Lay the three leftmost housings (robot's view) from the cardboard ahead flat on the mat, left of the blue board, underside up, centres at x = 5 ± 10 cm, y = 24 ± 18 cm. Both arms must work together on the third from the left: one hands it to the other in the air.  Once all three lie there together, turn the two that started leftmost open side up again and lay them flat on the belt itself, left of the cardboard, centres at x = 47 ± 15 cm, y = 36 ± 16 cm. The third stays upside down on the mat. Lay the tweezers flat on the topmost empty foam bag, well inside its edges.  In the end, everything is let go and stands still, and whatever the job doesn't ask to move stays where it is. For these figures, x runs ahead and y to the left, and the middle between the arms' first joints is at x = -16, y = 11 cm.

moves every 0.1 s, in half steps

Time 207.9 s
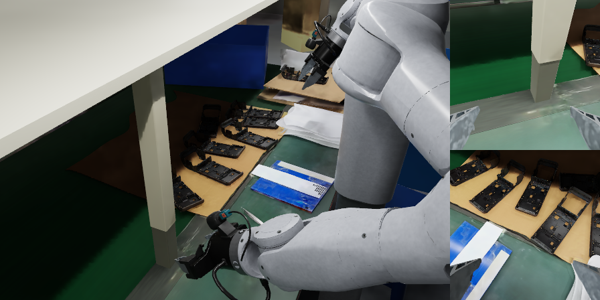C532 R559625542443582499502502600082e653530513 L483653389436555553564501576083e567564315

R497510492500502498460
R492520485499504496460
R482544460495510495466
R474564443495514491485
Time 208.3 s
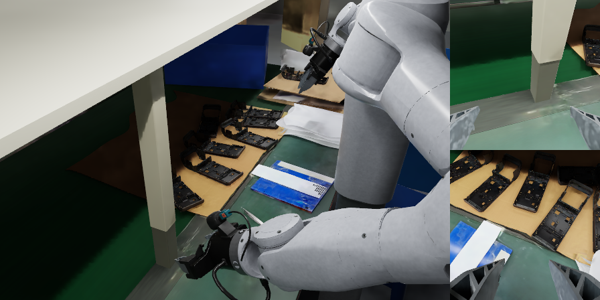C532 R557631539446584503509502600037e651533517 L483653389436555553564501576083e567564315

R465584422492516489495
R458594411490518487500
R456598401490518485500
R454596401490516487500
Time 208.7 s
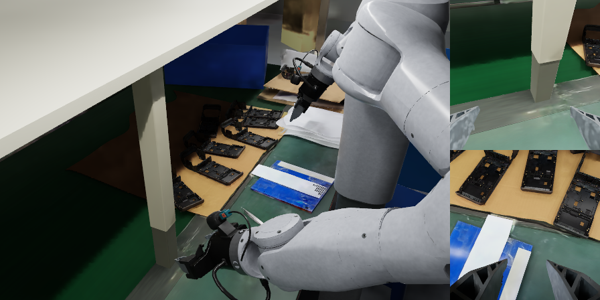C532 R550650524455589509527504596035e638543530 L483653389436555553564501576083e567564315

R453580391490516487500
R454568387490518485500
R452544369490518483500
R453530363490520483500
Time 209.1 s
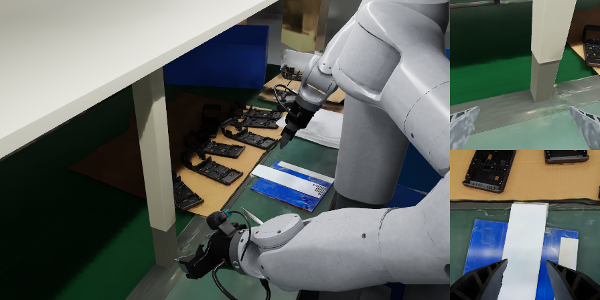C532 R542662504468594511545505589035e611559541 L483653389436555553564501576083e567564315

R448516356490520485500
R450514357490520485500
R448512356490520485500
R450514357490520485500
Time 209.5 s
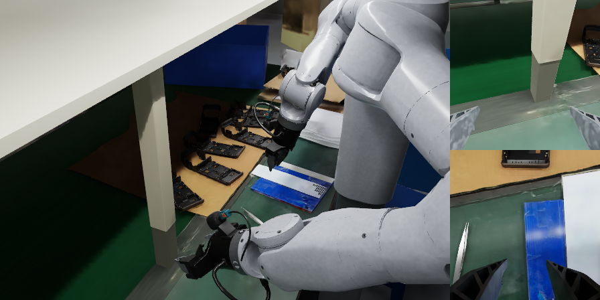C532 R533665478482598511562503578035e580575537 L483653389436555553564501576083e567564315

R451514361490520485500
R456514367490520485500
R465526394492516489500e409532424
R475538419495512493500e429518435
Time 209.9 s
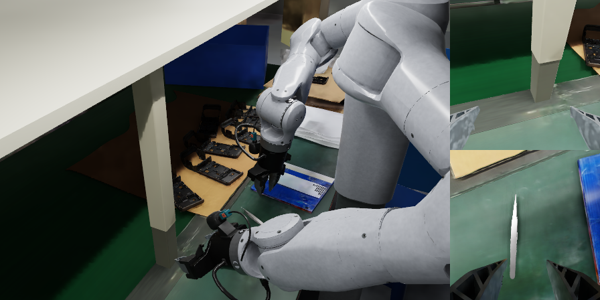C532 R525669455493599507573501568035e561585522 L483653389436555553564501576083e567564315

R482534460
R493526479
R501516494
R502506498e494494499
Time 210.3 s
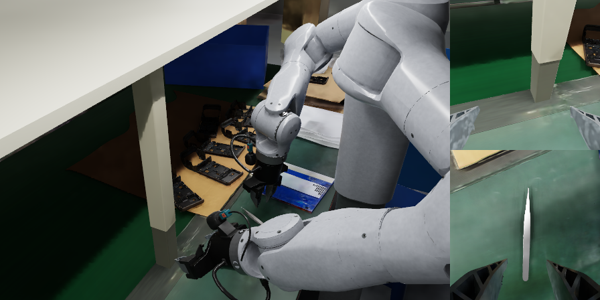C532 R524674451494600507574500567035e556587517 L483653389436555553564501576083e567564315

Re494492501
hold
hold
hold
hold
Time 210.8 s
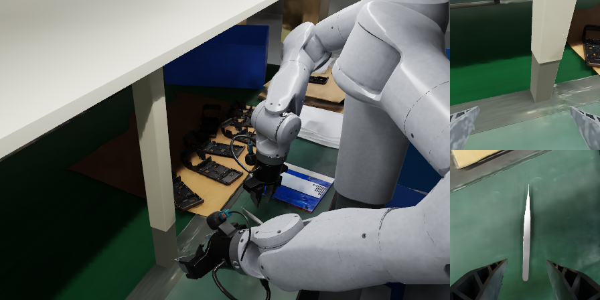C532 R524674451493600507574500567035e556587517 L483653389436555553564501576083e567564315

R495512507500502498487
R489522512500502498487
R481540523500502500493
R476554530
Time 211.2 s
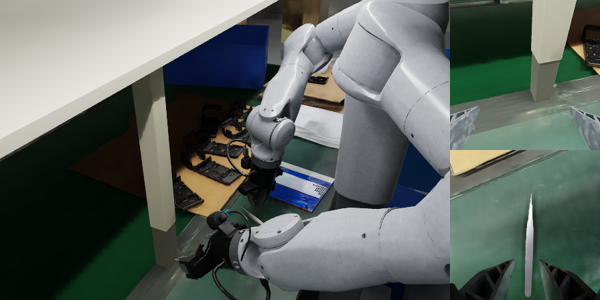C532 R520680454493600507574501567022e556588517 L483653389436555553564501576083e567564315

R485552526e501506496
R494544515e497506492
R497532504
R500526500
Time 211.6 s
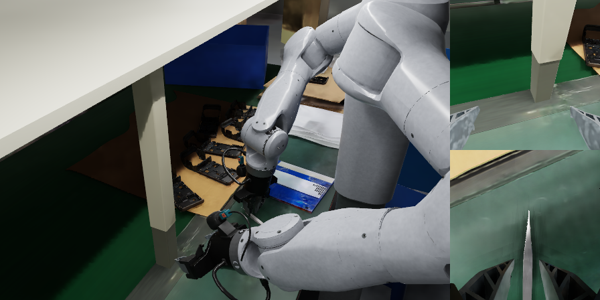C532 R518688457494600507575500566022e556589515 L483653389436555553564501576083e567564315

R504518499
R504510499
R502504500500500498478
R500500500500500500478
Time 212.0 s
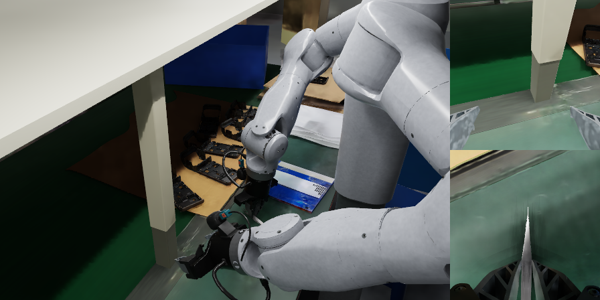C532 R519689457494600507575500566009e557590515 L483653389436555553564501576083e567564315

R500500500498502500491
R500500500500500500493
R502500500500500500493
R502500500500500500493
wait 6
R500486498
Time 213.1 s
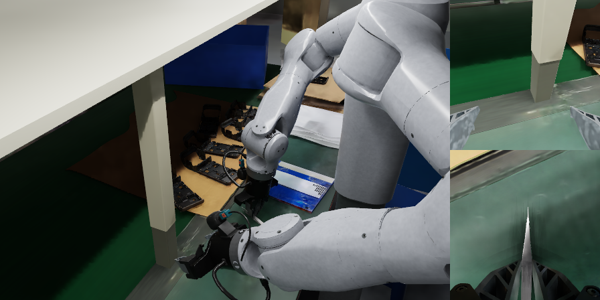C532 R519689457494600507575500566008e557590515 L483653389436555553564501576083e567564315

R502472498
R502444502
R504420503
R511428525
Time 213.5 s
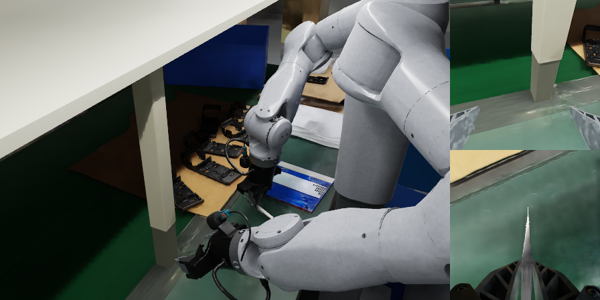C532 R521678457494600507575500566008e558585520 L483653389436555553564501576083e567564315

R520448546498498500493
R539476581500498500493
R546492605502498500493
R557500623502498498493e588446571
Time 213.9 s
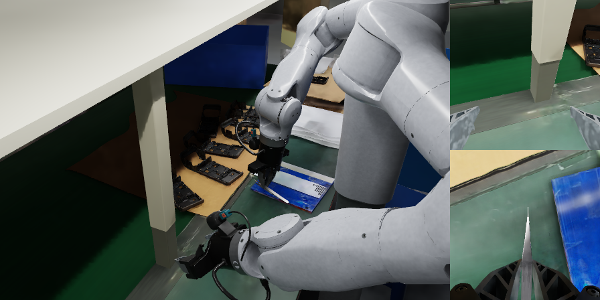C532 R528673472494600505573501569008e569577531 L483653389436555553564501576083e567564315

R558498627502498500493
R558496633504498499493
R560498631
R560498631502500500493
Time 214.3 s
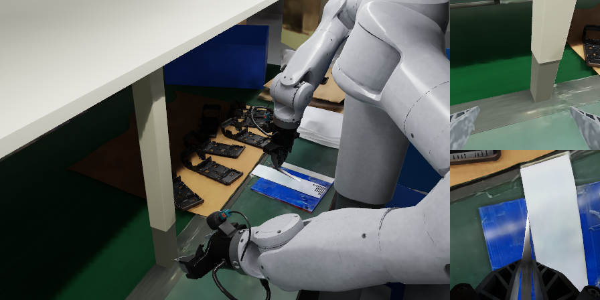C532 R540673497494600505570501572008e589566541 L483653389436555553564501576083e567564315

R562498631
R562498631502500500493
R562498633
R562498633502500500493
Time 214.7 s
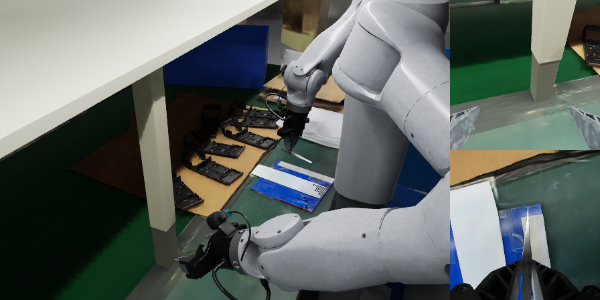C532 R550673518493600505568501574008e608558543 L483653389436555553564501576083e567564315

R562498631
R562498631504500497493
R562498631
R560496629502500500493
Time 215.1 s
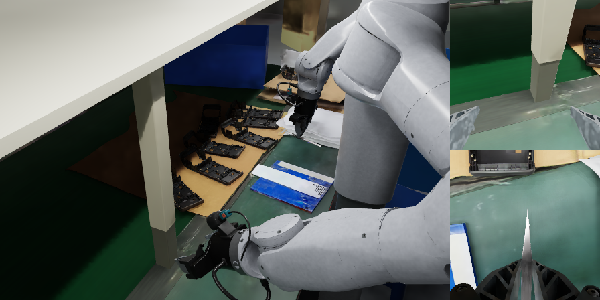C532 R564673546494600504565501576008e622552540 L483653389436555553564501576083e567564315

R560496629502498502493
R562496629
R562498627504500497493
R562498627504498497493
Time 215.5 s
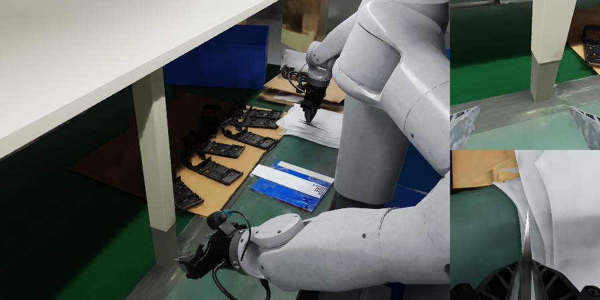C532 R576673571493600505563501578008e625551539 L483653389436555553564501576083e567564315

R559498623502498500493
R553504610502498498493
R547510595
R529524563
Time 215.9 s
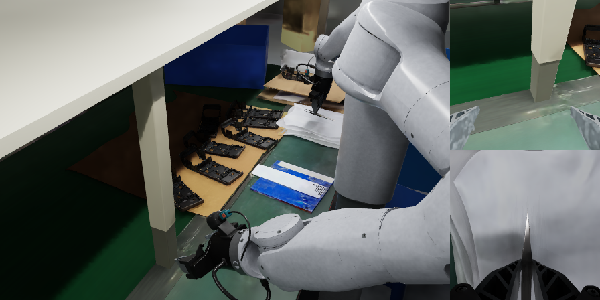C532 R586674591493600505562500579008e619554541 L483653389436555553564501576083e567564315

R520536540502498498493
R506534513
R503526504
R500512498
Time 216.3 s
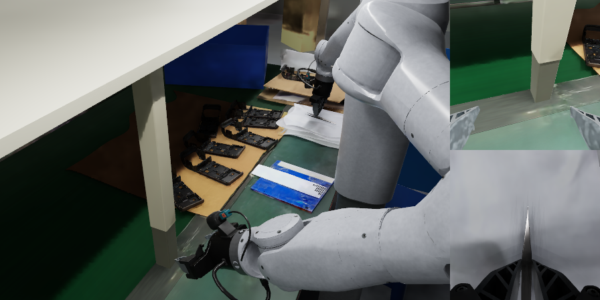C532 R587679594493600505561500580008e612558542 L483653389436555553564501576083e567564315

R500504500
hold
hold
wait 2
R500500500500500500527
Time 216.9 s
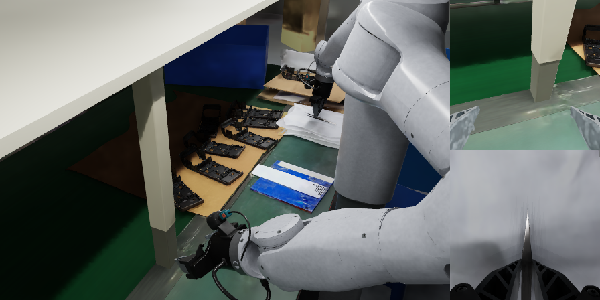C532 R587680594493600506561500580011e612558542 L483653389436555553564501576083e567564315

R500500500500500500527
R500500500500500500519
hold
hold
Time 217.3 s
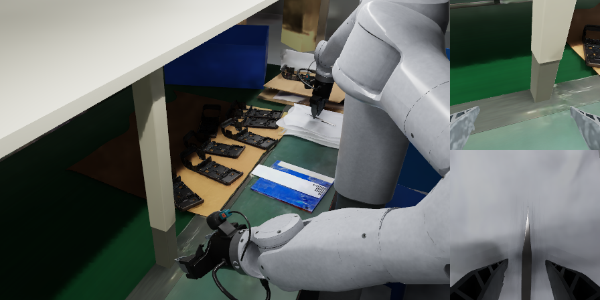C532 R587680594493600505561500580033e613558542 L483653389436555553564501576083e567564315

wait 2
R500498500
R500496500
R498474498
R498454498
R480448487503504506540
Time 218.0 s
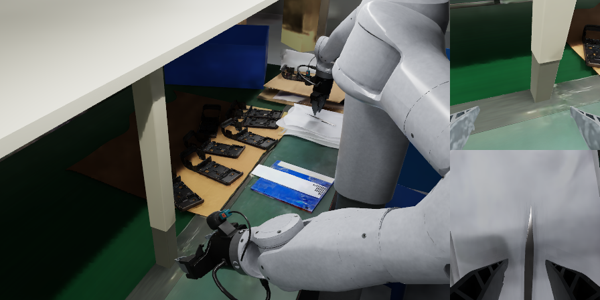C532 R587674593494600506561499580040e617555541 L483653389436555553564501576083e567564315

R468452470505504507540
R444472441508506511535
R427490423510508513516
R416502402510506513506
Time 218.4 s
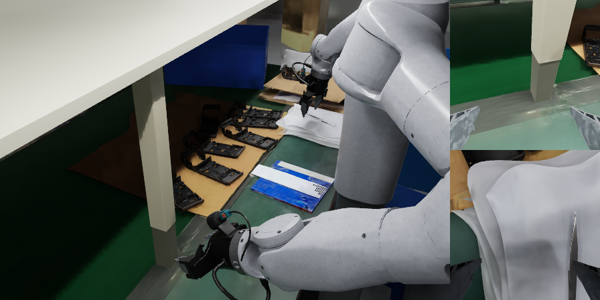C532 R576670581488598513565498576082e625551539 L483653389436555553564501576083e567564315

R414502399510506513500
R413504393510506513500
R415504392510506513500
R412506389508504511500
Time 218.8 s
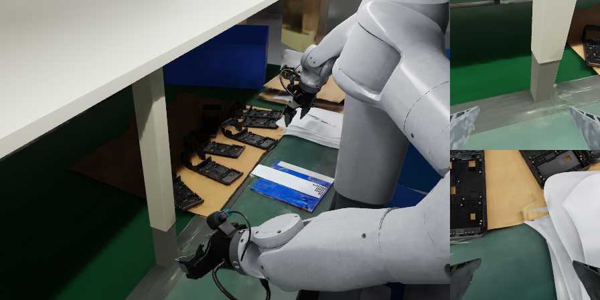C532 R558671562480595523570497571082e623552539 L483653389436555553564501576083e567564315

R412508389510504511500
R410508387510504511500
R412510385508502511500
R410508385510502511500
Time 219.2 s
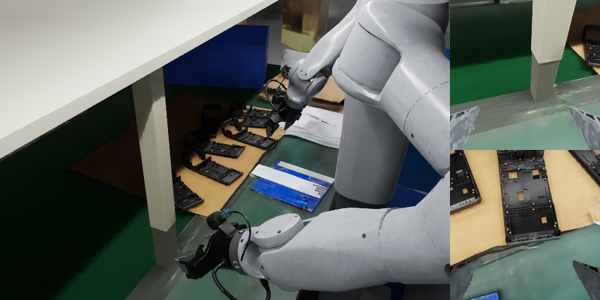C532 R540672542474591534575497566082e609558542 L483653389436555553564501576083e567564315

R414510385510504511500
R409510381508502513500
R409510381508502511500
R408506383507502509500
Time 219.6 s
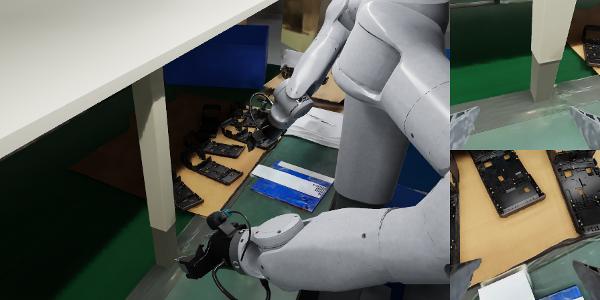C532 R524673522470585542579497562082e586569540 L483653389436555553564501576083e567564315

R406506384508502511500
R406504384505500509500
R408504383503498506500
R406500386
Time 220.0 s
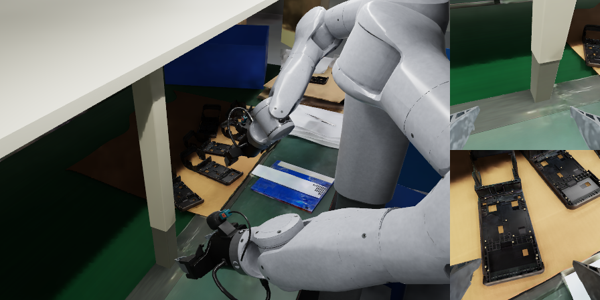C532 R506674501466582547580498560082e564579527 L483653389436555553564501576083e567564315

R408502385501500504500
R408500387
R412500385503500504500
R415500392
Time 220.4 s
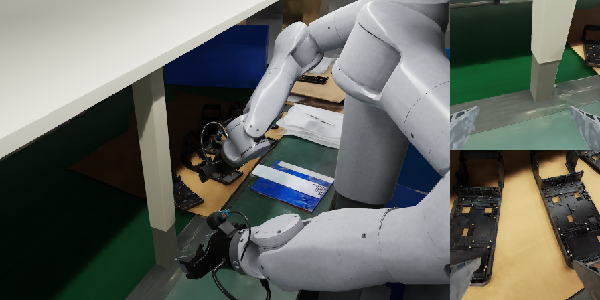C532 R488674481465580549581499559082e548585509 L483653389436555553564501576083e567564315

R420504398
R432516430500500502500e459506409
R444526457e473506423
R464524489
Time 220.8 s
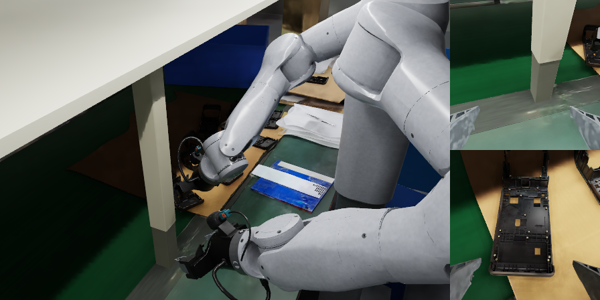C532 R475678469464580549581500559082e540588492 L483653389436555553564501576083e567564315

R482520500
R496514503
R500504500
hold
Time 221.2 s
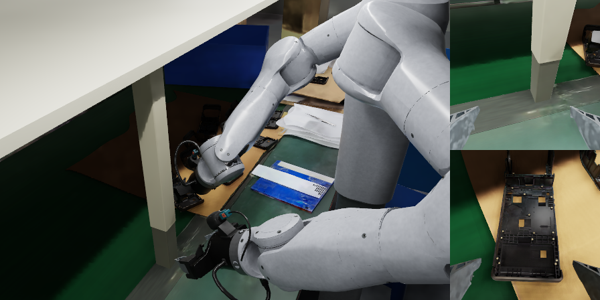C532 R474680470465579549581499559082e541589490 L483653389436555553564501576083e567564315

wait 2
R496508503500500502500
R493516507
R492526515504502499500
R488530518
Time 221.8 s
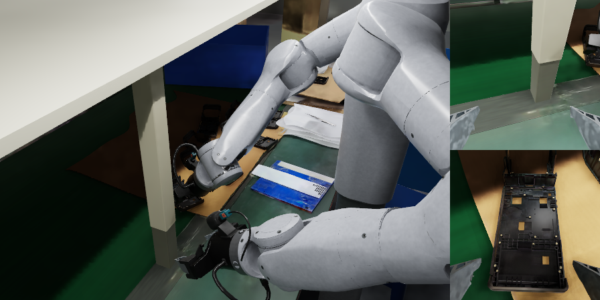C532 R472684472464579550581499559082e541591488 L483653389436555553564501576083e567564315

R488532516
R490530517
R494524515
R495518511
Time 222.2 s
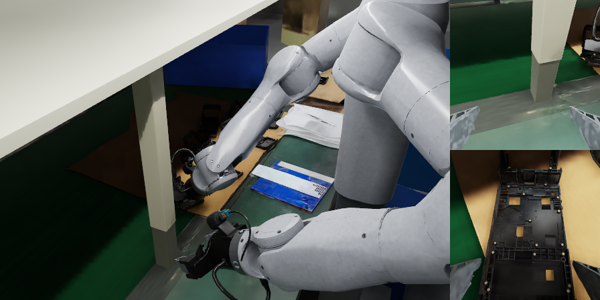C532 R470689475464578551581499559082e542593484 L483653389436555553564501576083e567564315

R497510504
R500504500
R500502498500500500480
R500502500500500500480
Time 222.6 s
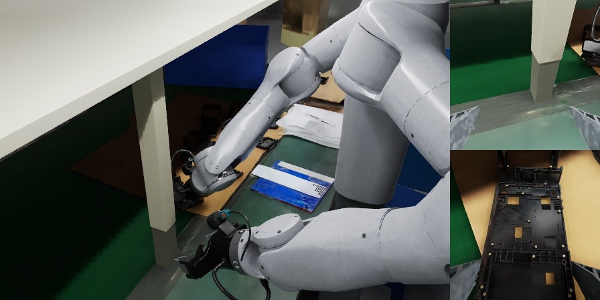C532 R469690475465578551581499558075e542593483 L483653389436555553564501576083e567564315

R502502500500500500488
R502500498500500500488
R502500498500500500488
R502502500
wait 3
R500488500 L505500507501502496500
R500476500 L510500515505502491500
R502448502496500503490 L519496534511504478500
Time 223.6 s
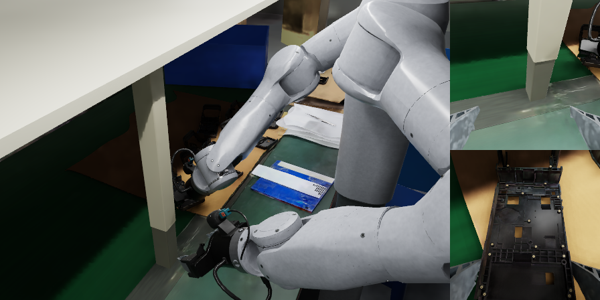C532 R471687474465579550581499559075e542592487 L485653392439557555565495576083e567564315

R507430505493498507490 L529496547516508470500e502510502
R523434507484496512490 L535492562519510463500e496518503
R543448508476496517490 L535490568523508459500
R568456509464494521490 L536486576523512459500
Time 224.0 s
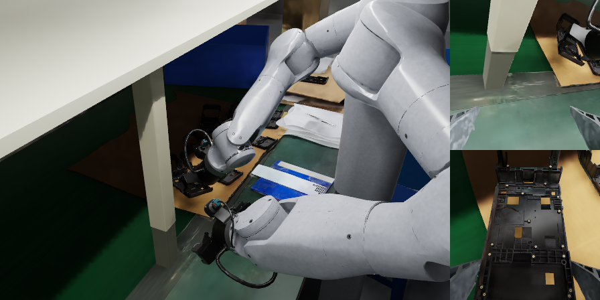C532 R478676472455582536578516560075e548587506 L493652404461563568563465569083e563566315

R582458507459492524490 L540490573522512457500
R592460512457494524490 L540492573522512457500
R596462511457494524490 L540494571522512457500
R597462513457494524490 L540494571522512457500
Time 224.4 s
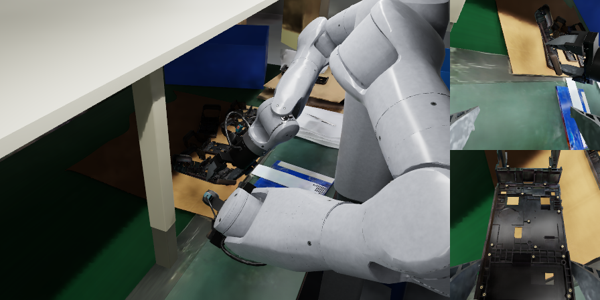C532 R494667470438578505567550555075e571584528 L503651419488559580551434556083e553571316

R599464513457496522490 L540494569522512457500
R603468512456496520490 L538492572522510457500
R601468513457496522490 L536492574522510457500
R601468515459496522490 L538490576524510456500
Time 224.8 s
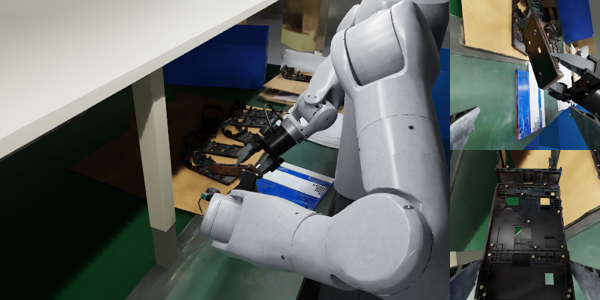C532 R513657468425562476552577537075e599577538 L513649433513545588528413540083e547584323

R601470513459494522490 L536490576524508456500
R602472510458494520490 L538492576524508454500
R600474511460494520490 L538492576524510454500
R598472509460494520490 L538492574524508456500e467552557
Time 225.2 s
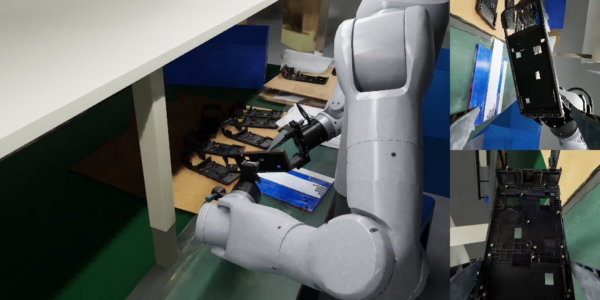C532 R530649467419539457536592514075e614569539 L521648446529525592503403526083e546597333

R598474505460494520490 L536492572523508459500e463542555
R581480503466494517490 L537500568514508470500
R567486501474494514490 L534498572511506478500
R540490499483496510490 L526498555507504489500e481518535
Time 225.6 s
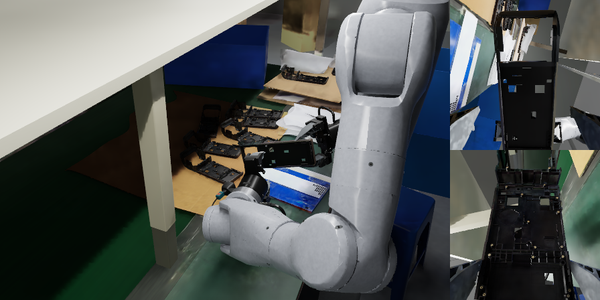C532 R548643468417513446523597489075e618568538 L529646462537505593480403513083e541606344

R522498497491496505490 L515500538e472502516
R508498499 L508502513
L502502502
hold
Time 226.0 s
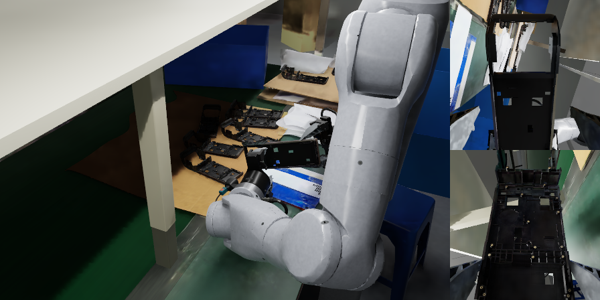C532 R550643468417510444521597486075e618569538 L530646465538504592479403513083e539606346

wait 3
L506504511500498498500
L511504521
L516502532
L517502538500498500500e484504516
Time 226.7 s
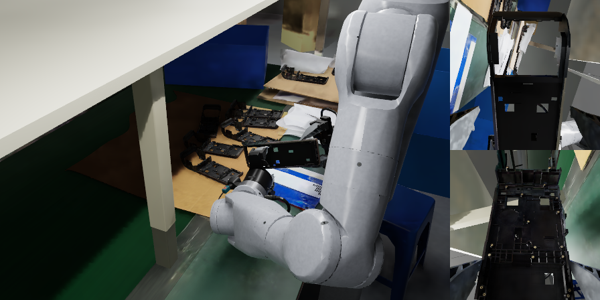C532 R550643468418510444521597486075e618569538 L532647469536505593478403513083e539608348

L515500538e480502515
L518500532
L509498521
L504498512
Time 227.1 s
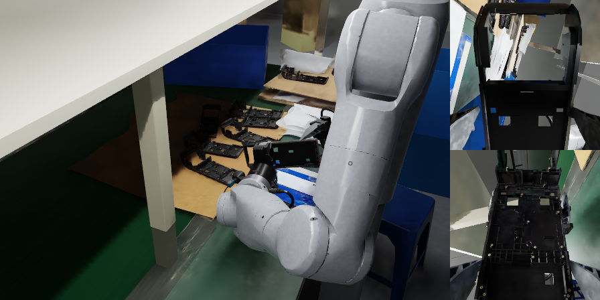C532 R550643468418510444521597486075e618569538 L534647475536505593479403513083e537608351

L501500504500500500480
L503498504500500500480e488496500
L502500502500500500488e488496500
L502500500500500500488
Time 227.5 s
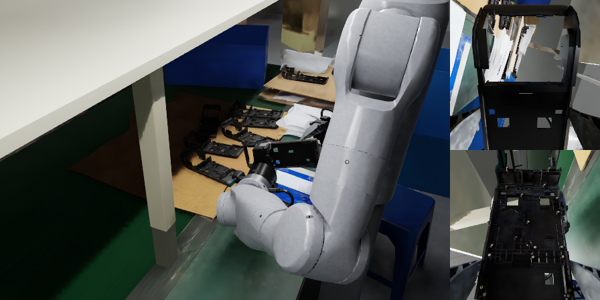C532 R550643468418510444521597486075e618569538 L534647475536505593479403513075e535608351

L502500500500500500488
hold
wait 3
R500498498500500500514
R500498498500500500509
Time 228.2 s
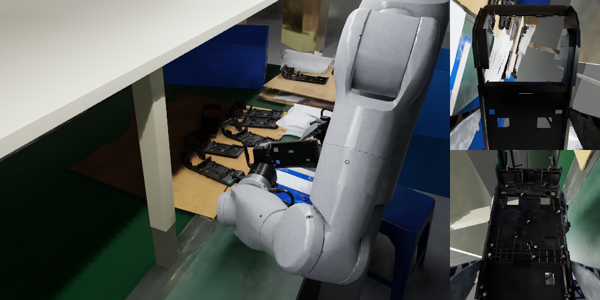C532 R550642467418510444521597486079e618569538 L534647475536505593479403513075e535608351

R500500500500500500506
R499504504
R499502504
R500502502
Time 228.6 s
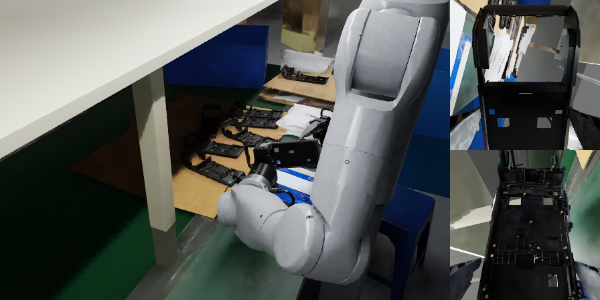C532 R550642468418510444521597486082e618569538 L534648475536505593479403513075e535608351

R504502503
R507500505
R524498517 L495498493
R542498529502500498500 L492498483
R527508533511502494500 L485506466493502505490e476474473
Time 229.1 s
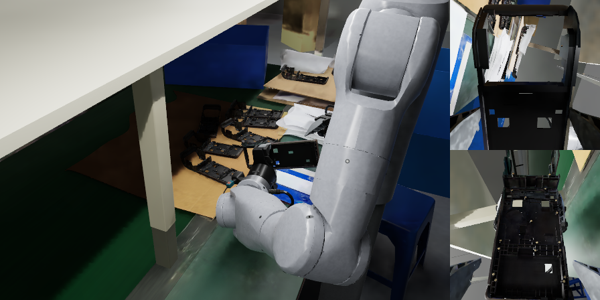C532 R554642471418511445521597488082e620566538 L533647473536506593479403514075e534606349

R502514528519502491500 L484510456485504510490e471464464
R470520528531502488500 L481518450473508522490
R448526531540502484500 L481522452465510527490
R436524535546502484500 L477520451462512531490
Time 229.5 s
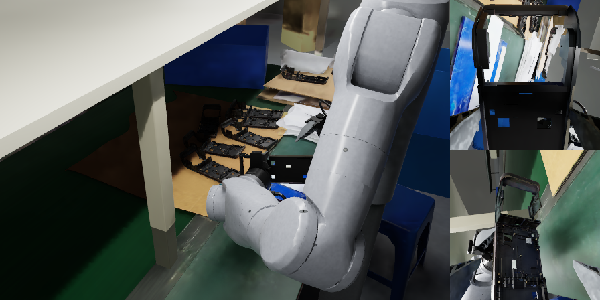C532 R548649477420534451533594511082e621560539 L530653463539531587495407536075e529598341

R432524535548502483500 L477522449462512531490
R428524536548502483500 L477520449462510531490
R428522534548502483500 L477520449460510534490
R428522532548502483500 L479520448460512534490
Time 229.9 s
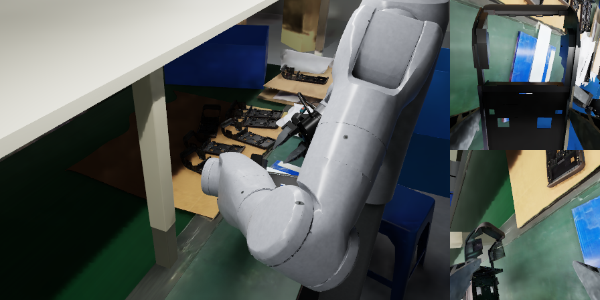C532 R535657486427561471547577543082e619559540 L525659451533565569520424562075e524591337

R425522528546500484500 L481520450460512532490
R423522527546500484500 L481520450460512530490
R423522525546500484500 L481520452462512529490
R422524521546500484500 L479522452462512531490
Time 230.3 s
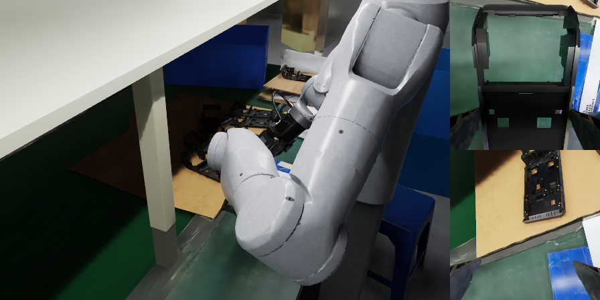C532 R522664494438578498558548565082e608568540 L521665439520589542540453579075e521589338

R422526523546500484500 L482522454460514532490
R420526521546498484500 L484522458462514529490
R420526521546498484500 L484522460464512529490
R428530518540498484500 L489532467471510524490
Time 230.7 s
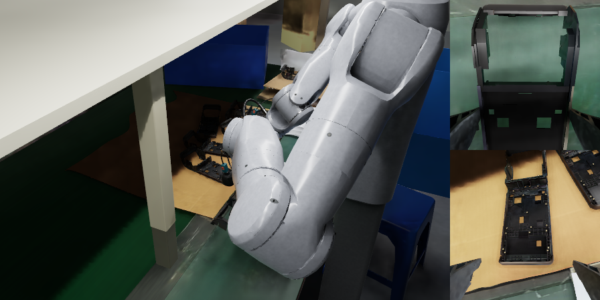C532 R509671502449582527563515576082e588579537 L516670429501599514553488584075e519593343

R434534517535498487500 L495540478476508517490
R446538517523498493500 L498548484485504510490
R455540514512498496500 L501550496494502503490
R477528511506500497500 L503542496
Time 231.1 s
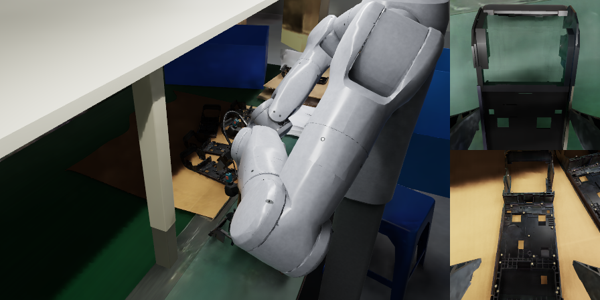C532 R499678506453580538563500577082e575585531 L515679426494600504556500583075e520597347

R492514503 L504532499
R500506498 L504516499
R502504500 L504506499
R502502500
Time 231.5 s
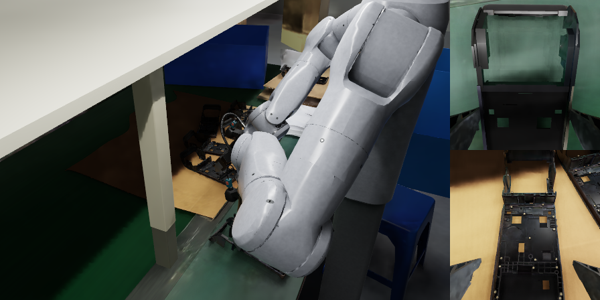C532 R498679506454580539563499577082e574586530 L515682426495600504556500583075e520598348

R502502500
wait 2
R498510502 L502502502500500500514
R495518507502500500500 L502502500500500500509
R489526512 L500500500500500500507
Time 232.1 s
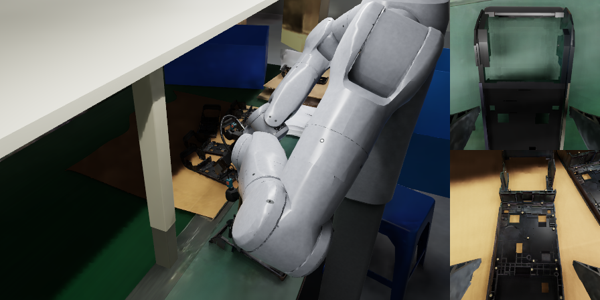C532 R497682507454580539564499577082e573586529 L516682426495600504556500583082e520598348

R484530512504498499500
R484530514 L500482498
R483530510 L502466498
R487524510 L498448500
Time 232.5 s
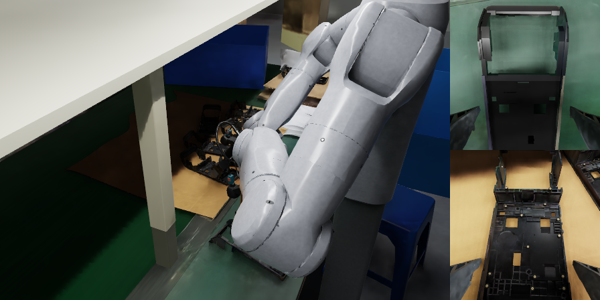C532 R494688510454579540563497578082e571589526 L517678425495600504556500583082e520597347

R489518508 L496440499e477474491
R492508503 L494448501e475472493
L494462499
R500500500498500500480 L498480498
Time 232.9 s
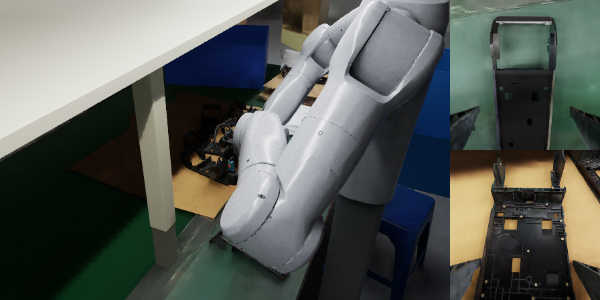C532 R493689511454579540563497578079e571589525 L517669425495600504556499583082e516593346

R500500500498500500480 L498492500
R500500500500500500488 L496498501e486488502
R500500500500500500488 L496498501e486488502
R500500500500500500488 L496498499
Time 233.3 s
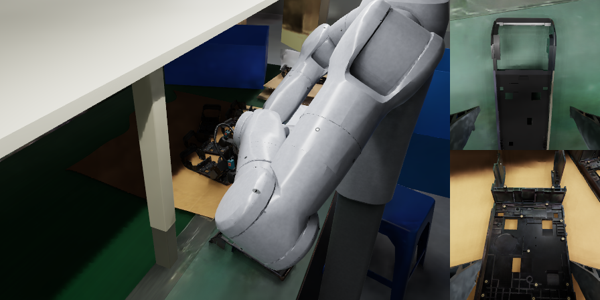C532 R493689511454579540563498578075e571589525 L517669426495600504556500583082e515592346

hold
hold
hold
hold
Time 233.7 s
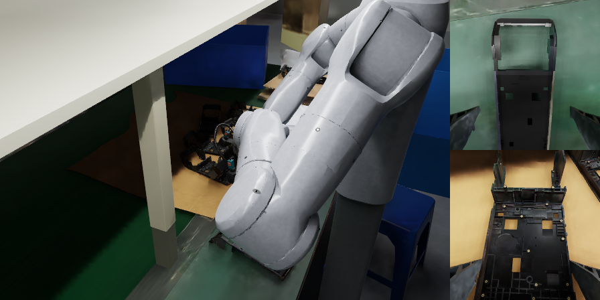C532 R493689511454579540563498578075e571589525 L516669426495600504556500583082e515592346

hold
R500488500 L501498504504500497500
R500476500 L503496508509498495500
R502452500498500502490 L504490516518496487500
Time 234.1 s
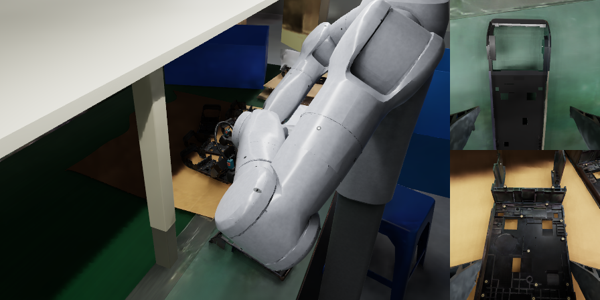C532 R494686510454580539563498578075e572588527 L517668427498600510555493583082e515590344

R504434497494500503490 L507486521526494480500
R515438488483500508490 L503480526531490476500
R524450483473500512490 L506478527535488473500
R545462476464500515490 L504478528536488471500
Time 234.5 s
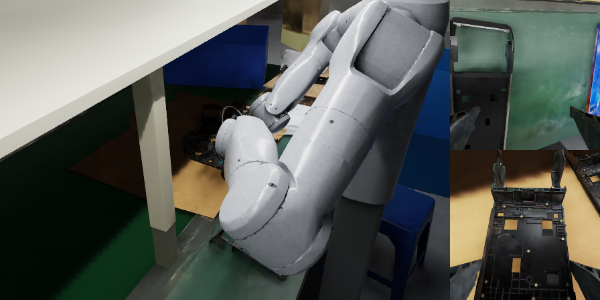C532 R497675505448581526561514578075e580581534 L520663435516592535546462580082e517584337

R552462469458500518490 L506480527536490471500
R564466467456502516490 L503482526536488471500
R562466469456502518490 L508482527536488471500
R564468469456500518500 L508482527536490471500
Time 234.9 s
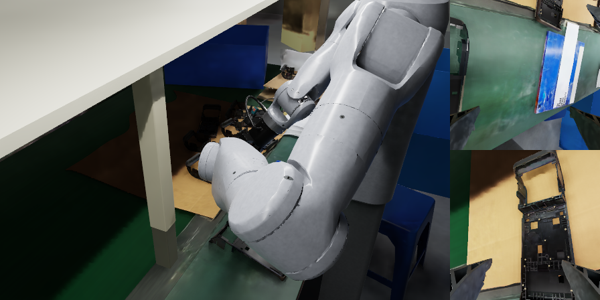C532 R507667495436577497556548568062e597575539 L523658443531573561528431567082e519581333

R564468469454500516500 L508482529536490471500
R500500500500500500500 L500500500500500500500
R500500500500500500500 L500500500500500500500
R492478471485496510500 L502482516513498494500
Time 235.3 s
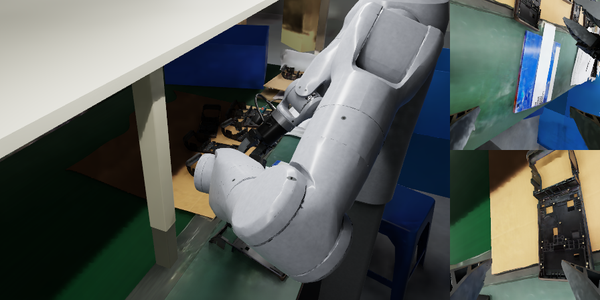C532 R511664491432573487552559562062e603572540 L523655445535564569522423560082e520581332

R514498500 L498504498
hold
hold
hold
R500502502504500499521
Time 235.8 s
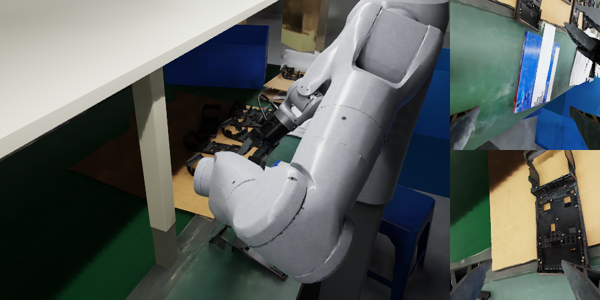C532 R512664492433573487552559561066e604571540 L523656445535563569521423560082e520582332

R500504500508500497521
R496508497517500494511
R492510497525500491500
R491512491533498489500
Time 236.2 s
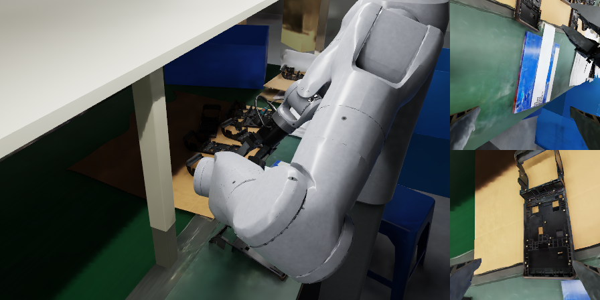C532 R512667493438578500556545569082e599574539 L523656445535563570521423560082e520582332

R489514491539498487500
R488514485540498484500
R484514486541496486500
R482518486537496489500
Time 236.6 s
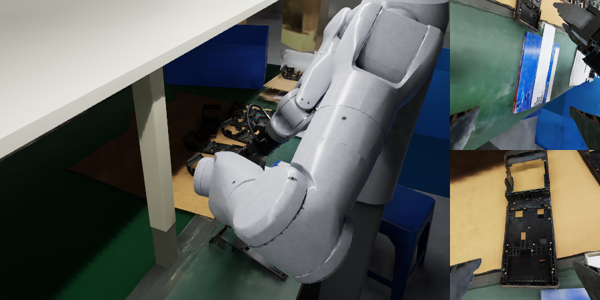C532 R511671494447581524560516579082e586581535 L523656445535563570521423560082e520582332

R483520490533498489500
R477528497525498491500
R472534502517498494500
R477528509510500499500
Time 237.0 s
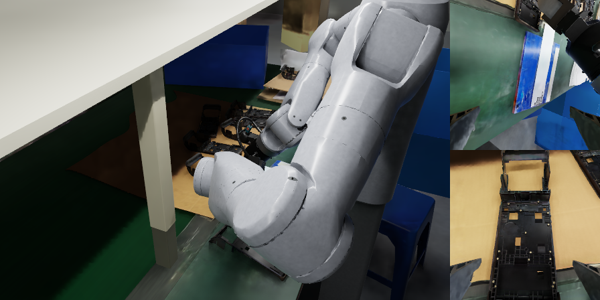C532 R507677494452580537560499580082e576587529 L523656445535563570521423560082e520582332

R485520506
R494510503
hold
hold
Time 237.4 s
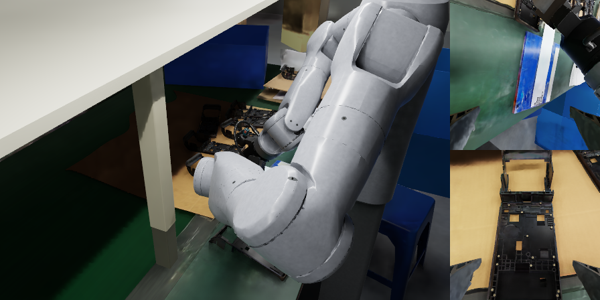C532 R506679495451579537559499580082e575588528 L523656445535563570521423560082e520582332

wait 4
R495508505
R491516507500498498500
R485524510
R482528513
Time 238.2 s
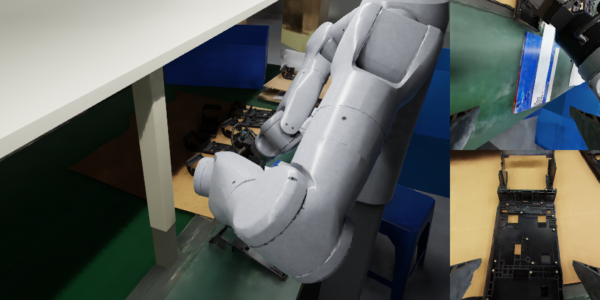C532 R504683496452579537559498581082e574589527 L523656445535563570521423560082e520582332

R482530513
R482530513
R485524510
R489518508
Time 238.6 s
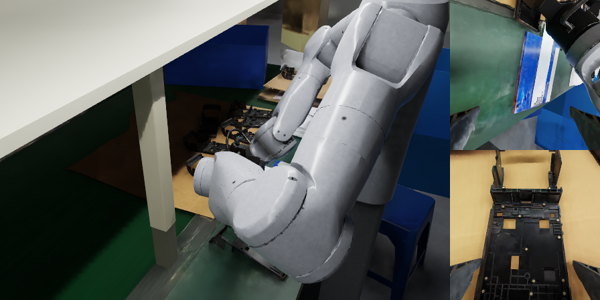C532 R501688499452579537559498581082e572590525 L523656445535563570521423560082e520582332

R494510503
hold
R500502498500500500480
R500502498500500500480
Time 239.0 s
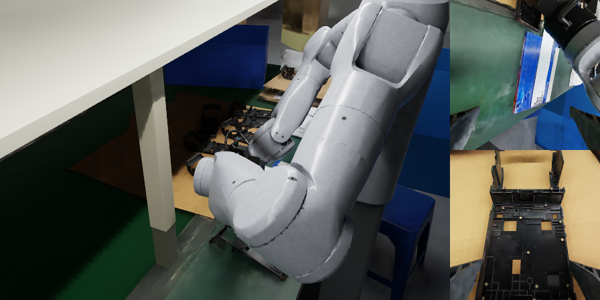C532 R500689499452579537559498581075e572591525 L523656445534563570521423560082e520582332

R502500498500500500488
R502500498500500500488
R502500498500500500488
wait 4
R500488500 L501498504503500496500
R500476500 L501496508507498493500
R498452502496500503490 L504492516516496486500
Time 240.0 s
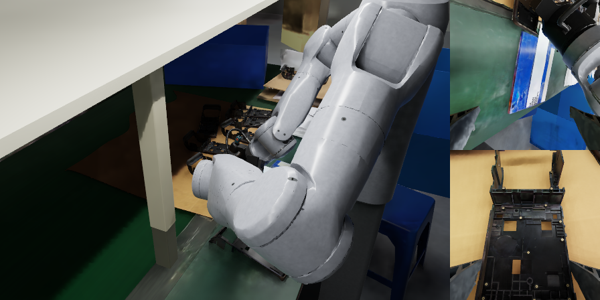C532 R501687498452580537559498581075e572590525 L523655446536560571519421558082e521582332

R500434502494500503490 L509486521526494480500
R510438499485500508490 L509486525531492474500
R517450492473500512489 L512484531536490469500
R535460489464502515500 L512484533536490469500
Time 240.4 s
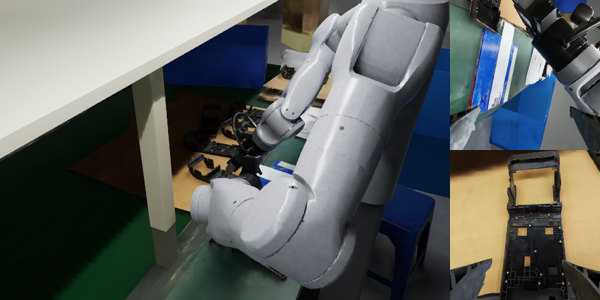C532 R503676495448581526557511581062e579584532 L525650452540534585500407537082e523587335

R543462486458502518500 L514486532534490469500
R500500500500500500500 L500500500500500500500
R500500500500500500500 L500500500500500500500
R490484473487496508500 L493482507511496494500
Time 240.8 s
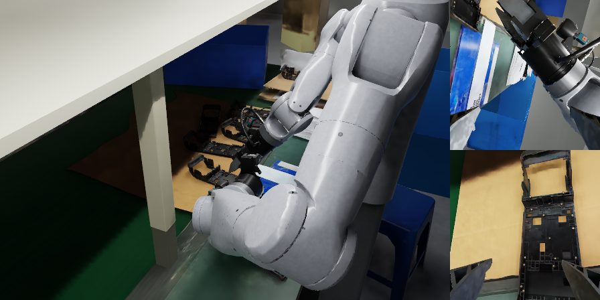C532 R506673490443581512555527579062e586581535 L525647455539519590490404525082e524591337

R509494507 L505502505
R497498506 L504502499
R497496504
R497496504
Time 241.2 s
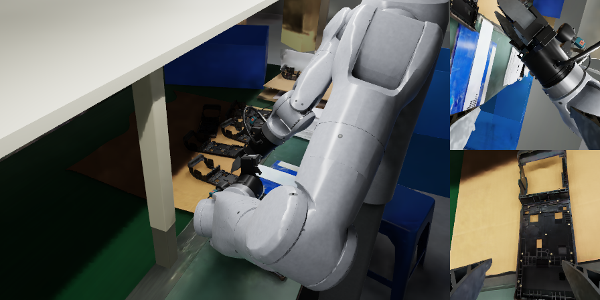C532 R507672491443581512555528579062e587581536 L525647455539518591489404524082e525592337

R500500502504500499520
R506502499510500499520
R517506492520500495511
R528510484527502492500
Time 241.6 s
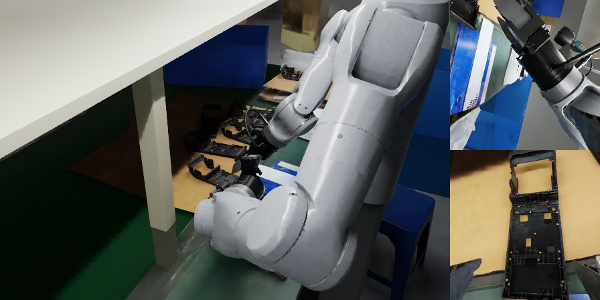C532 R510673492446581523558516580082e584583534 L525647455539518590489404524082e525592337

R525518476527500490500
R521526477527498490500
R509522489519498493500
R501520490510498497500
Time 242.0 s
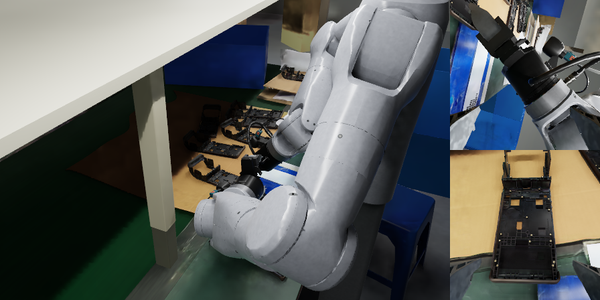C532 R514678489450579536558500581082e577588529 L525647455539518590489404524082e525592337

R498510498
R500504498
hold
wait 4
R494506503
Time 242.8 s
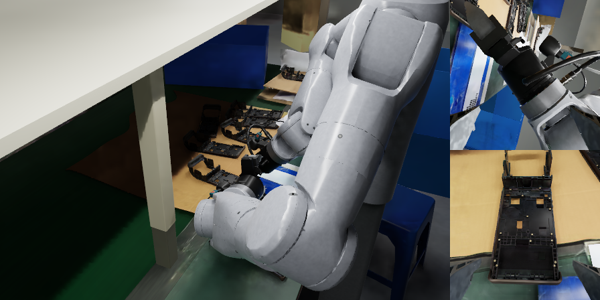C532 R514679489450579537558499581082e576589528 L525647455539518590489404524082e525592337

R491514505
R487524508
R483530510
R482532513
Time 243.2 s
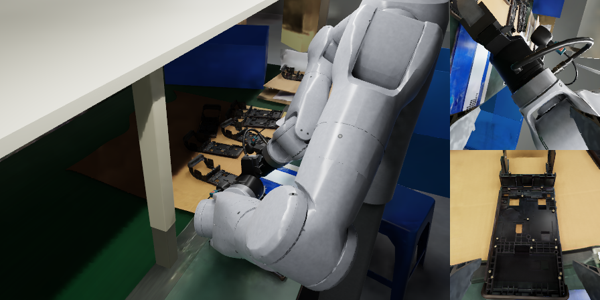C532 R511684491450579537558499582082e575591526 L525647455539518590489404524082e525592337

R484530512
R487524510
R491518507
R494510503
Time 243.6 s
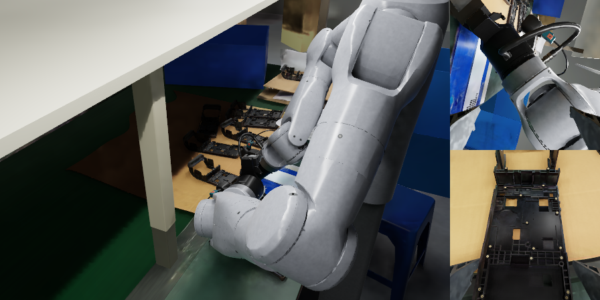C532 R508688493450578537558499581082e574592525 L525647455539518590489404524082e525592337

hold
R500500498498500498480
R500500498498500498480
R500500500500500500488
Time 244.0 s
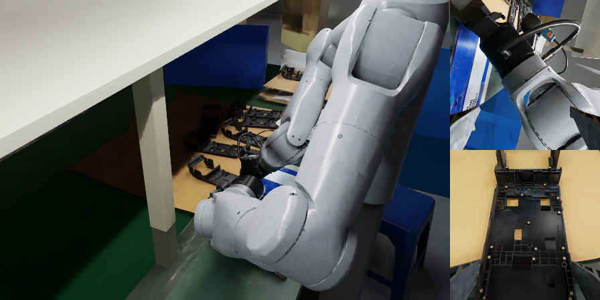C532 R508688493450579536558499582075e574592525 L525647455539518590488404524082e525592337

R500500500500500500488
R500500500500500500488
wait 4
R500498500
R500494500
R500488500
R500484500
R500486500
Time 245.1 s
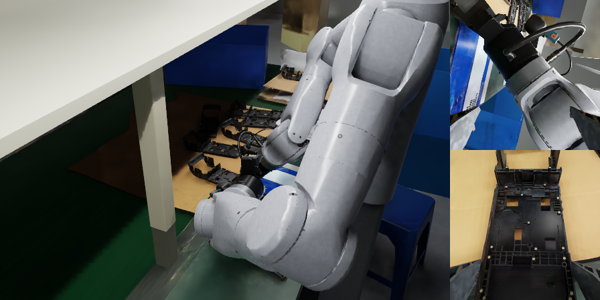C532 R508686493451579536558499581075e574591526 L525647455539518590488404524082e525592337

R498488500
R498492502
R498496502
hold
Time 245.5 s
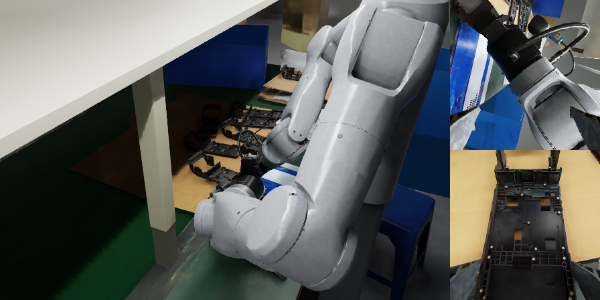C532 R508685493451579536558499581075e575590526 L525647455539518590488404524082e525592337

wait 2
R498490500
R500480500
R502464498496500503490
R505452495492500503490
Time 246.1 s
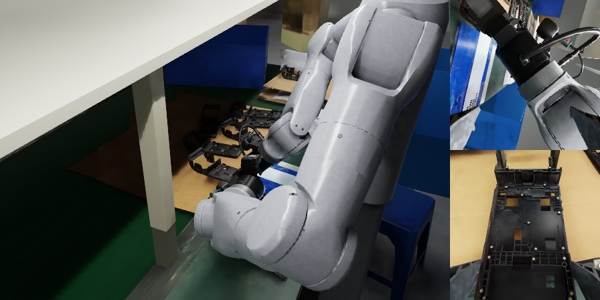C532 R509680492450579535558501582075e576588529 L525647455539518590488404524082e525592337

R517454492481500507490
R525462489471500512490
R541466488463502513490
R548466483455502514490 Le488492502
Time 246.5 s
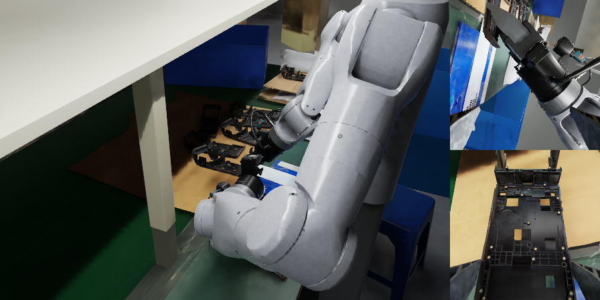C532 R513671487442580514555526579075e588581536 L526647455539517591488404524082e524592337

R552466485454504516490 Le486492502
R553468489456504516490 L496502499
R557470486455502514490 L498500500
R555468489455502514490 L500500502502500498500
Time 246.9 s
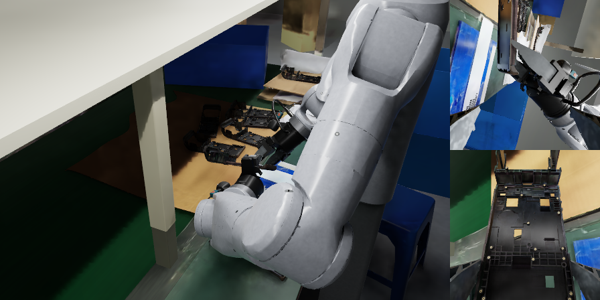C532 R523663481432572487550559564075e605571540 L526647455539517590488404524082e523592338

R555470489455502514490 L506498511509498493500
R555470487455502514490 L511496521513498490500
R556472484455502514490 L521500536513498488500
R554474485457502514490 L525500547513498488500
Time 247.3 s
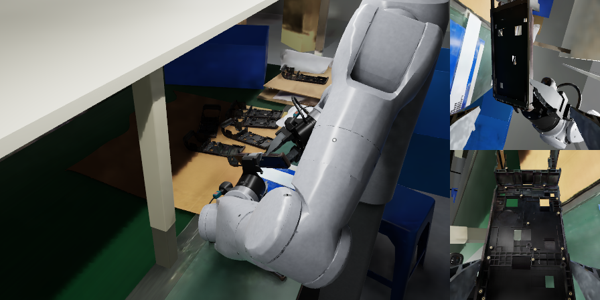C532 R531656477424556467542581542075e616564540 L527647459538509592483403516082e524595341

R554476483457502514490 L521500539507498493500
R554474481455500514490 L514502526
R554474479454500514490 L508502513
R552474479455500514490 L505500505
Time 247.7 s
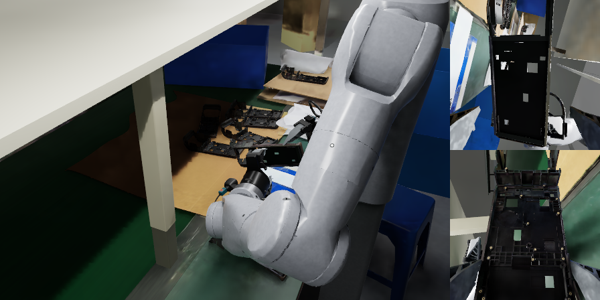C532 R542647472418529450529595508075e618564539 L530647465537505593479403513082e525599345

R547480477461498511490
R540482480465500511490
R526490486477500507490
R518496487486498502490 Le486494504
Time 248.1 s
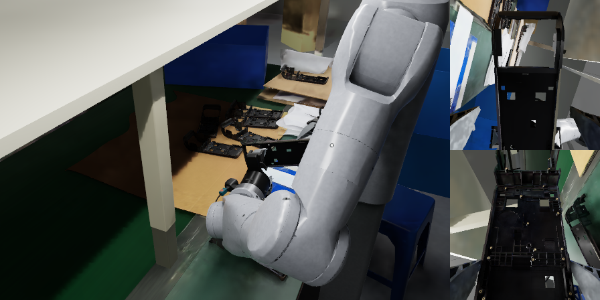C532 R548643469417512446522597489075e618568539 L530647465537505593479403513082e525599345

R509498495492500501490 Le486494504
R504500497
hold
hold
hold
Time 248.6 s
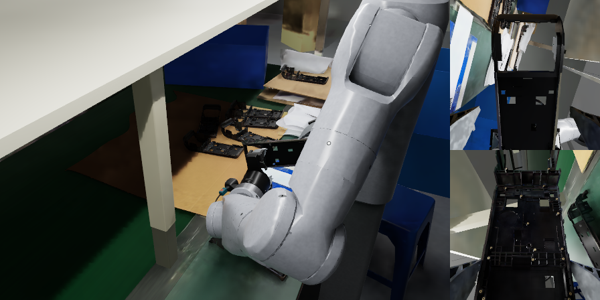C532 R549642468417510445521597485075e617569538 L530647465537505593479403513082e524598345

hold
hold
L503498510
L504498518
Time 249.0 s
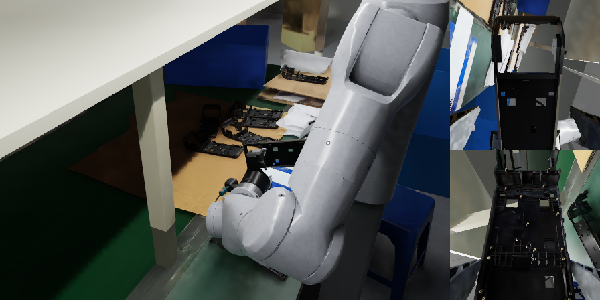C532 R549642468417510445522597485075e617569538 L530647465537505593479403513082e524598345

L510498531
L513498537
L515498536
L515500536
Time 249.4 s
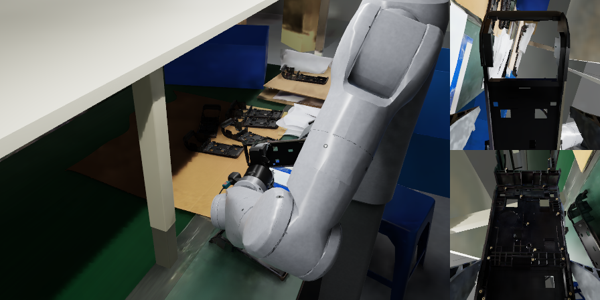C532 R549642468417510445522597485075e617569538 L532647472537505593479403513082e524601349

L514502528
L511500523
L506502511
L503500506
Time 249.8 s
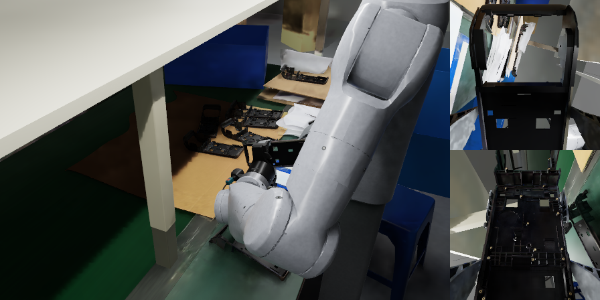C532 R549642468417510445522597485075e617569538 L534647476537505593479403513082e524603351

L500502502500502500480
L500500502500502500480
L502498502500502500489
L502500502500500500489
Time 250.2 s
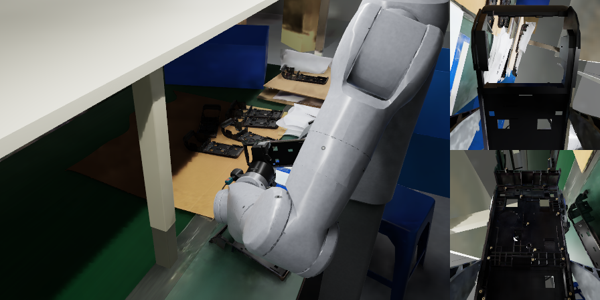C532 R549642468417510446521597485075e617569538 L533647476538505592479403513075e524603352

L502500502500500500489
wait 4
R502502500500500500514
R502502500500500500509
R500500500500500500506
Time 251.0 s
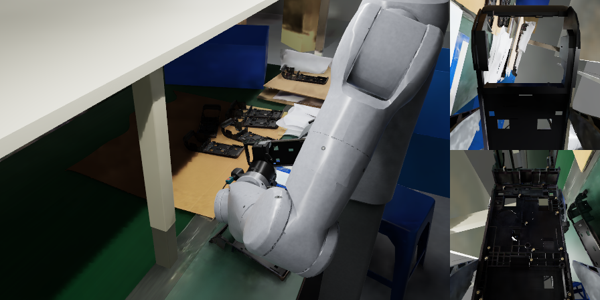C532 R549643468417510446522596485082e617569538 L534647476538505592479403513075e524603352

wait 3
R502500502
R504500503
R525498519 L495500491
R542496531502500500500 L491500481
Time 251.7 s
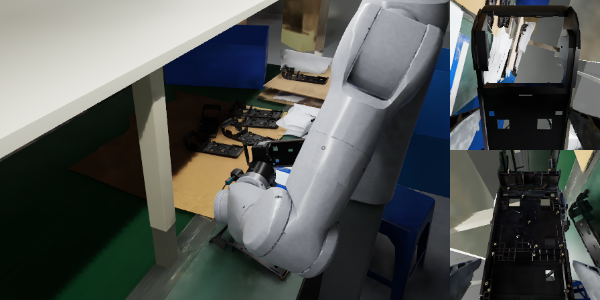C532 R552642470417509445521597485082e618567538 L533647475538505593479403513075e524602351

R530508540512498496500 L490506473493504505490
R506514542519498493500 L490508469485504512490
R475522556533498491500 L486514474475506522490
R458526566543496490500 L489518479467508527490
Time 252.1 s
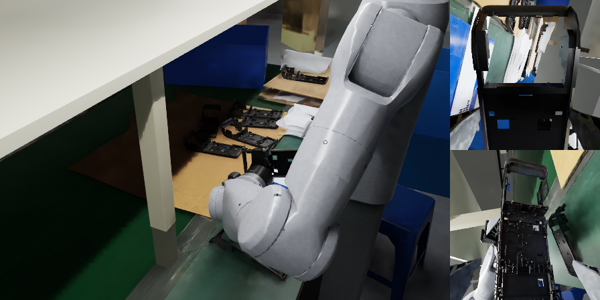C532 R552647479420525446528596503082e621560539 L532651469540523589491405529075e522598346

R446526578549496491500 L489516481464510531490
R445526582553496491500 L491518481462512531490
R443526582553496491500 L491518481462512531490
R441526583551496489500 L494520483462512533490
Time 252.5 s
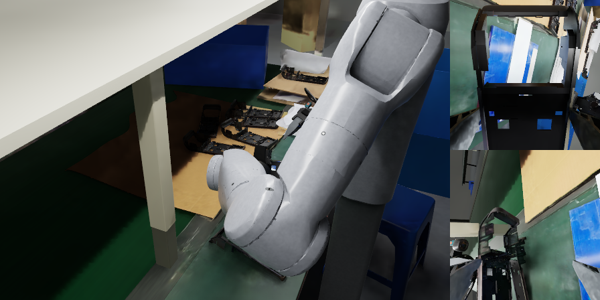C532 R542655495425551458536585539082e624554539 L530658464537557573515418556075e517593345

R440526579551496489500 L496520482460512534490e490504515
R442524576551496491500 L496518484462512531490e490514528
R441524575551494491500 L497514490464510529490
R439526573551494489500 L496518488462512531490
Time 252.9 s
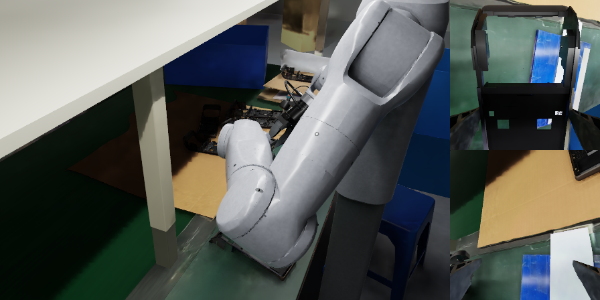C532 R532662512433571479541559569082e621555540 L529664458525584548536446576075e515595351

R437528573549494489500 L501518490462514531490
R439528571549494491500 L499518490462512531490
R439528573551494489500 L499520490464512531490
R441528569549494489500 L499524490464514529490
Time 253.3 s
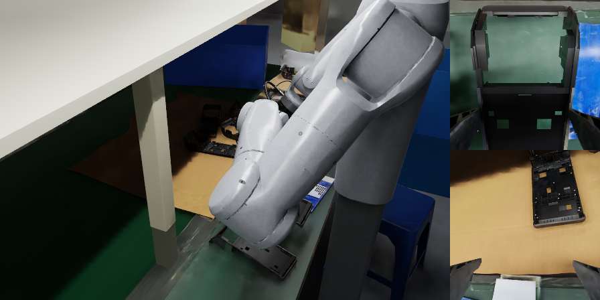C532 R522669529440580506542525587082e613562541 L527670454506598519552481583075e512600364

R438530561543494492500 L501534492469510522490
R442536552537496491500 L499540496476508519490
R451540537524496495500 L499546496485506512490
R455542522512496498500 L502548500495502505490e487494526
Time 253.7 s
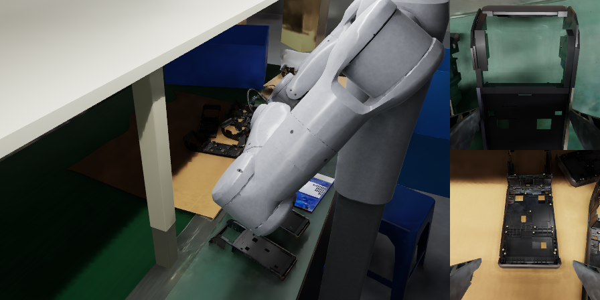C532 R512676540444579523540502592082e602569541 L527678452495600505557499582075e512603374

R473530512 L502540498e482488519
R486516500 L494528499
R498506498 L496514503
R500504498 L500504502
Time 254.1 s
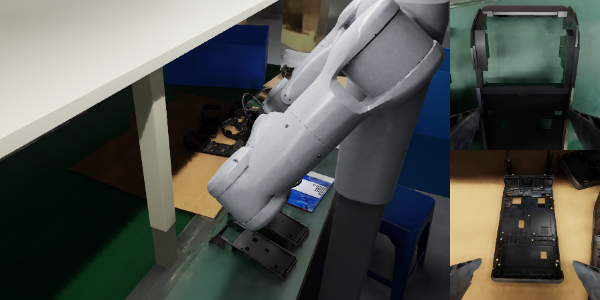C532 R509679541444579524540500592082e598572540 L527683452495600504557500582075e510602376

hold
hold
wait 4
R496508503 L500500500500500500514
R491514505 L500500500500500500509
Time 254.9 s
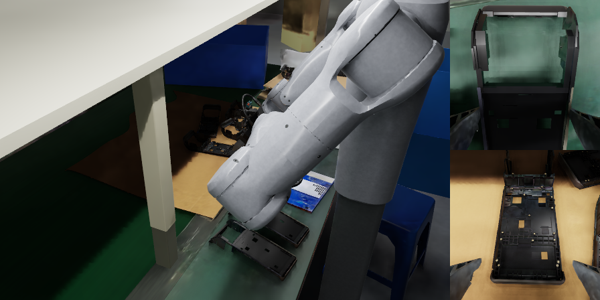C532 R509680541444579524540500592082e597573540 L527683452495600504557500582079e510602376

R485524506 L500498500500500500507
R481530507502500498500 Le483486508
R481532507 L500482500e475478509
R480530505 L496466501
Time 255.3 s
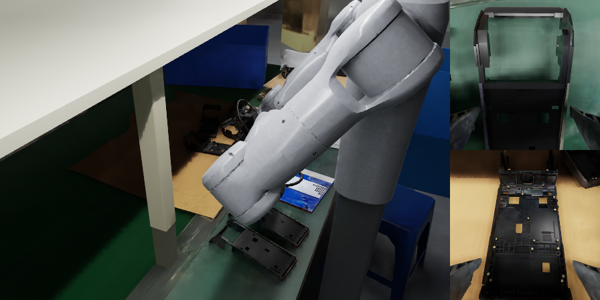C532 R505686543444579525539499592082e593577539 L528681452495600504557500582082e508599377

R484524504 L500452498
R488518502 L501442496
R492510501 L498448500e469466506
R498504500 L498460500e465462511
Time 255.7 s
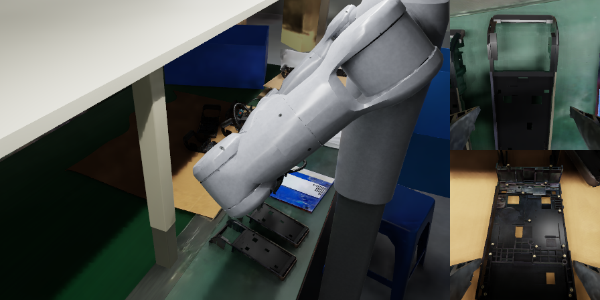C532 R503689544445580525539499592082e590579537 L528671452495600504557499582082e504596377

R500500500500500500480 L494480499
R500500500500500500480 L498494498
R500500500500500500488 L499500496e485482508
R500500500500500500488 Le485482508
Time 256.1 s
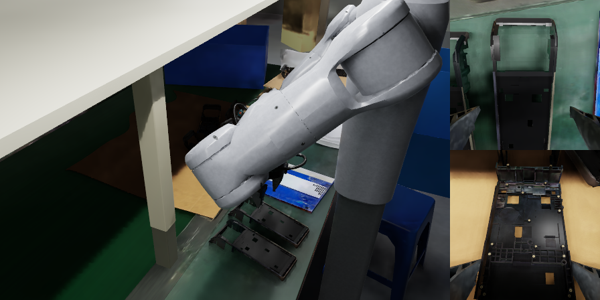C532 R503689544445580525539499592075e590579537 L528670452495600504557500582082e501592378

R500500500500500500488
hold
hold
hold
hold
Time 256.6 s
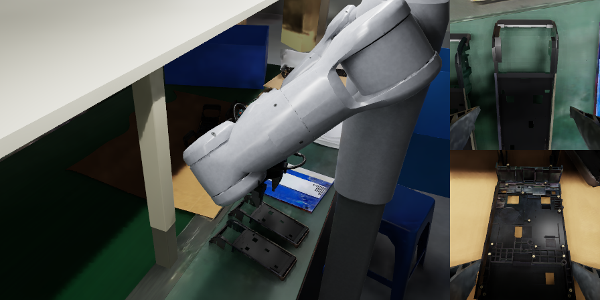C532 R503689544445579525539499592075e590579537 L528670452495600504557500582082e500592378

hold
hold
hold
R500488500 L502498500504500497500
R500476500 L502496502507498493500
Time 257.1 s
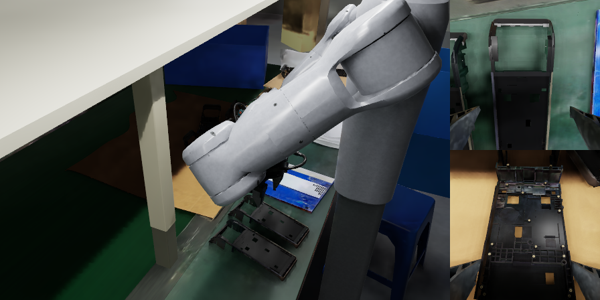C532 R503688543445580524539499592075e591578538 L528669452496600506557497582082e500591377

R504452497496502503490 L496490501516496488500
R505434493492502503490 L496484503526492480500e489470437
R515438478483502506490 L494480499531490476500e498466413
R525448464475504509490 L490478499537490473500
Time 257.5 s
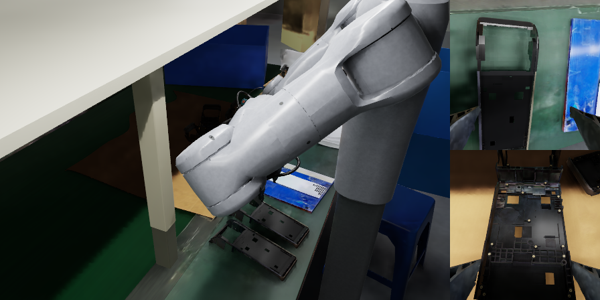C532 R505677538442580517540509591075e598571541 L529666454512596527551471581082e500586364

R543458444465506509490 L492478497538488471500
R551460429455506510490 L491478495536486471500
R556462424453504512490 L492476497536488471500
R559462427453506512490 L492478497536488471500
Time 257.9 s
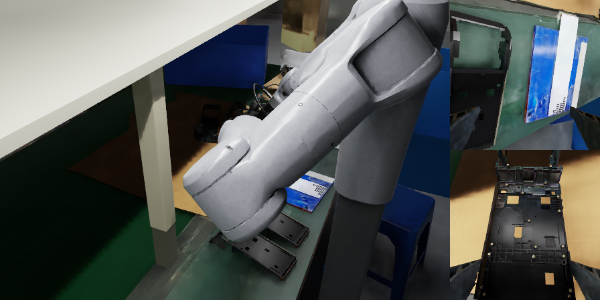C532 R514669522436576492540542581075e609564542 L529659456529579554534439571082e505581348

R561464425453506510490 L489482495536486471500
R560466423453506510490 L491482495536488471500
R558466424453506510490 L491482495534488471500
R560466423453504510490 L492482497536488471500e530516480
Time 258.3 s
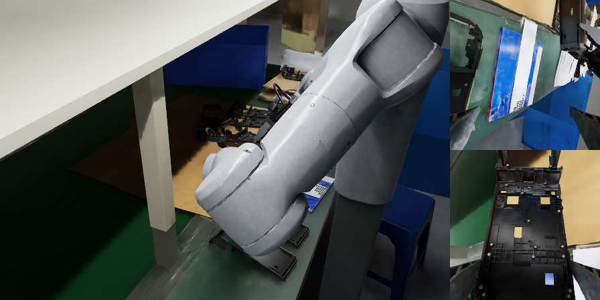C532 R525660505428562469537572559075e617560541 L528653457538552576513415551082e510581341

R560466421453504510490 L494482497536488471500e531524488
R560468419453506510490 L496484497536488469500
R557468418451506511490 L498482500536490469500
R559468417451504509490 L498484502532490471500
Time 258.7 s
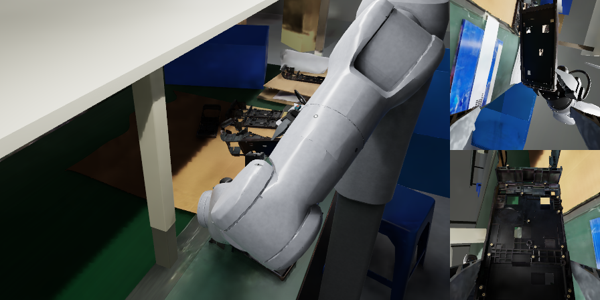C532 R536652488422541453530591529075e620559540 L528648458540520590490404526082e514586341

R557468418451504509490 L504490518525492478500
R557468416451504511490 L512494531520496483500
R552474422457502508490 L515494534513498490500
R545480431462502505490 L512500531505498495500
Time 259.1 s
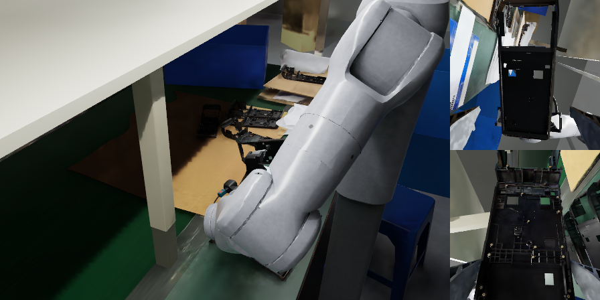C532 R546644473418518445523597496075e619565539 L530647463538505592479403513082e515592346

R530486454475502505490 L506500517
R520494469484500502490 L503500506
R508498487494500501490
R501500496
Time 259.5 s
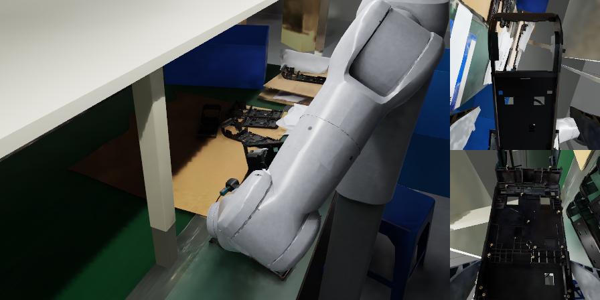C532 R550643467418511444521597487075e618569538 L530647465538504592479403513082e515594347

hold
hold
L501500510
L505500522
L512500533
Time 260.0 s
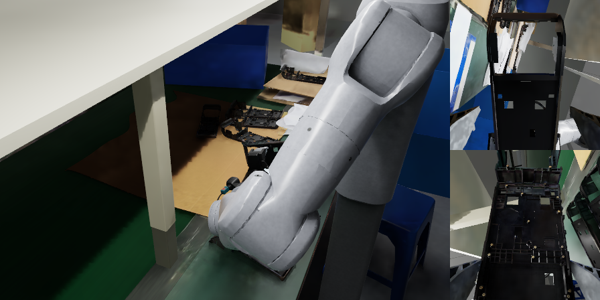C532 R550643467417511445521597487075e618569538 L531647468537504593479403513082e516595349

L515500538
L515500536
L512500533
L507500521
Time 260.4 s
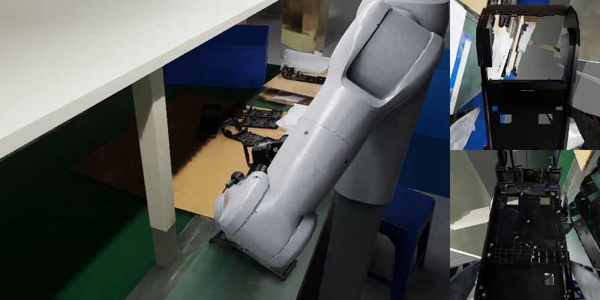C532 R550643467417511445521597487075e618569538 L534647474538504593479403513082e516598353

L503498510
L498498502500500500480
L498498502500500500480
L500500502500500500488
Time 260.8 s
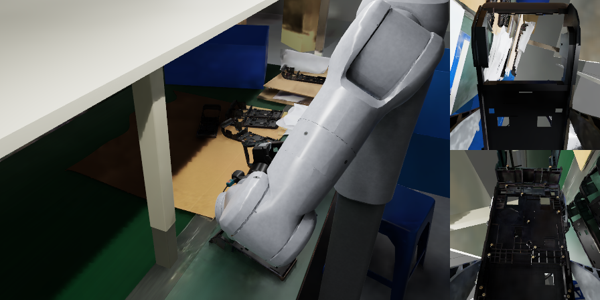C532 R550643468417511445521597487075e618569538 L534647475538504593478403513075e516598353

L500500500500500500488
L500500500500500500488
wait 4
R500500500500500500514
R500500500500500500509
R500500500500500500506
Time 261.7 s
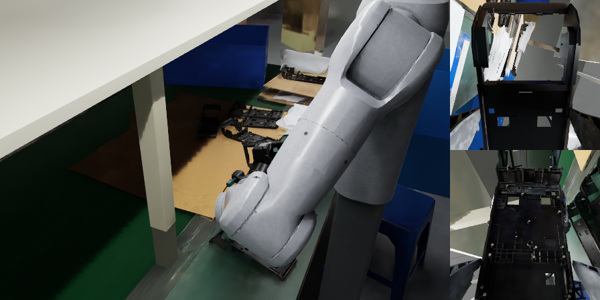C532 R549643468417511445521597487082e618569538 L534647475538504593478403513075e516598353

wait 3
R502500502
R504500503
R524498515 L497498494
R542496527 L494498487
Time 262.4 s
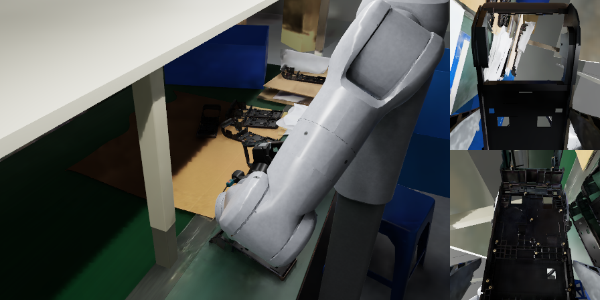C532 R552642469417509444520597486082e619567538 L534647475537504593478403513075e516597352

R533504522507498493500 L485504466493502505490
R516510512513496488500 L481508448487504510490
R492512497520490483500 L473516435476506519490
R476518487529488476500 L472522429469508524490
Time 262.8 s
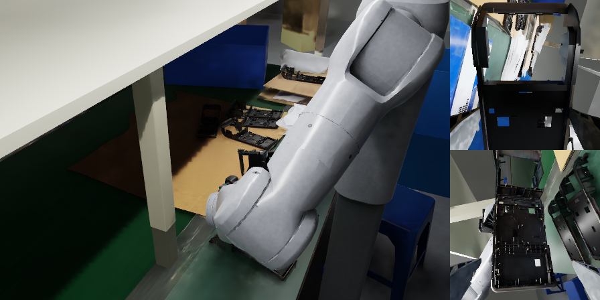C532 R554646469423526442532595500082e621561539 L530650464539520590489404526075e514590345

R461514483535486475500 L467522422465510527490
R459514479537484473500 L469524417462510529490
R457514478537484473500 L466524416460510532490e507444451
R456512476535484475500 L468522415460510532490e512450458
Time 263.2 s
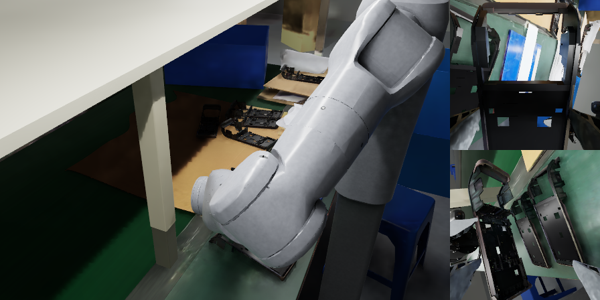C532 R548652465439558446551581529082e621557540 L523657447537553576512416553075e514579336

R454512474535482475500 L467522418462510531490
R454512470535482473500 L467522418462512529490
R451510466535482475500 L465522418460512530490
R452512462535480475500 L465522420460510532490
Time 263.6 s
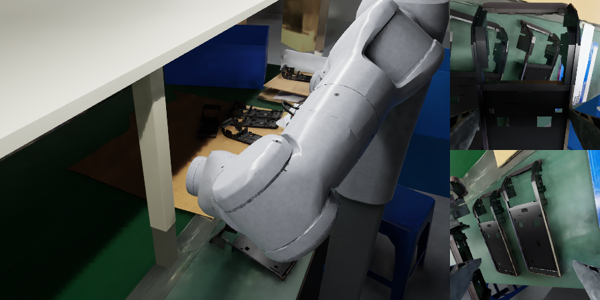C532 R541657462462584460562555556082e609566540 L516663430528580553533440573075e515571331

R452512460533480475500 L469522419462512531490
R450512460533480475500 L471522417462512529490
R450514460535480473500 L471524417460510530490
R450514458535480473500 L471524419460512530490
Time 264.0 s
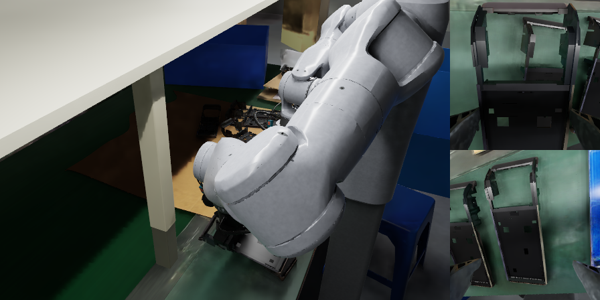C532 R534662457487597482563522575082e583580535 L509668412510596525549474583075e515568329

R454520462529482478500 L474528429465510525490
R459526465526484480500 L480534438471510522490e506522503
R475538477518488485500 L490542457480506515490e507530507
R483546482509492493500 L500548472487504508490
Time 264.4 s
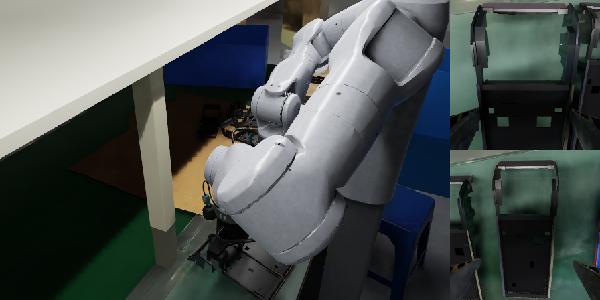C532 R528668452500600497557502582082e562586523 L504675401496600506556497583075e516571330

R497534494505496495500e465492481 L498548486492502503490
R501518496e473482494 L505550495
R494504503 L504532499
R498502502 L506514497
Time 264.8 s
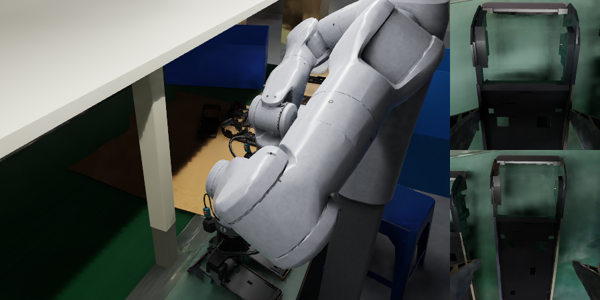C532 R528672451501600499556500583082e558585521 L504683400495600504557500582075e515575332

L502504498500500500514
Re494492501 L504502499500500500509
Re494492501 L504502497500500500507
L504502497
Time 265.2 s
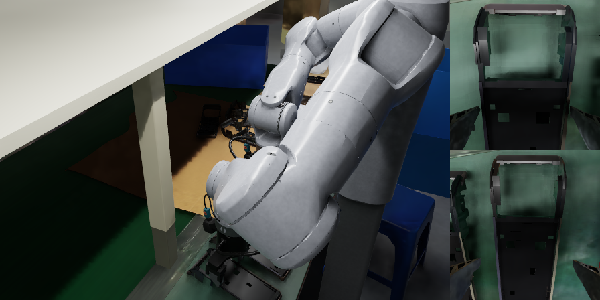C532 R528672451501600499556500583082e558584521 L504683400495600504556500583082e516575332

hold
hold
L502488500
L502476498
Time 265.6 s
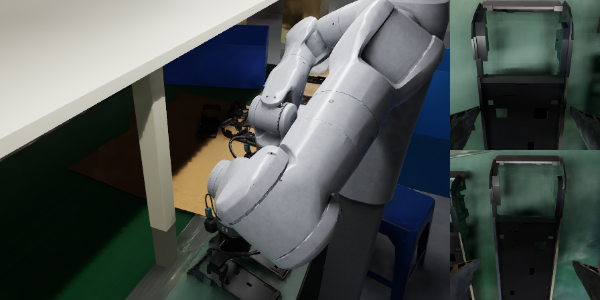C532 R528672451501600499556500583082e558584521 L505683400496600504557499582082e516575332

L498452498
Re488484502 L496434499
Re486482500 L494442501
R496498503 L494456499
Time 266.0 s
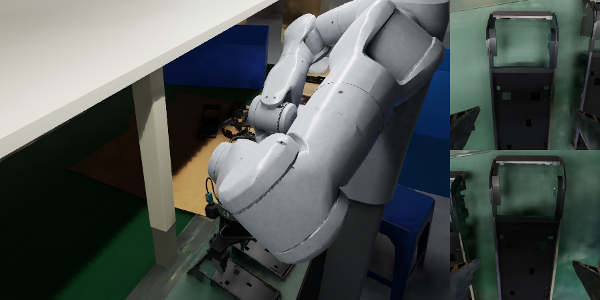C532 R528672451501600499556500583082e556582521 L506671399496600504556499583082e516569329

L496478499
L494492499
L496498499
L496498499
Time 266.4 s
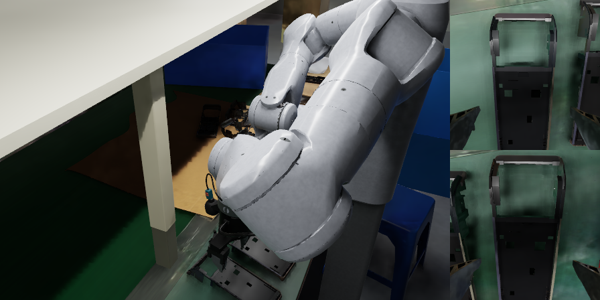C532 R528672451501600499556500583082e556582521 L505670399496600504556499583082e517568328

L496498501
L496498501
L496498501
hold
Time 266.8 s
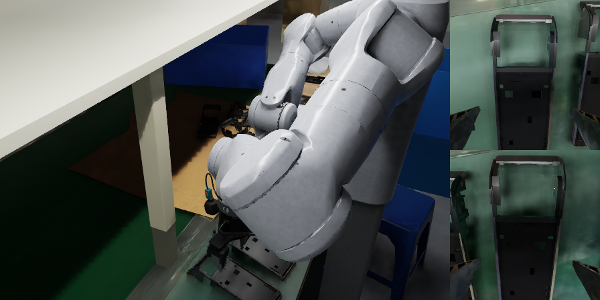C532 R528672451501600499556500583082e556581521 L505670399495600504556499583082e517568328

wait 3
R498510500
R498520500
R500534502
R500540500
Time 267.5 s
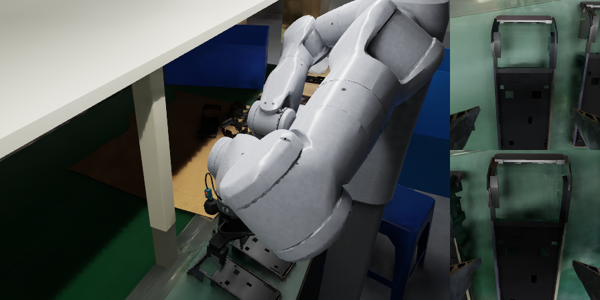C532 R527676451501600499556500583082e556583520 L505669399495600504557500582082e517568328

R502542500
R502540500
R502532502
R502524502
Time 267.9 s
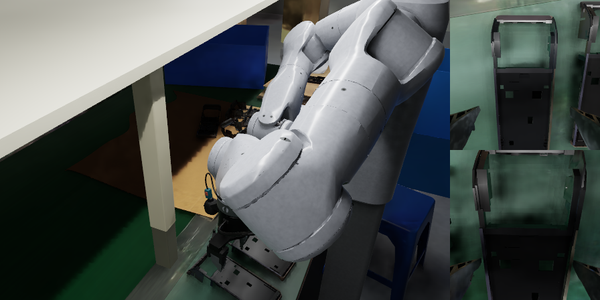C532 R527683451501600499556500583082e556586518 L505669399495600504557500582082e517568328

R502514500
R502506500
R500502500500500500480
R500502502500500500480
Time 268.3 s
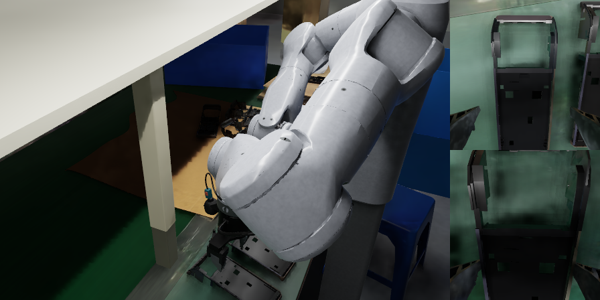C532 R528684451502600499556500583075e556586518 L505669399495600504557500582082e517568328

R500502502500500500488
R500502502500500500488
R500502500500500500488
R500502500
R500502502
R500502502
R500500500
R500488500 L502496502504498497500
R500474502 L506494501509496495500
R496450501496502503490 L512484502521492491500
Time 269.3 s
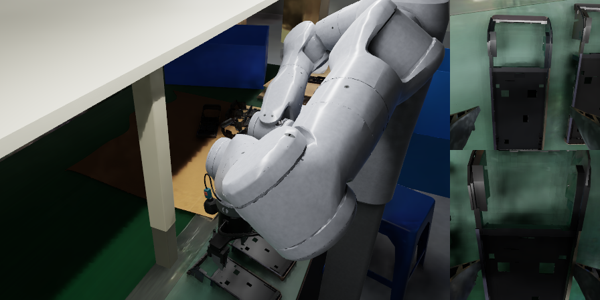C532 R528681451502600498556500583075e557585519 L506668400498599510555492583082e518565326

R494434499493502505490 L516478502528488486500
R489440493482504513490 L520474497536484483500
R487454490472506518490 L522470497542480482500
R489462491464508521490 L523470491540480480500
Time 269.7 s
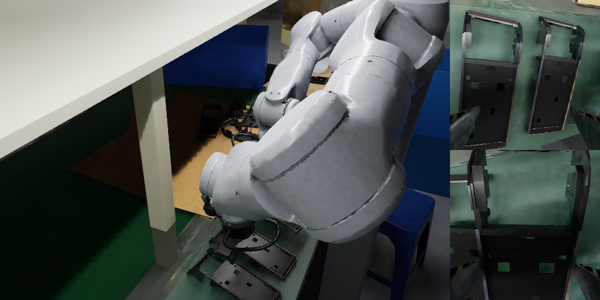C532 R525670448491598482557520580075e563581527 L511661403508591540542461582082e525553320

R488464489459510524490 L525472491539480479500
R491466491457510526490 L525472493541480478500
R491466493457510526490 L527474490539480479500
R493466493457510524490 L527476492539482479500
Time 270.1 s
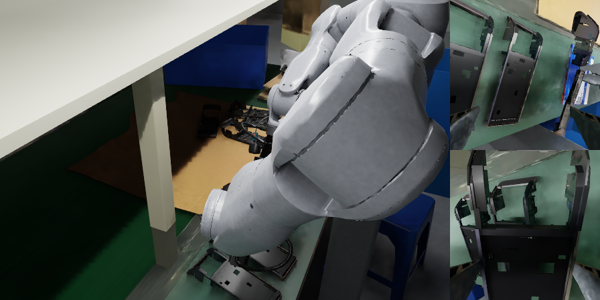C532 R522661443470583452553556564075e580579535 L516654404514572568523431568082e529546318

R491468491459510524490 L527474494541482478500
R491468491459510524490 L527474494541480476500
R490470489457510524490 L530476496541480476500
R491472491457510524490 L532476500543482478500
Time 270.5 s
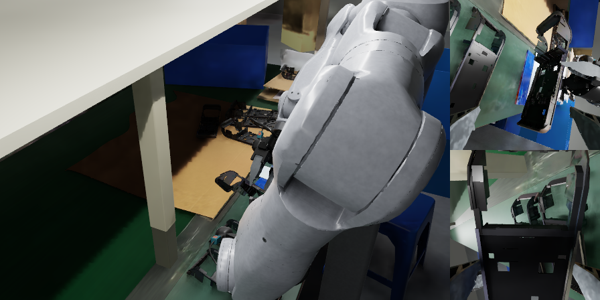C532 R518653439453555431542583538075e590579537 L520646405512543590503410543082e528548318

R492472489457510524490 L532476500543482478500
R490472487457510524490 L531476502539484477500
R490472485457508524490 L531478506537486479500
R492476483464506521490 L525484521530488484500
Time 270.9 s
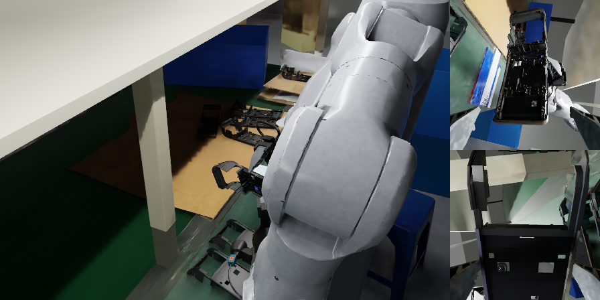C532 R516645437441521422526596507075e593584535 L525639407505514599486402514082e526556320

R494482485470506516490 L523494535520492487500
R496488488481504511490 L513496537513496494500
R497496492491502505490 L508500531506498497500
R496496497 L504502516
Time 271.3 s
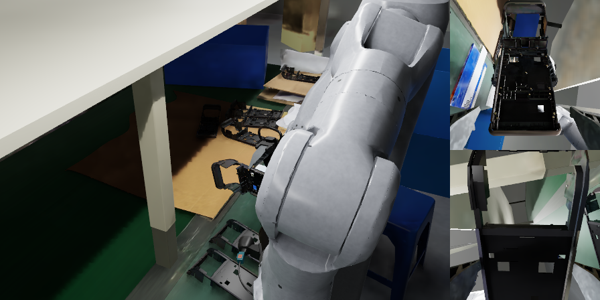C532 R515643435438507422519598494075e593588532 L527639413502506600481402506082e525562321

L503500506
hold
hold
L502502512
L501502524498500502500
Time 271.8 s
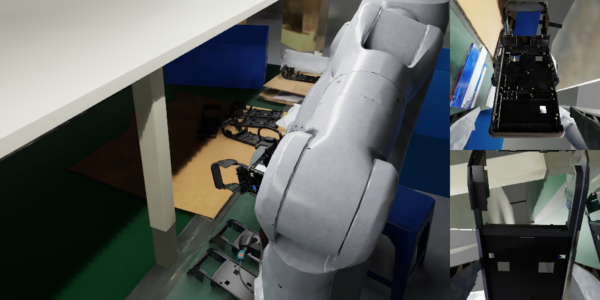C532 R515642435438507422519598494075e592589532 L527639414502507600482402507082e525563322

L501500536
L500498542
L502500542
L501500538
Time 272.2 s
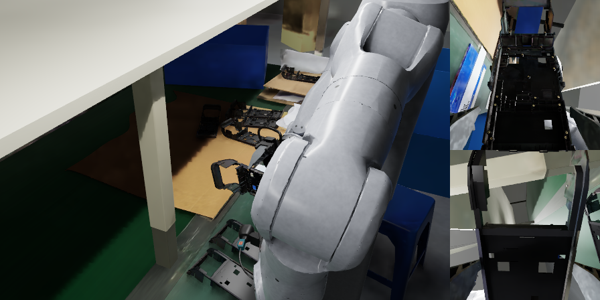C532 R515642435438507422519598494075e592589532 L527640422502507600482402507082e524566323

L501498524
L500498512
L501500504500500500480
L500500502500500500480
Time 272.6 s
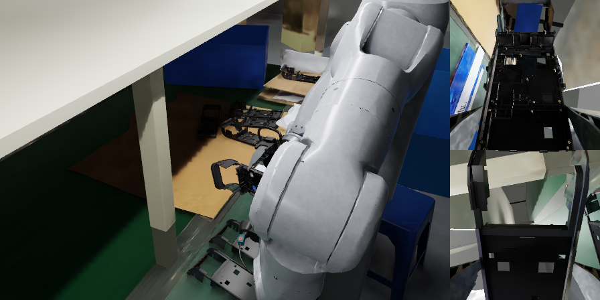C532 R515643435438507422519598494075e592589532 L527640424502507600482402507075e524567323

L500500500498500500488
L500500500498500500488
L500500500500500500488
hold
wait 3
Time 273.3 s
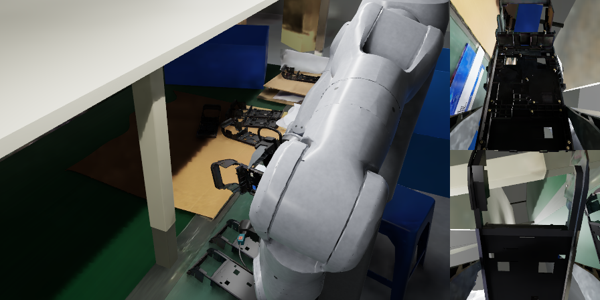C532 R515642435437507422519598494075e592589532 L527640424502507600482402507075e524567323

R502500500500498500514
R502500500500498500509
R500500500500500500506
hold
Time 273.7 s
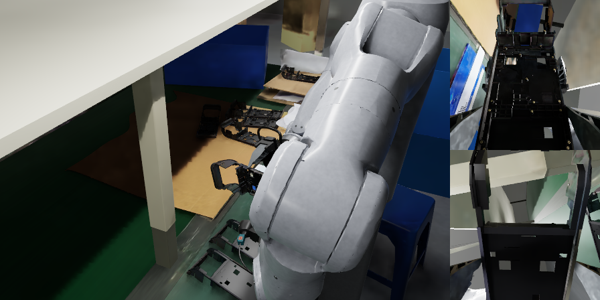C532 R515642435438507422519598494082e592589532 L527640424502507600482402507075e524567323

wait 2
R503502504
R505502505
R517500522 L501500492
R529498536 L500500486
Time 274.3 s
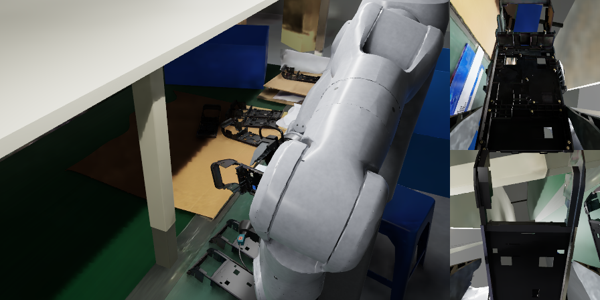C532 R517642437438506422519598493082e594587533 L527639424502506600482402507075e524566323

R527504533507500495500 L496502458495500505490
R517510522515498492500 L493504434489500510490
R504512503524496487500 L485512407480498517490
R497518492532494482500 L482518394477498523490
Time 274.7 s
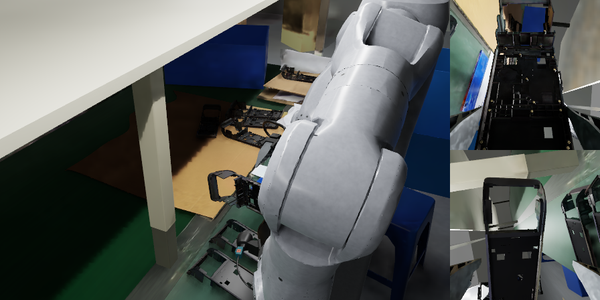C532 R520646440441523422528596507082e596582536 L525641410501515599491402515075e526558320

R492514483537492479500 L478520380472498528490
R489518481541492476500 L475522372468498531490
R487512478541492476500 L466522371468498529490
R486512474541492478500 L459522376470498528490
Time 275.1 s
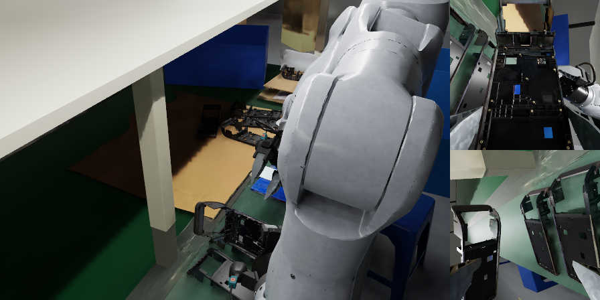C532 R519652437453557433545581538082e590580536 L519645385494535593512407536075e529546318

R486510472539490479500 L441522391472498528490
R488512469539490477500 L428526401471498526490
R484512470539490479500 L406528416473498528490
R487512465539488479500 L395528423475498528490e488504504
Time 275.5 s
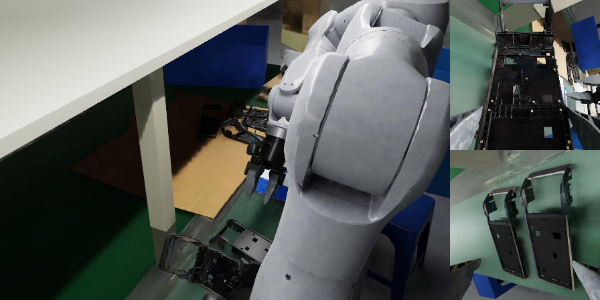C532 R518657433470583453555555562082e573582530 L504651366485551585528420553075e530543318

R486514468541490478500 L389530452475498528490e486512504
R486516468541490478500 L396536476475498526490
R485516466541488476500 L393534514477500527490
R485516466541490476500 L388536539476500530490
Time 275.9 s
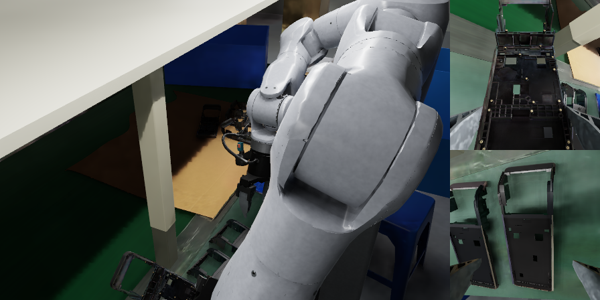C532 R517662429490598481558521578082e552583515 L482660362473563573541438568075e527547319

R486524470534492481500 L387532562478500529490
R490532473528492484500 L388532568478500529490
R496540482519494489500 L388532570477498527490
R496542486509496495500 L389532572477498527490
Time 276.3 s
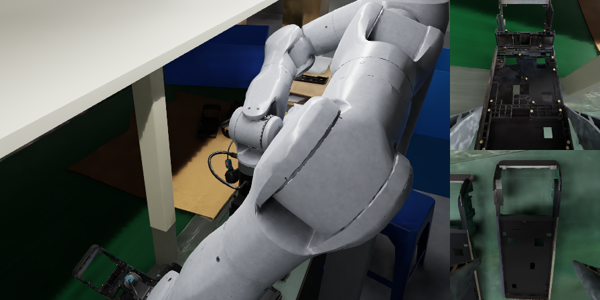C532 R515668426500600497556502583082e541584500 L462667372461569561549459577075e525555320

R501532496e489496477 L386532570478500529490
R500516498e488490489 L386532570478500529490
R494502503 L390536567479498527490
L394536567479498525490e478596558
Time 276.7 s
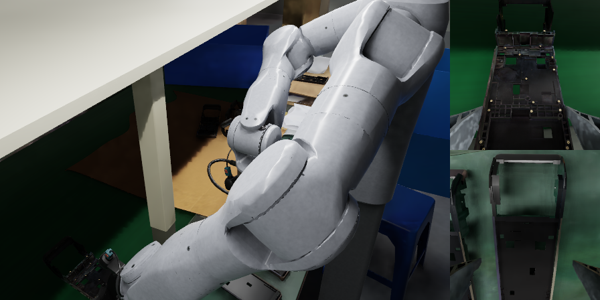C532 R516672425502600499556500583082e540584497 L437677386445569547555488582075e518573329

L414542554483500521490e484588561
L437548541490498515490
L464554519493498509490
L482550513
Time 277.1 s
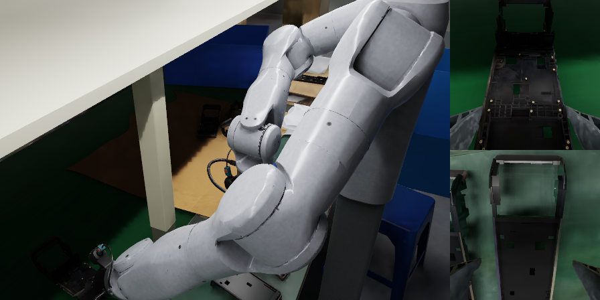C532 R516672425502600499556500583082e539583497 L426686393438567541556500583075e515587340

L494540503
L498528502
L498512500
hold
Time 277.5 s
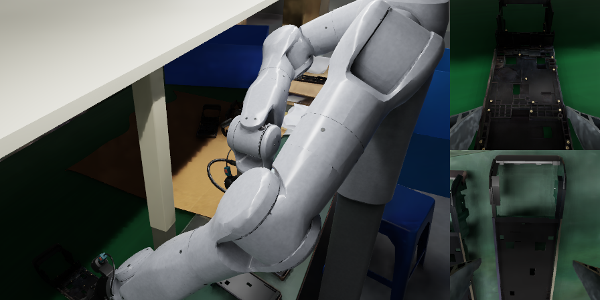C532 R516672425502600499556500583082e539583497 L426692393438567541555500583075e515591344

hold
hold
R500510498 L498498500500500500514
R500520498 L498498500500500500509
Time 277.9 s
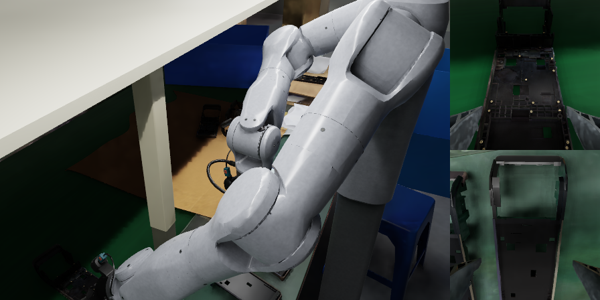C532 R515673425501600499556500583082e539584497 L426691393438567541555500583076e515591344

R502532500 L500498498500500500507
R500538500
R502540500 L511488492
R502538500 L522478485
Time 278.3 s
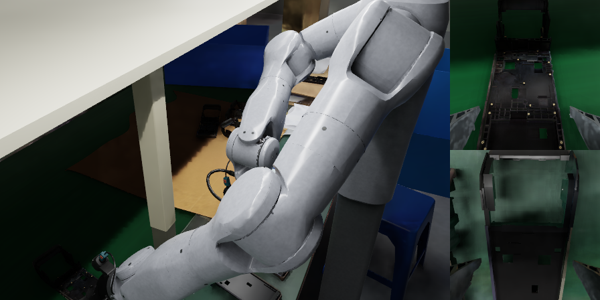C532 R515680425501600499556500583082e540586495 L426690393438567542556500583082e515590343

R504532499 L531468474
R504524499 L536460471
R504514497 L531466476
R502506498 L522476483
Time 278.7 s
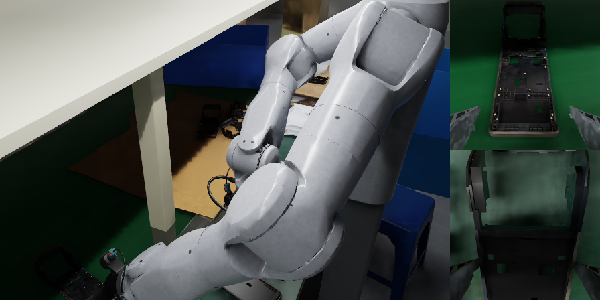C532 R515685425502600499556500583082e541589493 L434683388439567541556500583082e518582334

R500502500500500500480 L509486491
R500500500500500500480 L501494496
R500500500500500500488
R500500500500500500488
R500500500500500500488
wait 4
R500486500 L510492499504500497500
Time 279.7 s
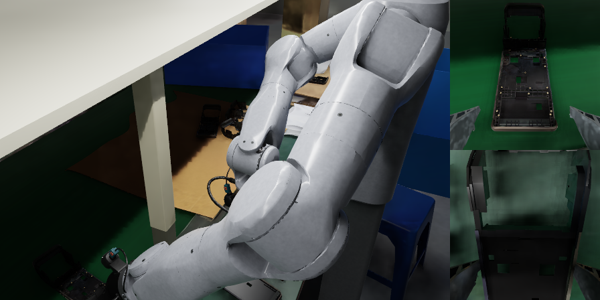C532 R515684425502600499556500583075e541588494 L435682387439567541555499583082e519579332

R500474500 L520486497507500493500
R498450502497500504490 L544470496518502483500
R499434508493500505490 L564458495527504476500
R495438521482500513490 L581446485532504471500
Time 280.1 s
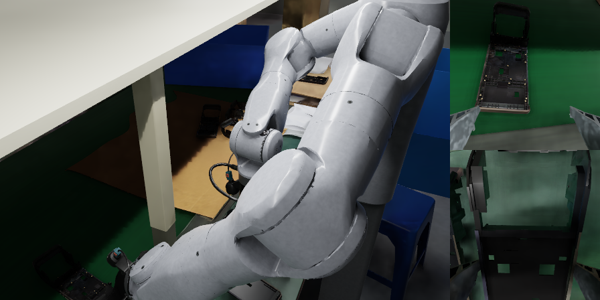C532 R515674425498600494555506583075e543585500 L445675388448567554555478581082e522572326

R492450533472502520490 L591440486538504467500
R497458549465504523490 L595438485538506467500
R498458557459504526490 L595438487536506467500
R499460565457504528490 L600446505534504467500
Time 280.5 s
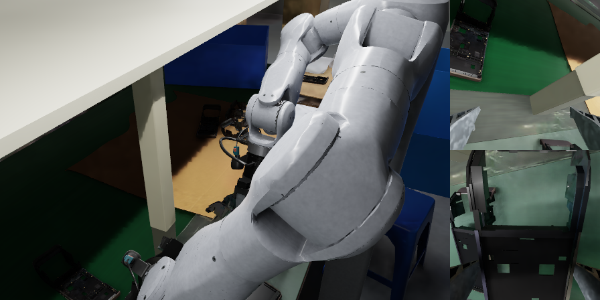C532 R513664432480592466551539577075e557580522 L464661387465558574548443567082e525558321

R501460564457506528490 L600452523532504469500
R505462564457506526490 L604458551530506470500
R505464564457506526490 L602460567527504472500
R503466566459506526490 L602460583527504474500
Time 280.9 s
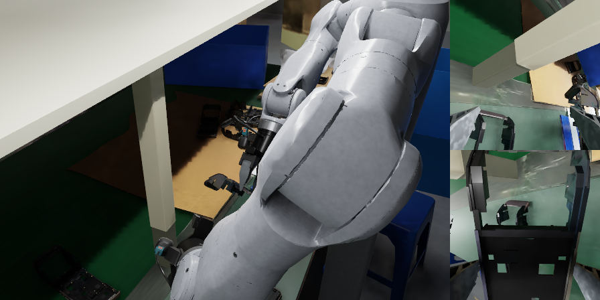C532 R513654441461569439539572557075e580575537 L484651399478546586535422551082e526553320

R503466564459506526490 L603460587529504476500
R501468564459506526490 L601458589529504476500
R503468564459504526490 L603460591529504474500
R502468562457504526490 L601458591529504474500
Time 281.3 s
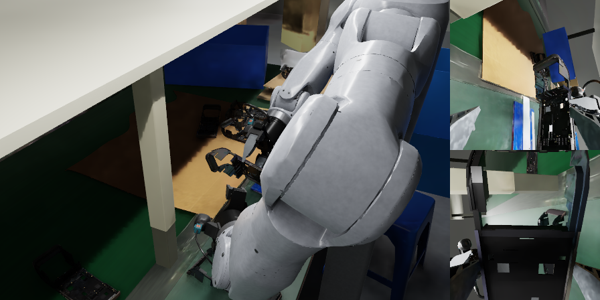C532 R512645451450540423524591533075e592573540 L501643414485533593524410536082e526554320

R500468559457504526490 L601458591529504476500
R499470555459504524490 L597458590529504476500
R499470549461504523490 L594460586527504476500
R499476536470502520490 L570470583520502481500e527568504
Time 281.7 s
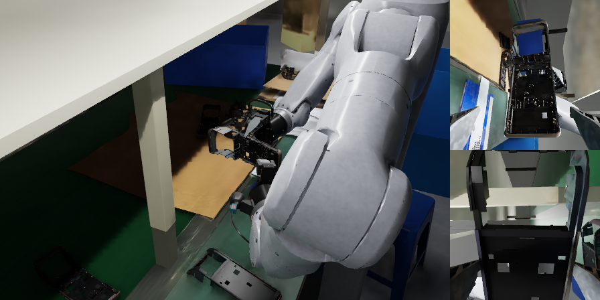C532 R512636463443501418503600499075e594577539 L521635434493515599508402516082e527564321

R500484526478500515490 L552480584516502486500e531574508
R498490512485500508490 L526488561511500492500
R499500504494500503490 L512496541506500497500
L501498520
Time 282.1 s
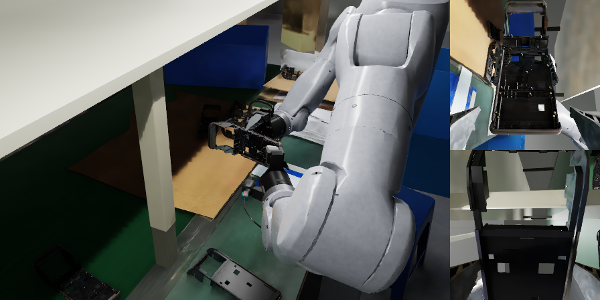C532 R512635466444491418498600491075e592580537 L526633445493510599503401510082e531574322

L501498508
hold
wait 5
L499502508
L498502518
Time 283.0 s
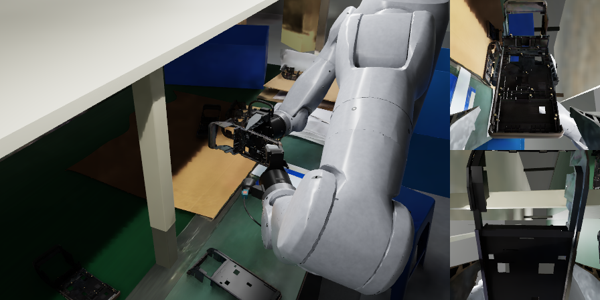C532 R512634466444491418498599490075e592580537 L526633447493510599503401510082e531576323

L500502528498500500500
L499502534
L499498538
L497498539
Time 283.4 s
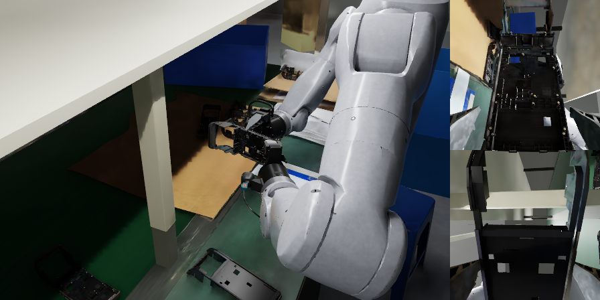C532 R512634466444491418498599490075e592580537 L526634453493511599503401511082e532581325

L498500529
L499498520
L499500510
L501500504
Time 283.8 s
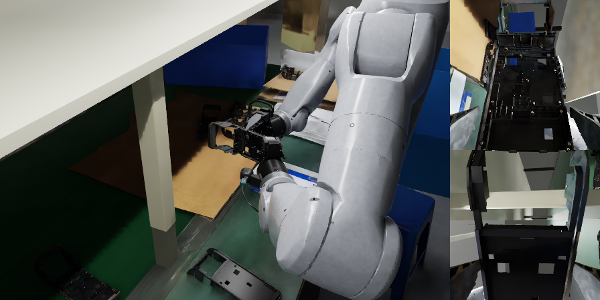C532 R512634466444491418498599490075e592580537 L526634457493510599503401511082e532584327

L500500502500500500480
L500500502500500500480
L500500500500500500488
L500500500500500500488
L500500500500500500488
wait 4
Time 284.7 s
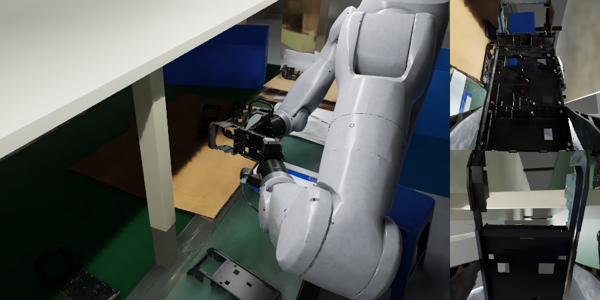C532 R512634466444491418498600490075e592580537 L526634457493510599503401511075e532584327

R500498498500500500514
R500498498500500500509
R500500500500500500506
R498502502
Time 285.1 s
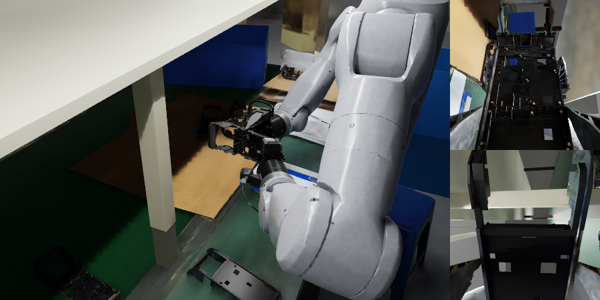C532 R512634466444490418498599490082e592580537 L526634457493510599503401511075e532584327

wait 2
R501500504
R503500506
R515504522 L501500494
R527506539 L502498486
R538510553 L491506477494496503490
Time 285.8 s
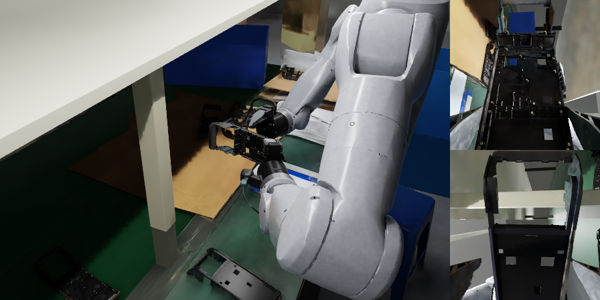C532 R515634471444490418497599490082e594578538 L526634455493511599504401511075e532583326

R540512559 L478512473489494506490
R535512550 L457524484477490509490
R527510539 L439536494467486512490
R517506520 L424536504464482517490
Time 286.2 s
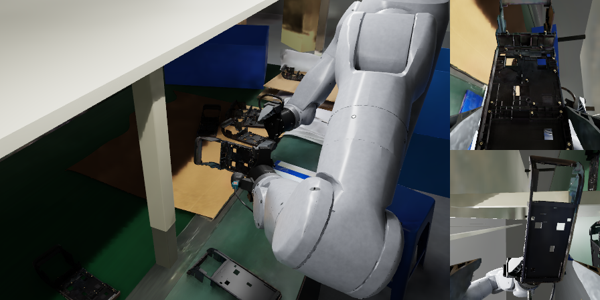C532 R521635480444490418497599490082e597576539 L516642452483530594509406532075e530580326

R507506507 L418540507460480518490
R504504499 L417538511460482518490
R504502499 L415538512460482520490
R504502499 L413538514462480519490e496556543
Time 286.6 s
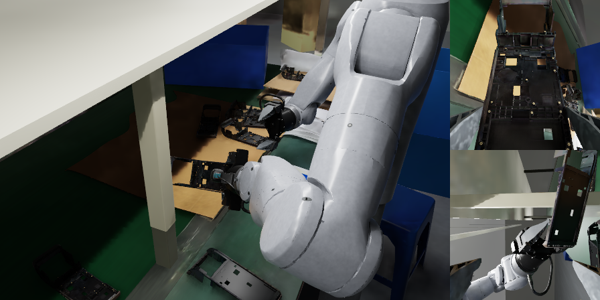C532 R521636481443491418497599490082e597576539 L498653452465555576514423562075e528586331

R504502499 L417540513462480517490e495564555
L417540513460480518490
L415540515460482518490
L420542517462482515490
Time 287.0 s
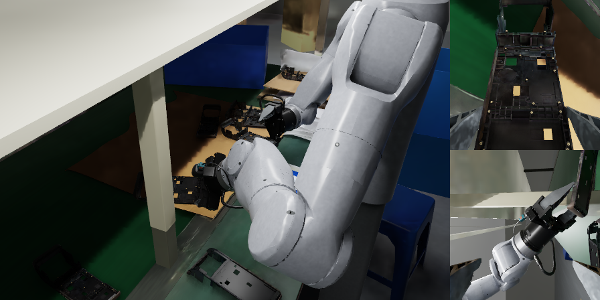C532 R522636481444491418498599490082e597576539 L480663453447569549511448585075e525599345

L419544515460482518490
L419546515458482518490
L422546517458482518490e485540615
Re510506497 L424546516460482516490e490532618
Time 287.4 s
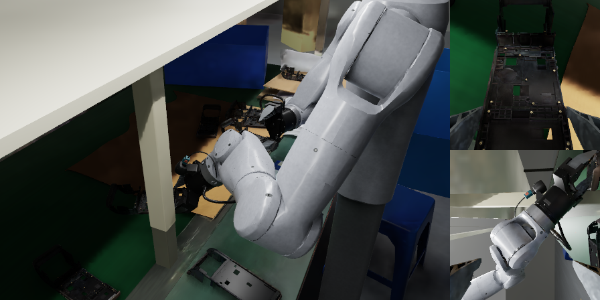C532 R522636481444491418498599490082e598576539 L463673453433572518503479598075e521607366

Re510506497 L427550514461482513490
L439550512469486512490
L455554510477490509490
L476556505487494506490
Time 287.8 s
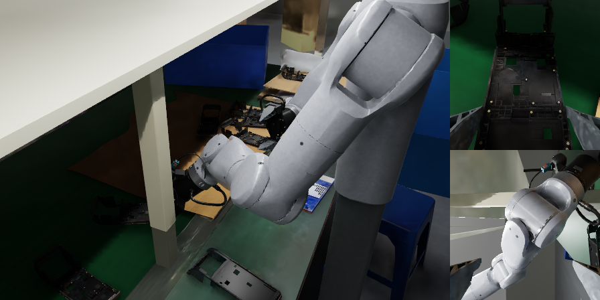C532 R522636481444491418498599490082e598577539 L451684455427568497494498600075e520609386

L490552503494498503490
L498540500
L500526500
L501512504
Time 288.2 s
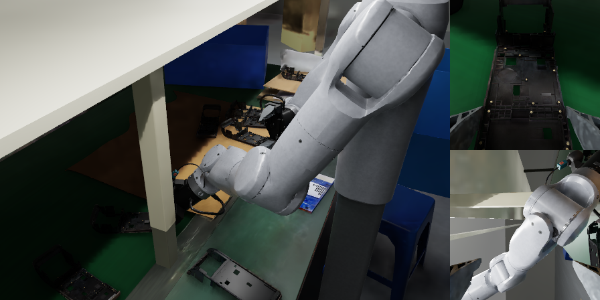C532 R522636481444491418498599490082e599577539 L451691454427568495494500600075e521610392

L501504504
hold
hold
hold
hold
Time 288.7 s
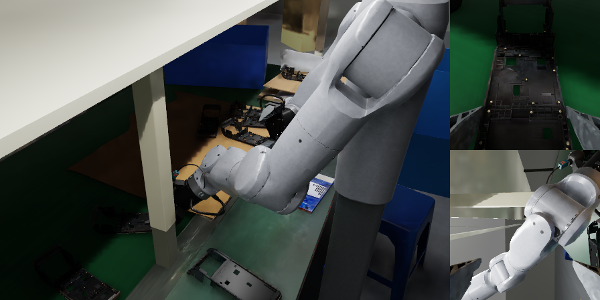C532 R522636481444491418498599490082e599577539 L451691455426568495494500600075e521610392

L500498502500500500514
L500498500500500500509
L500500500500500500507
hold
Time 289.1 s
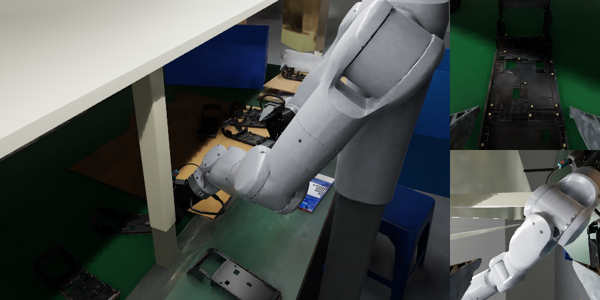C532 R522636481444491418498599490082e599577539 L451691455426567495494500600082e521610392

hold
hold
L502498500
L504498499
L518484500
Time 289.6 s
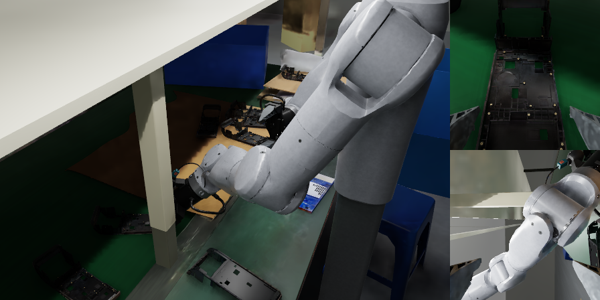C532 R522636481444491418498599490082e599577539 L452690455426567495494500600082e521610392

L534470499
L545460504
L547458504
L533458502
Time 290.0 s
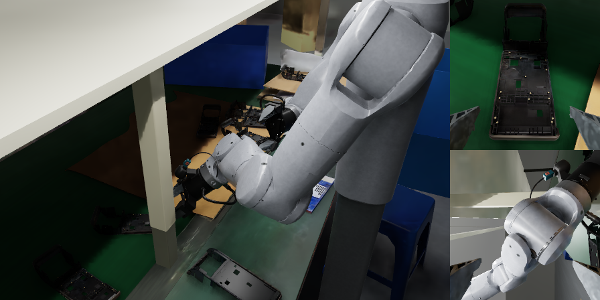C532 R522636481444491418498599490082e599577539 L459683456426567495493500600082e522610387

L516460502
L504468499e508506487
L500474498e513506492
L503490496
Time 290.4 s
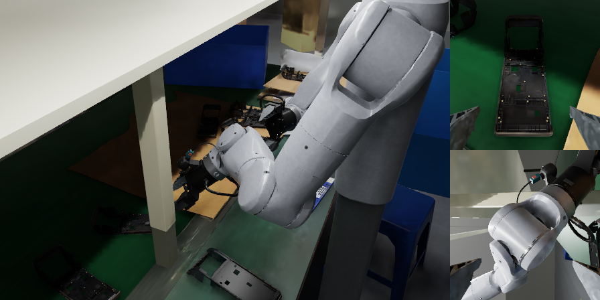C532 R522636481444491418498599490082e599577539 L461676456426567496494500600082e523611384

L502496498
hold
hold
hold
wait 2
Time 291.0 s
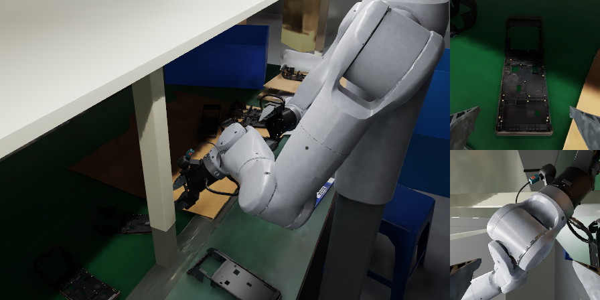C532 R522636481444491418498599490082e599577539 L461676456426568495494500600082e523611384

hold
hold
hold
hold
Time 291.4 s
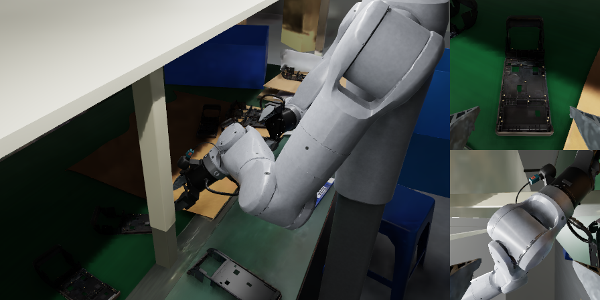C532 R522636481444491418498599490082e599577539 L461676456426568495494500600082e523611384

hold
hold
hold
hold
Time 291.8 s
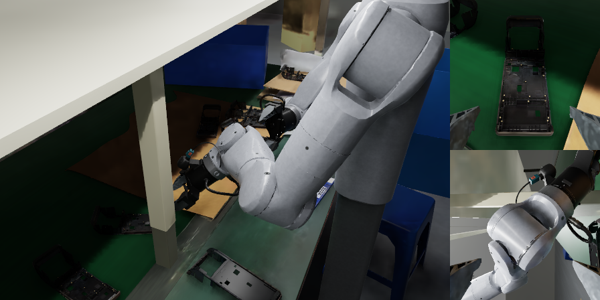C532 R522636481444491418498599490082e599577539 L461676456426568495494500600082e523611384

hold
hold
hold
hold
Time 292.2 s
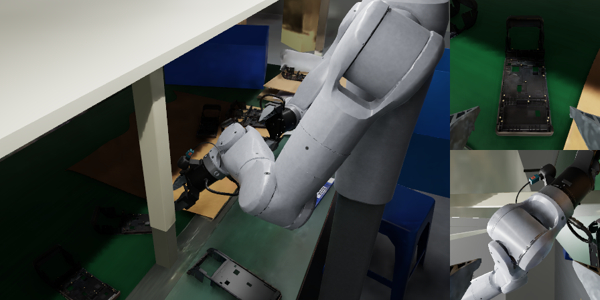C532 R522636481444491418498599490082e599577539 L461676456426568495494500600082e523611384

done
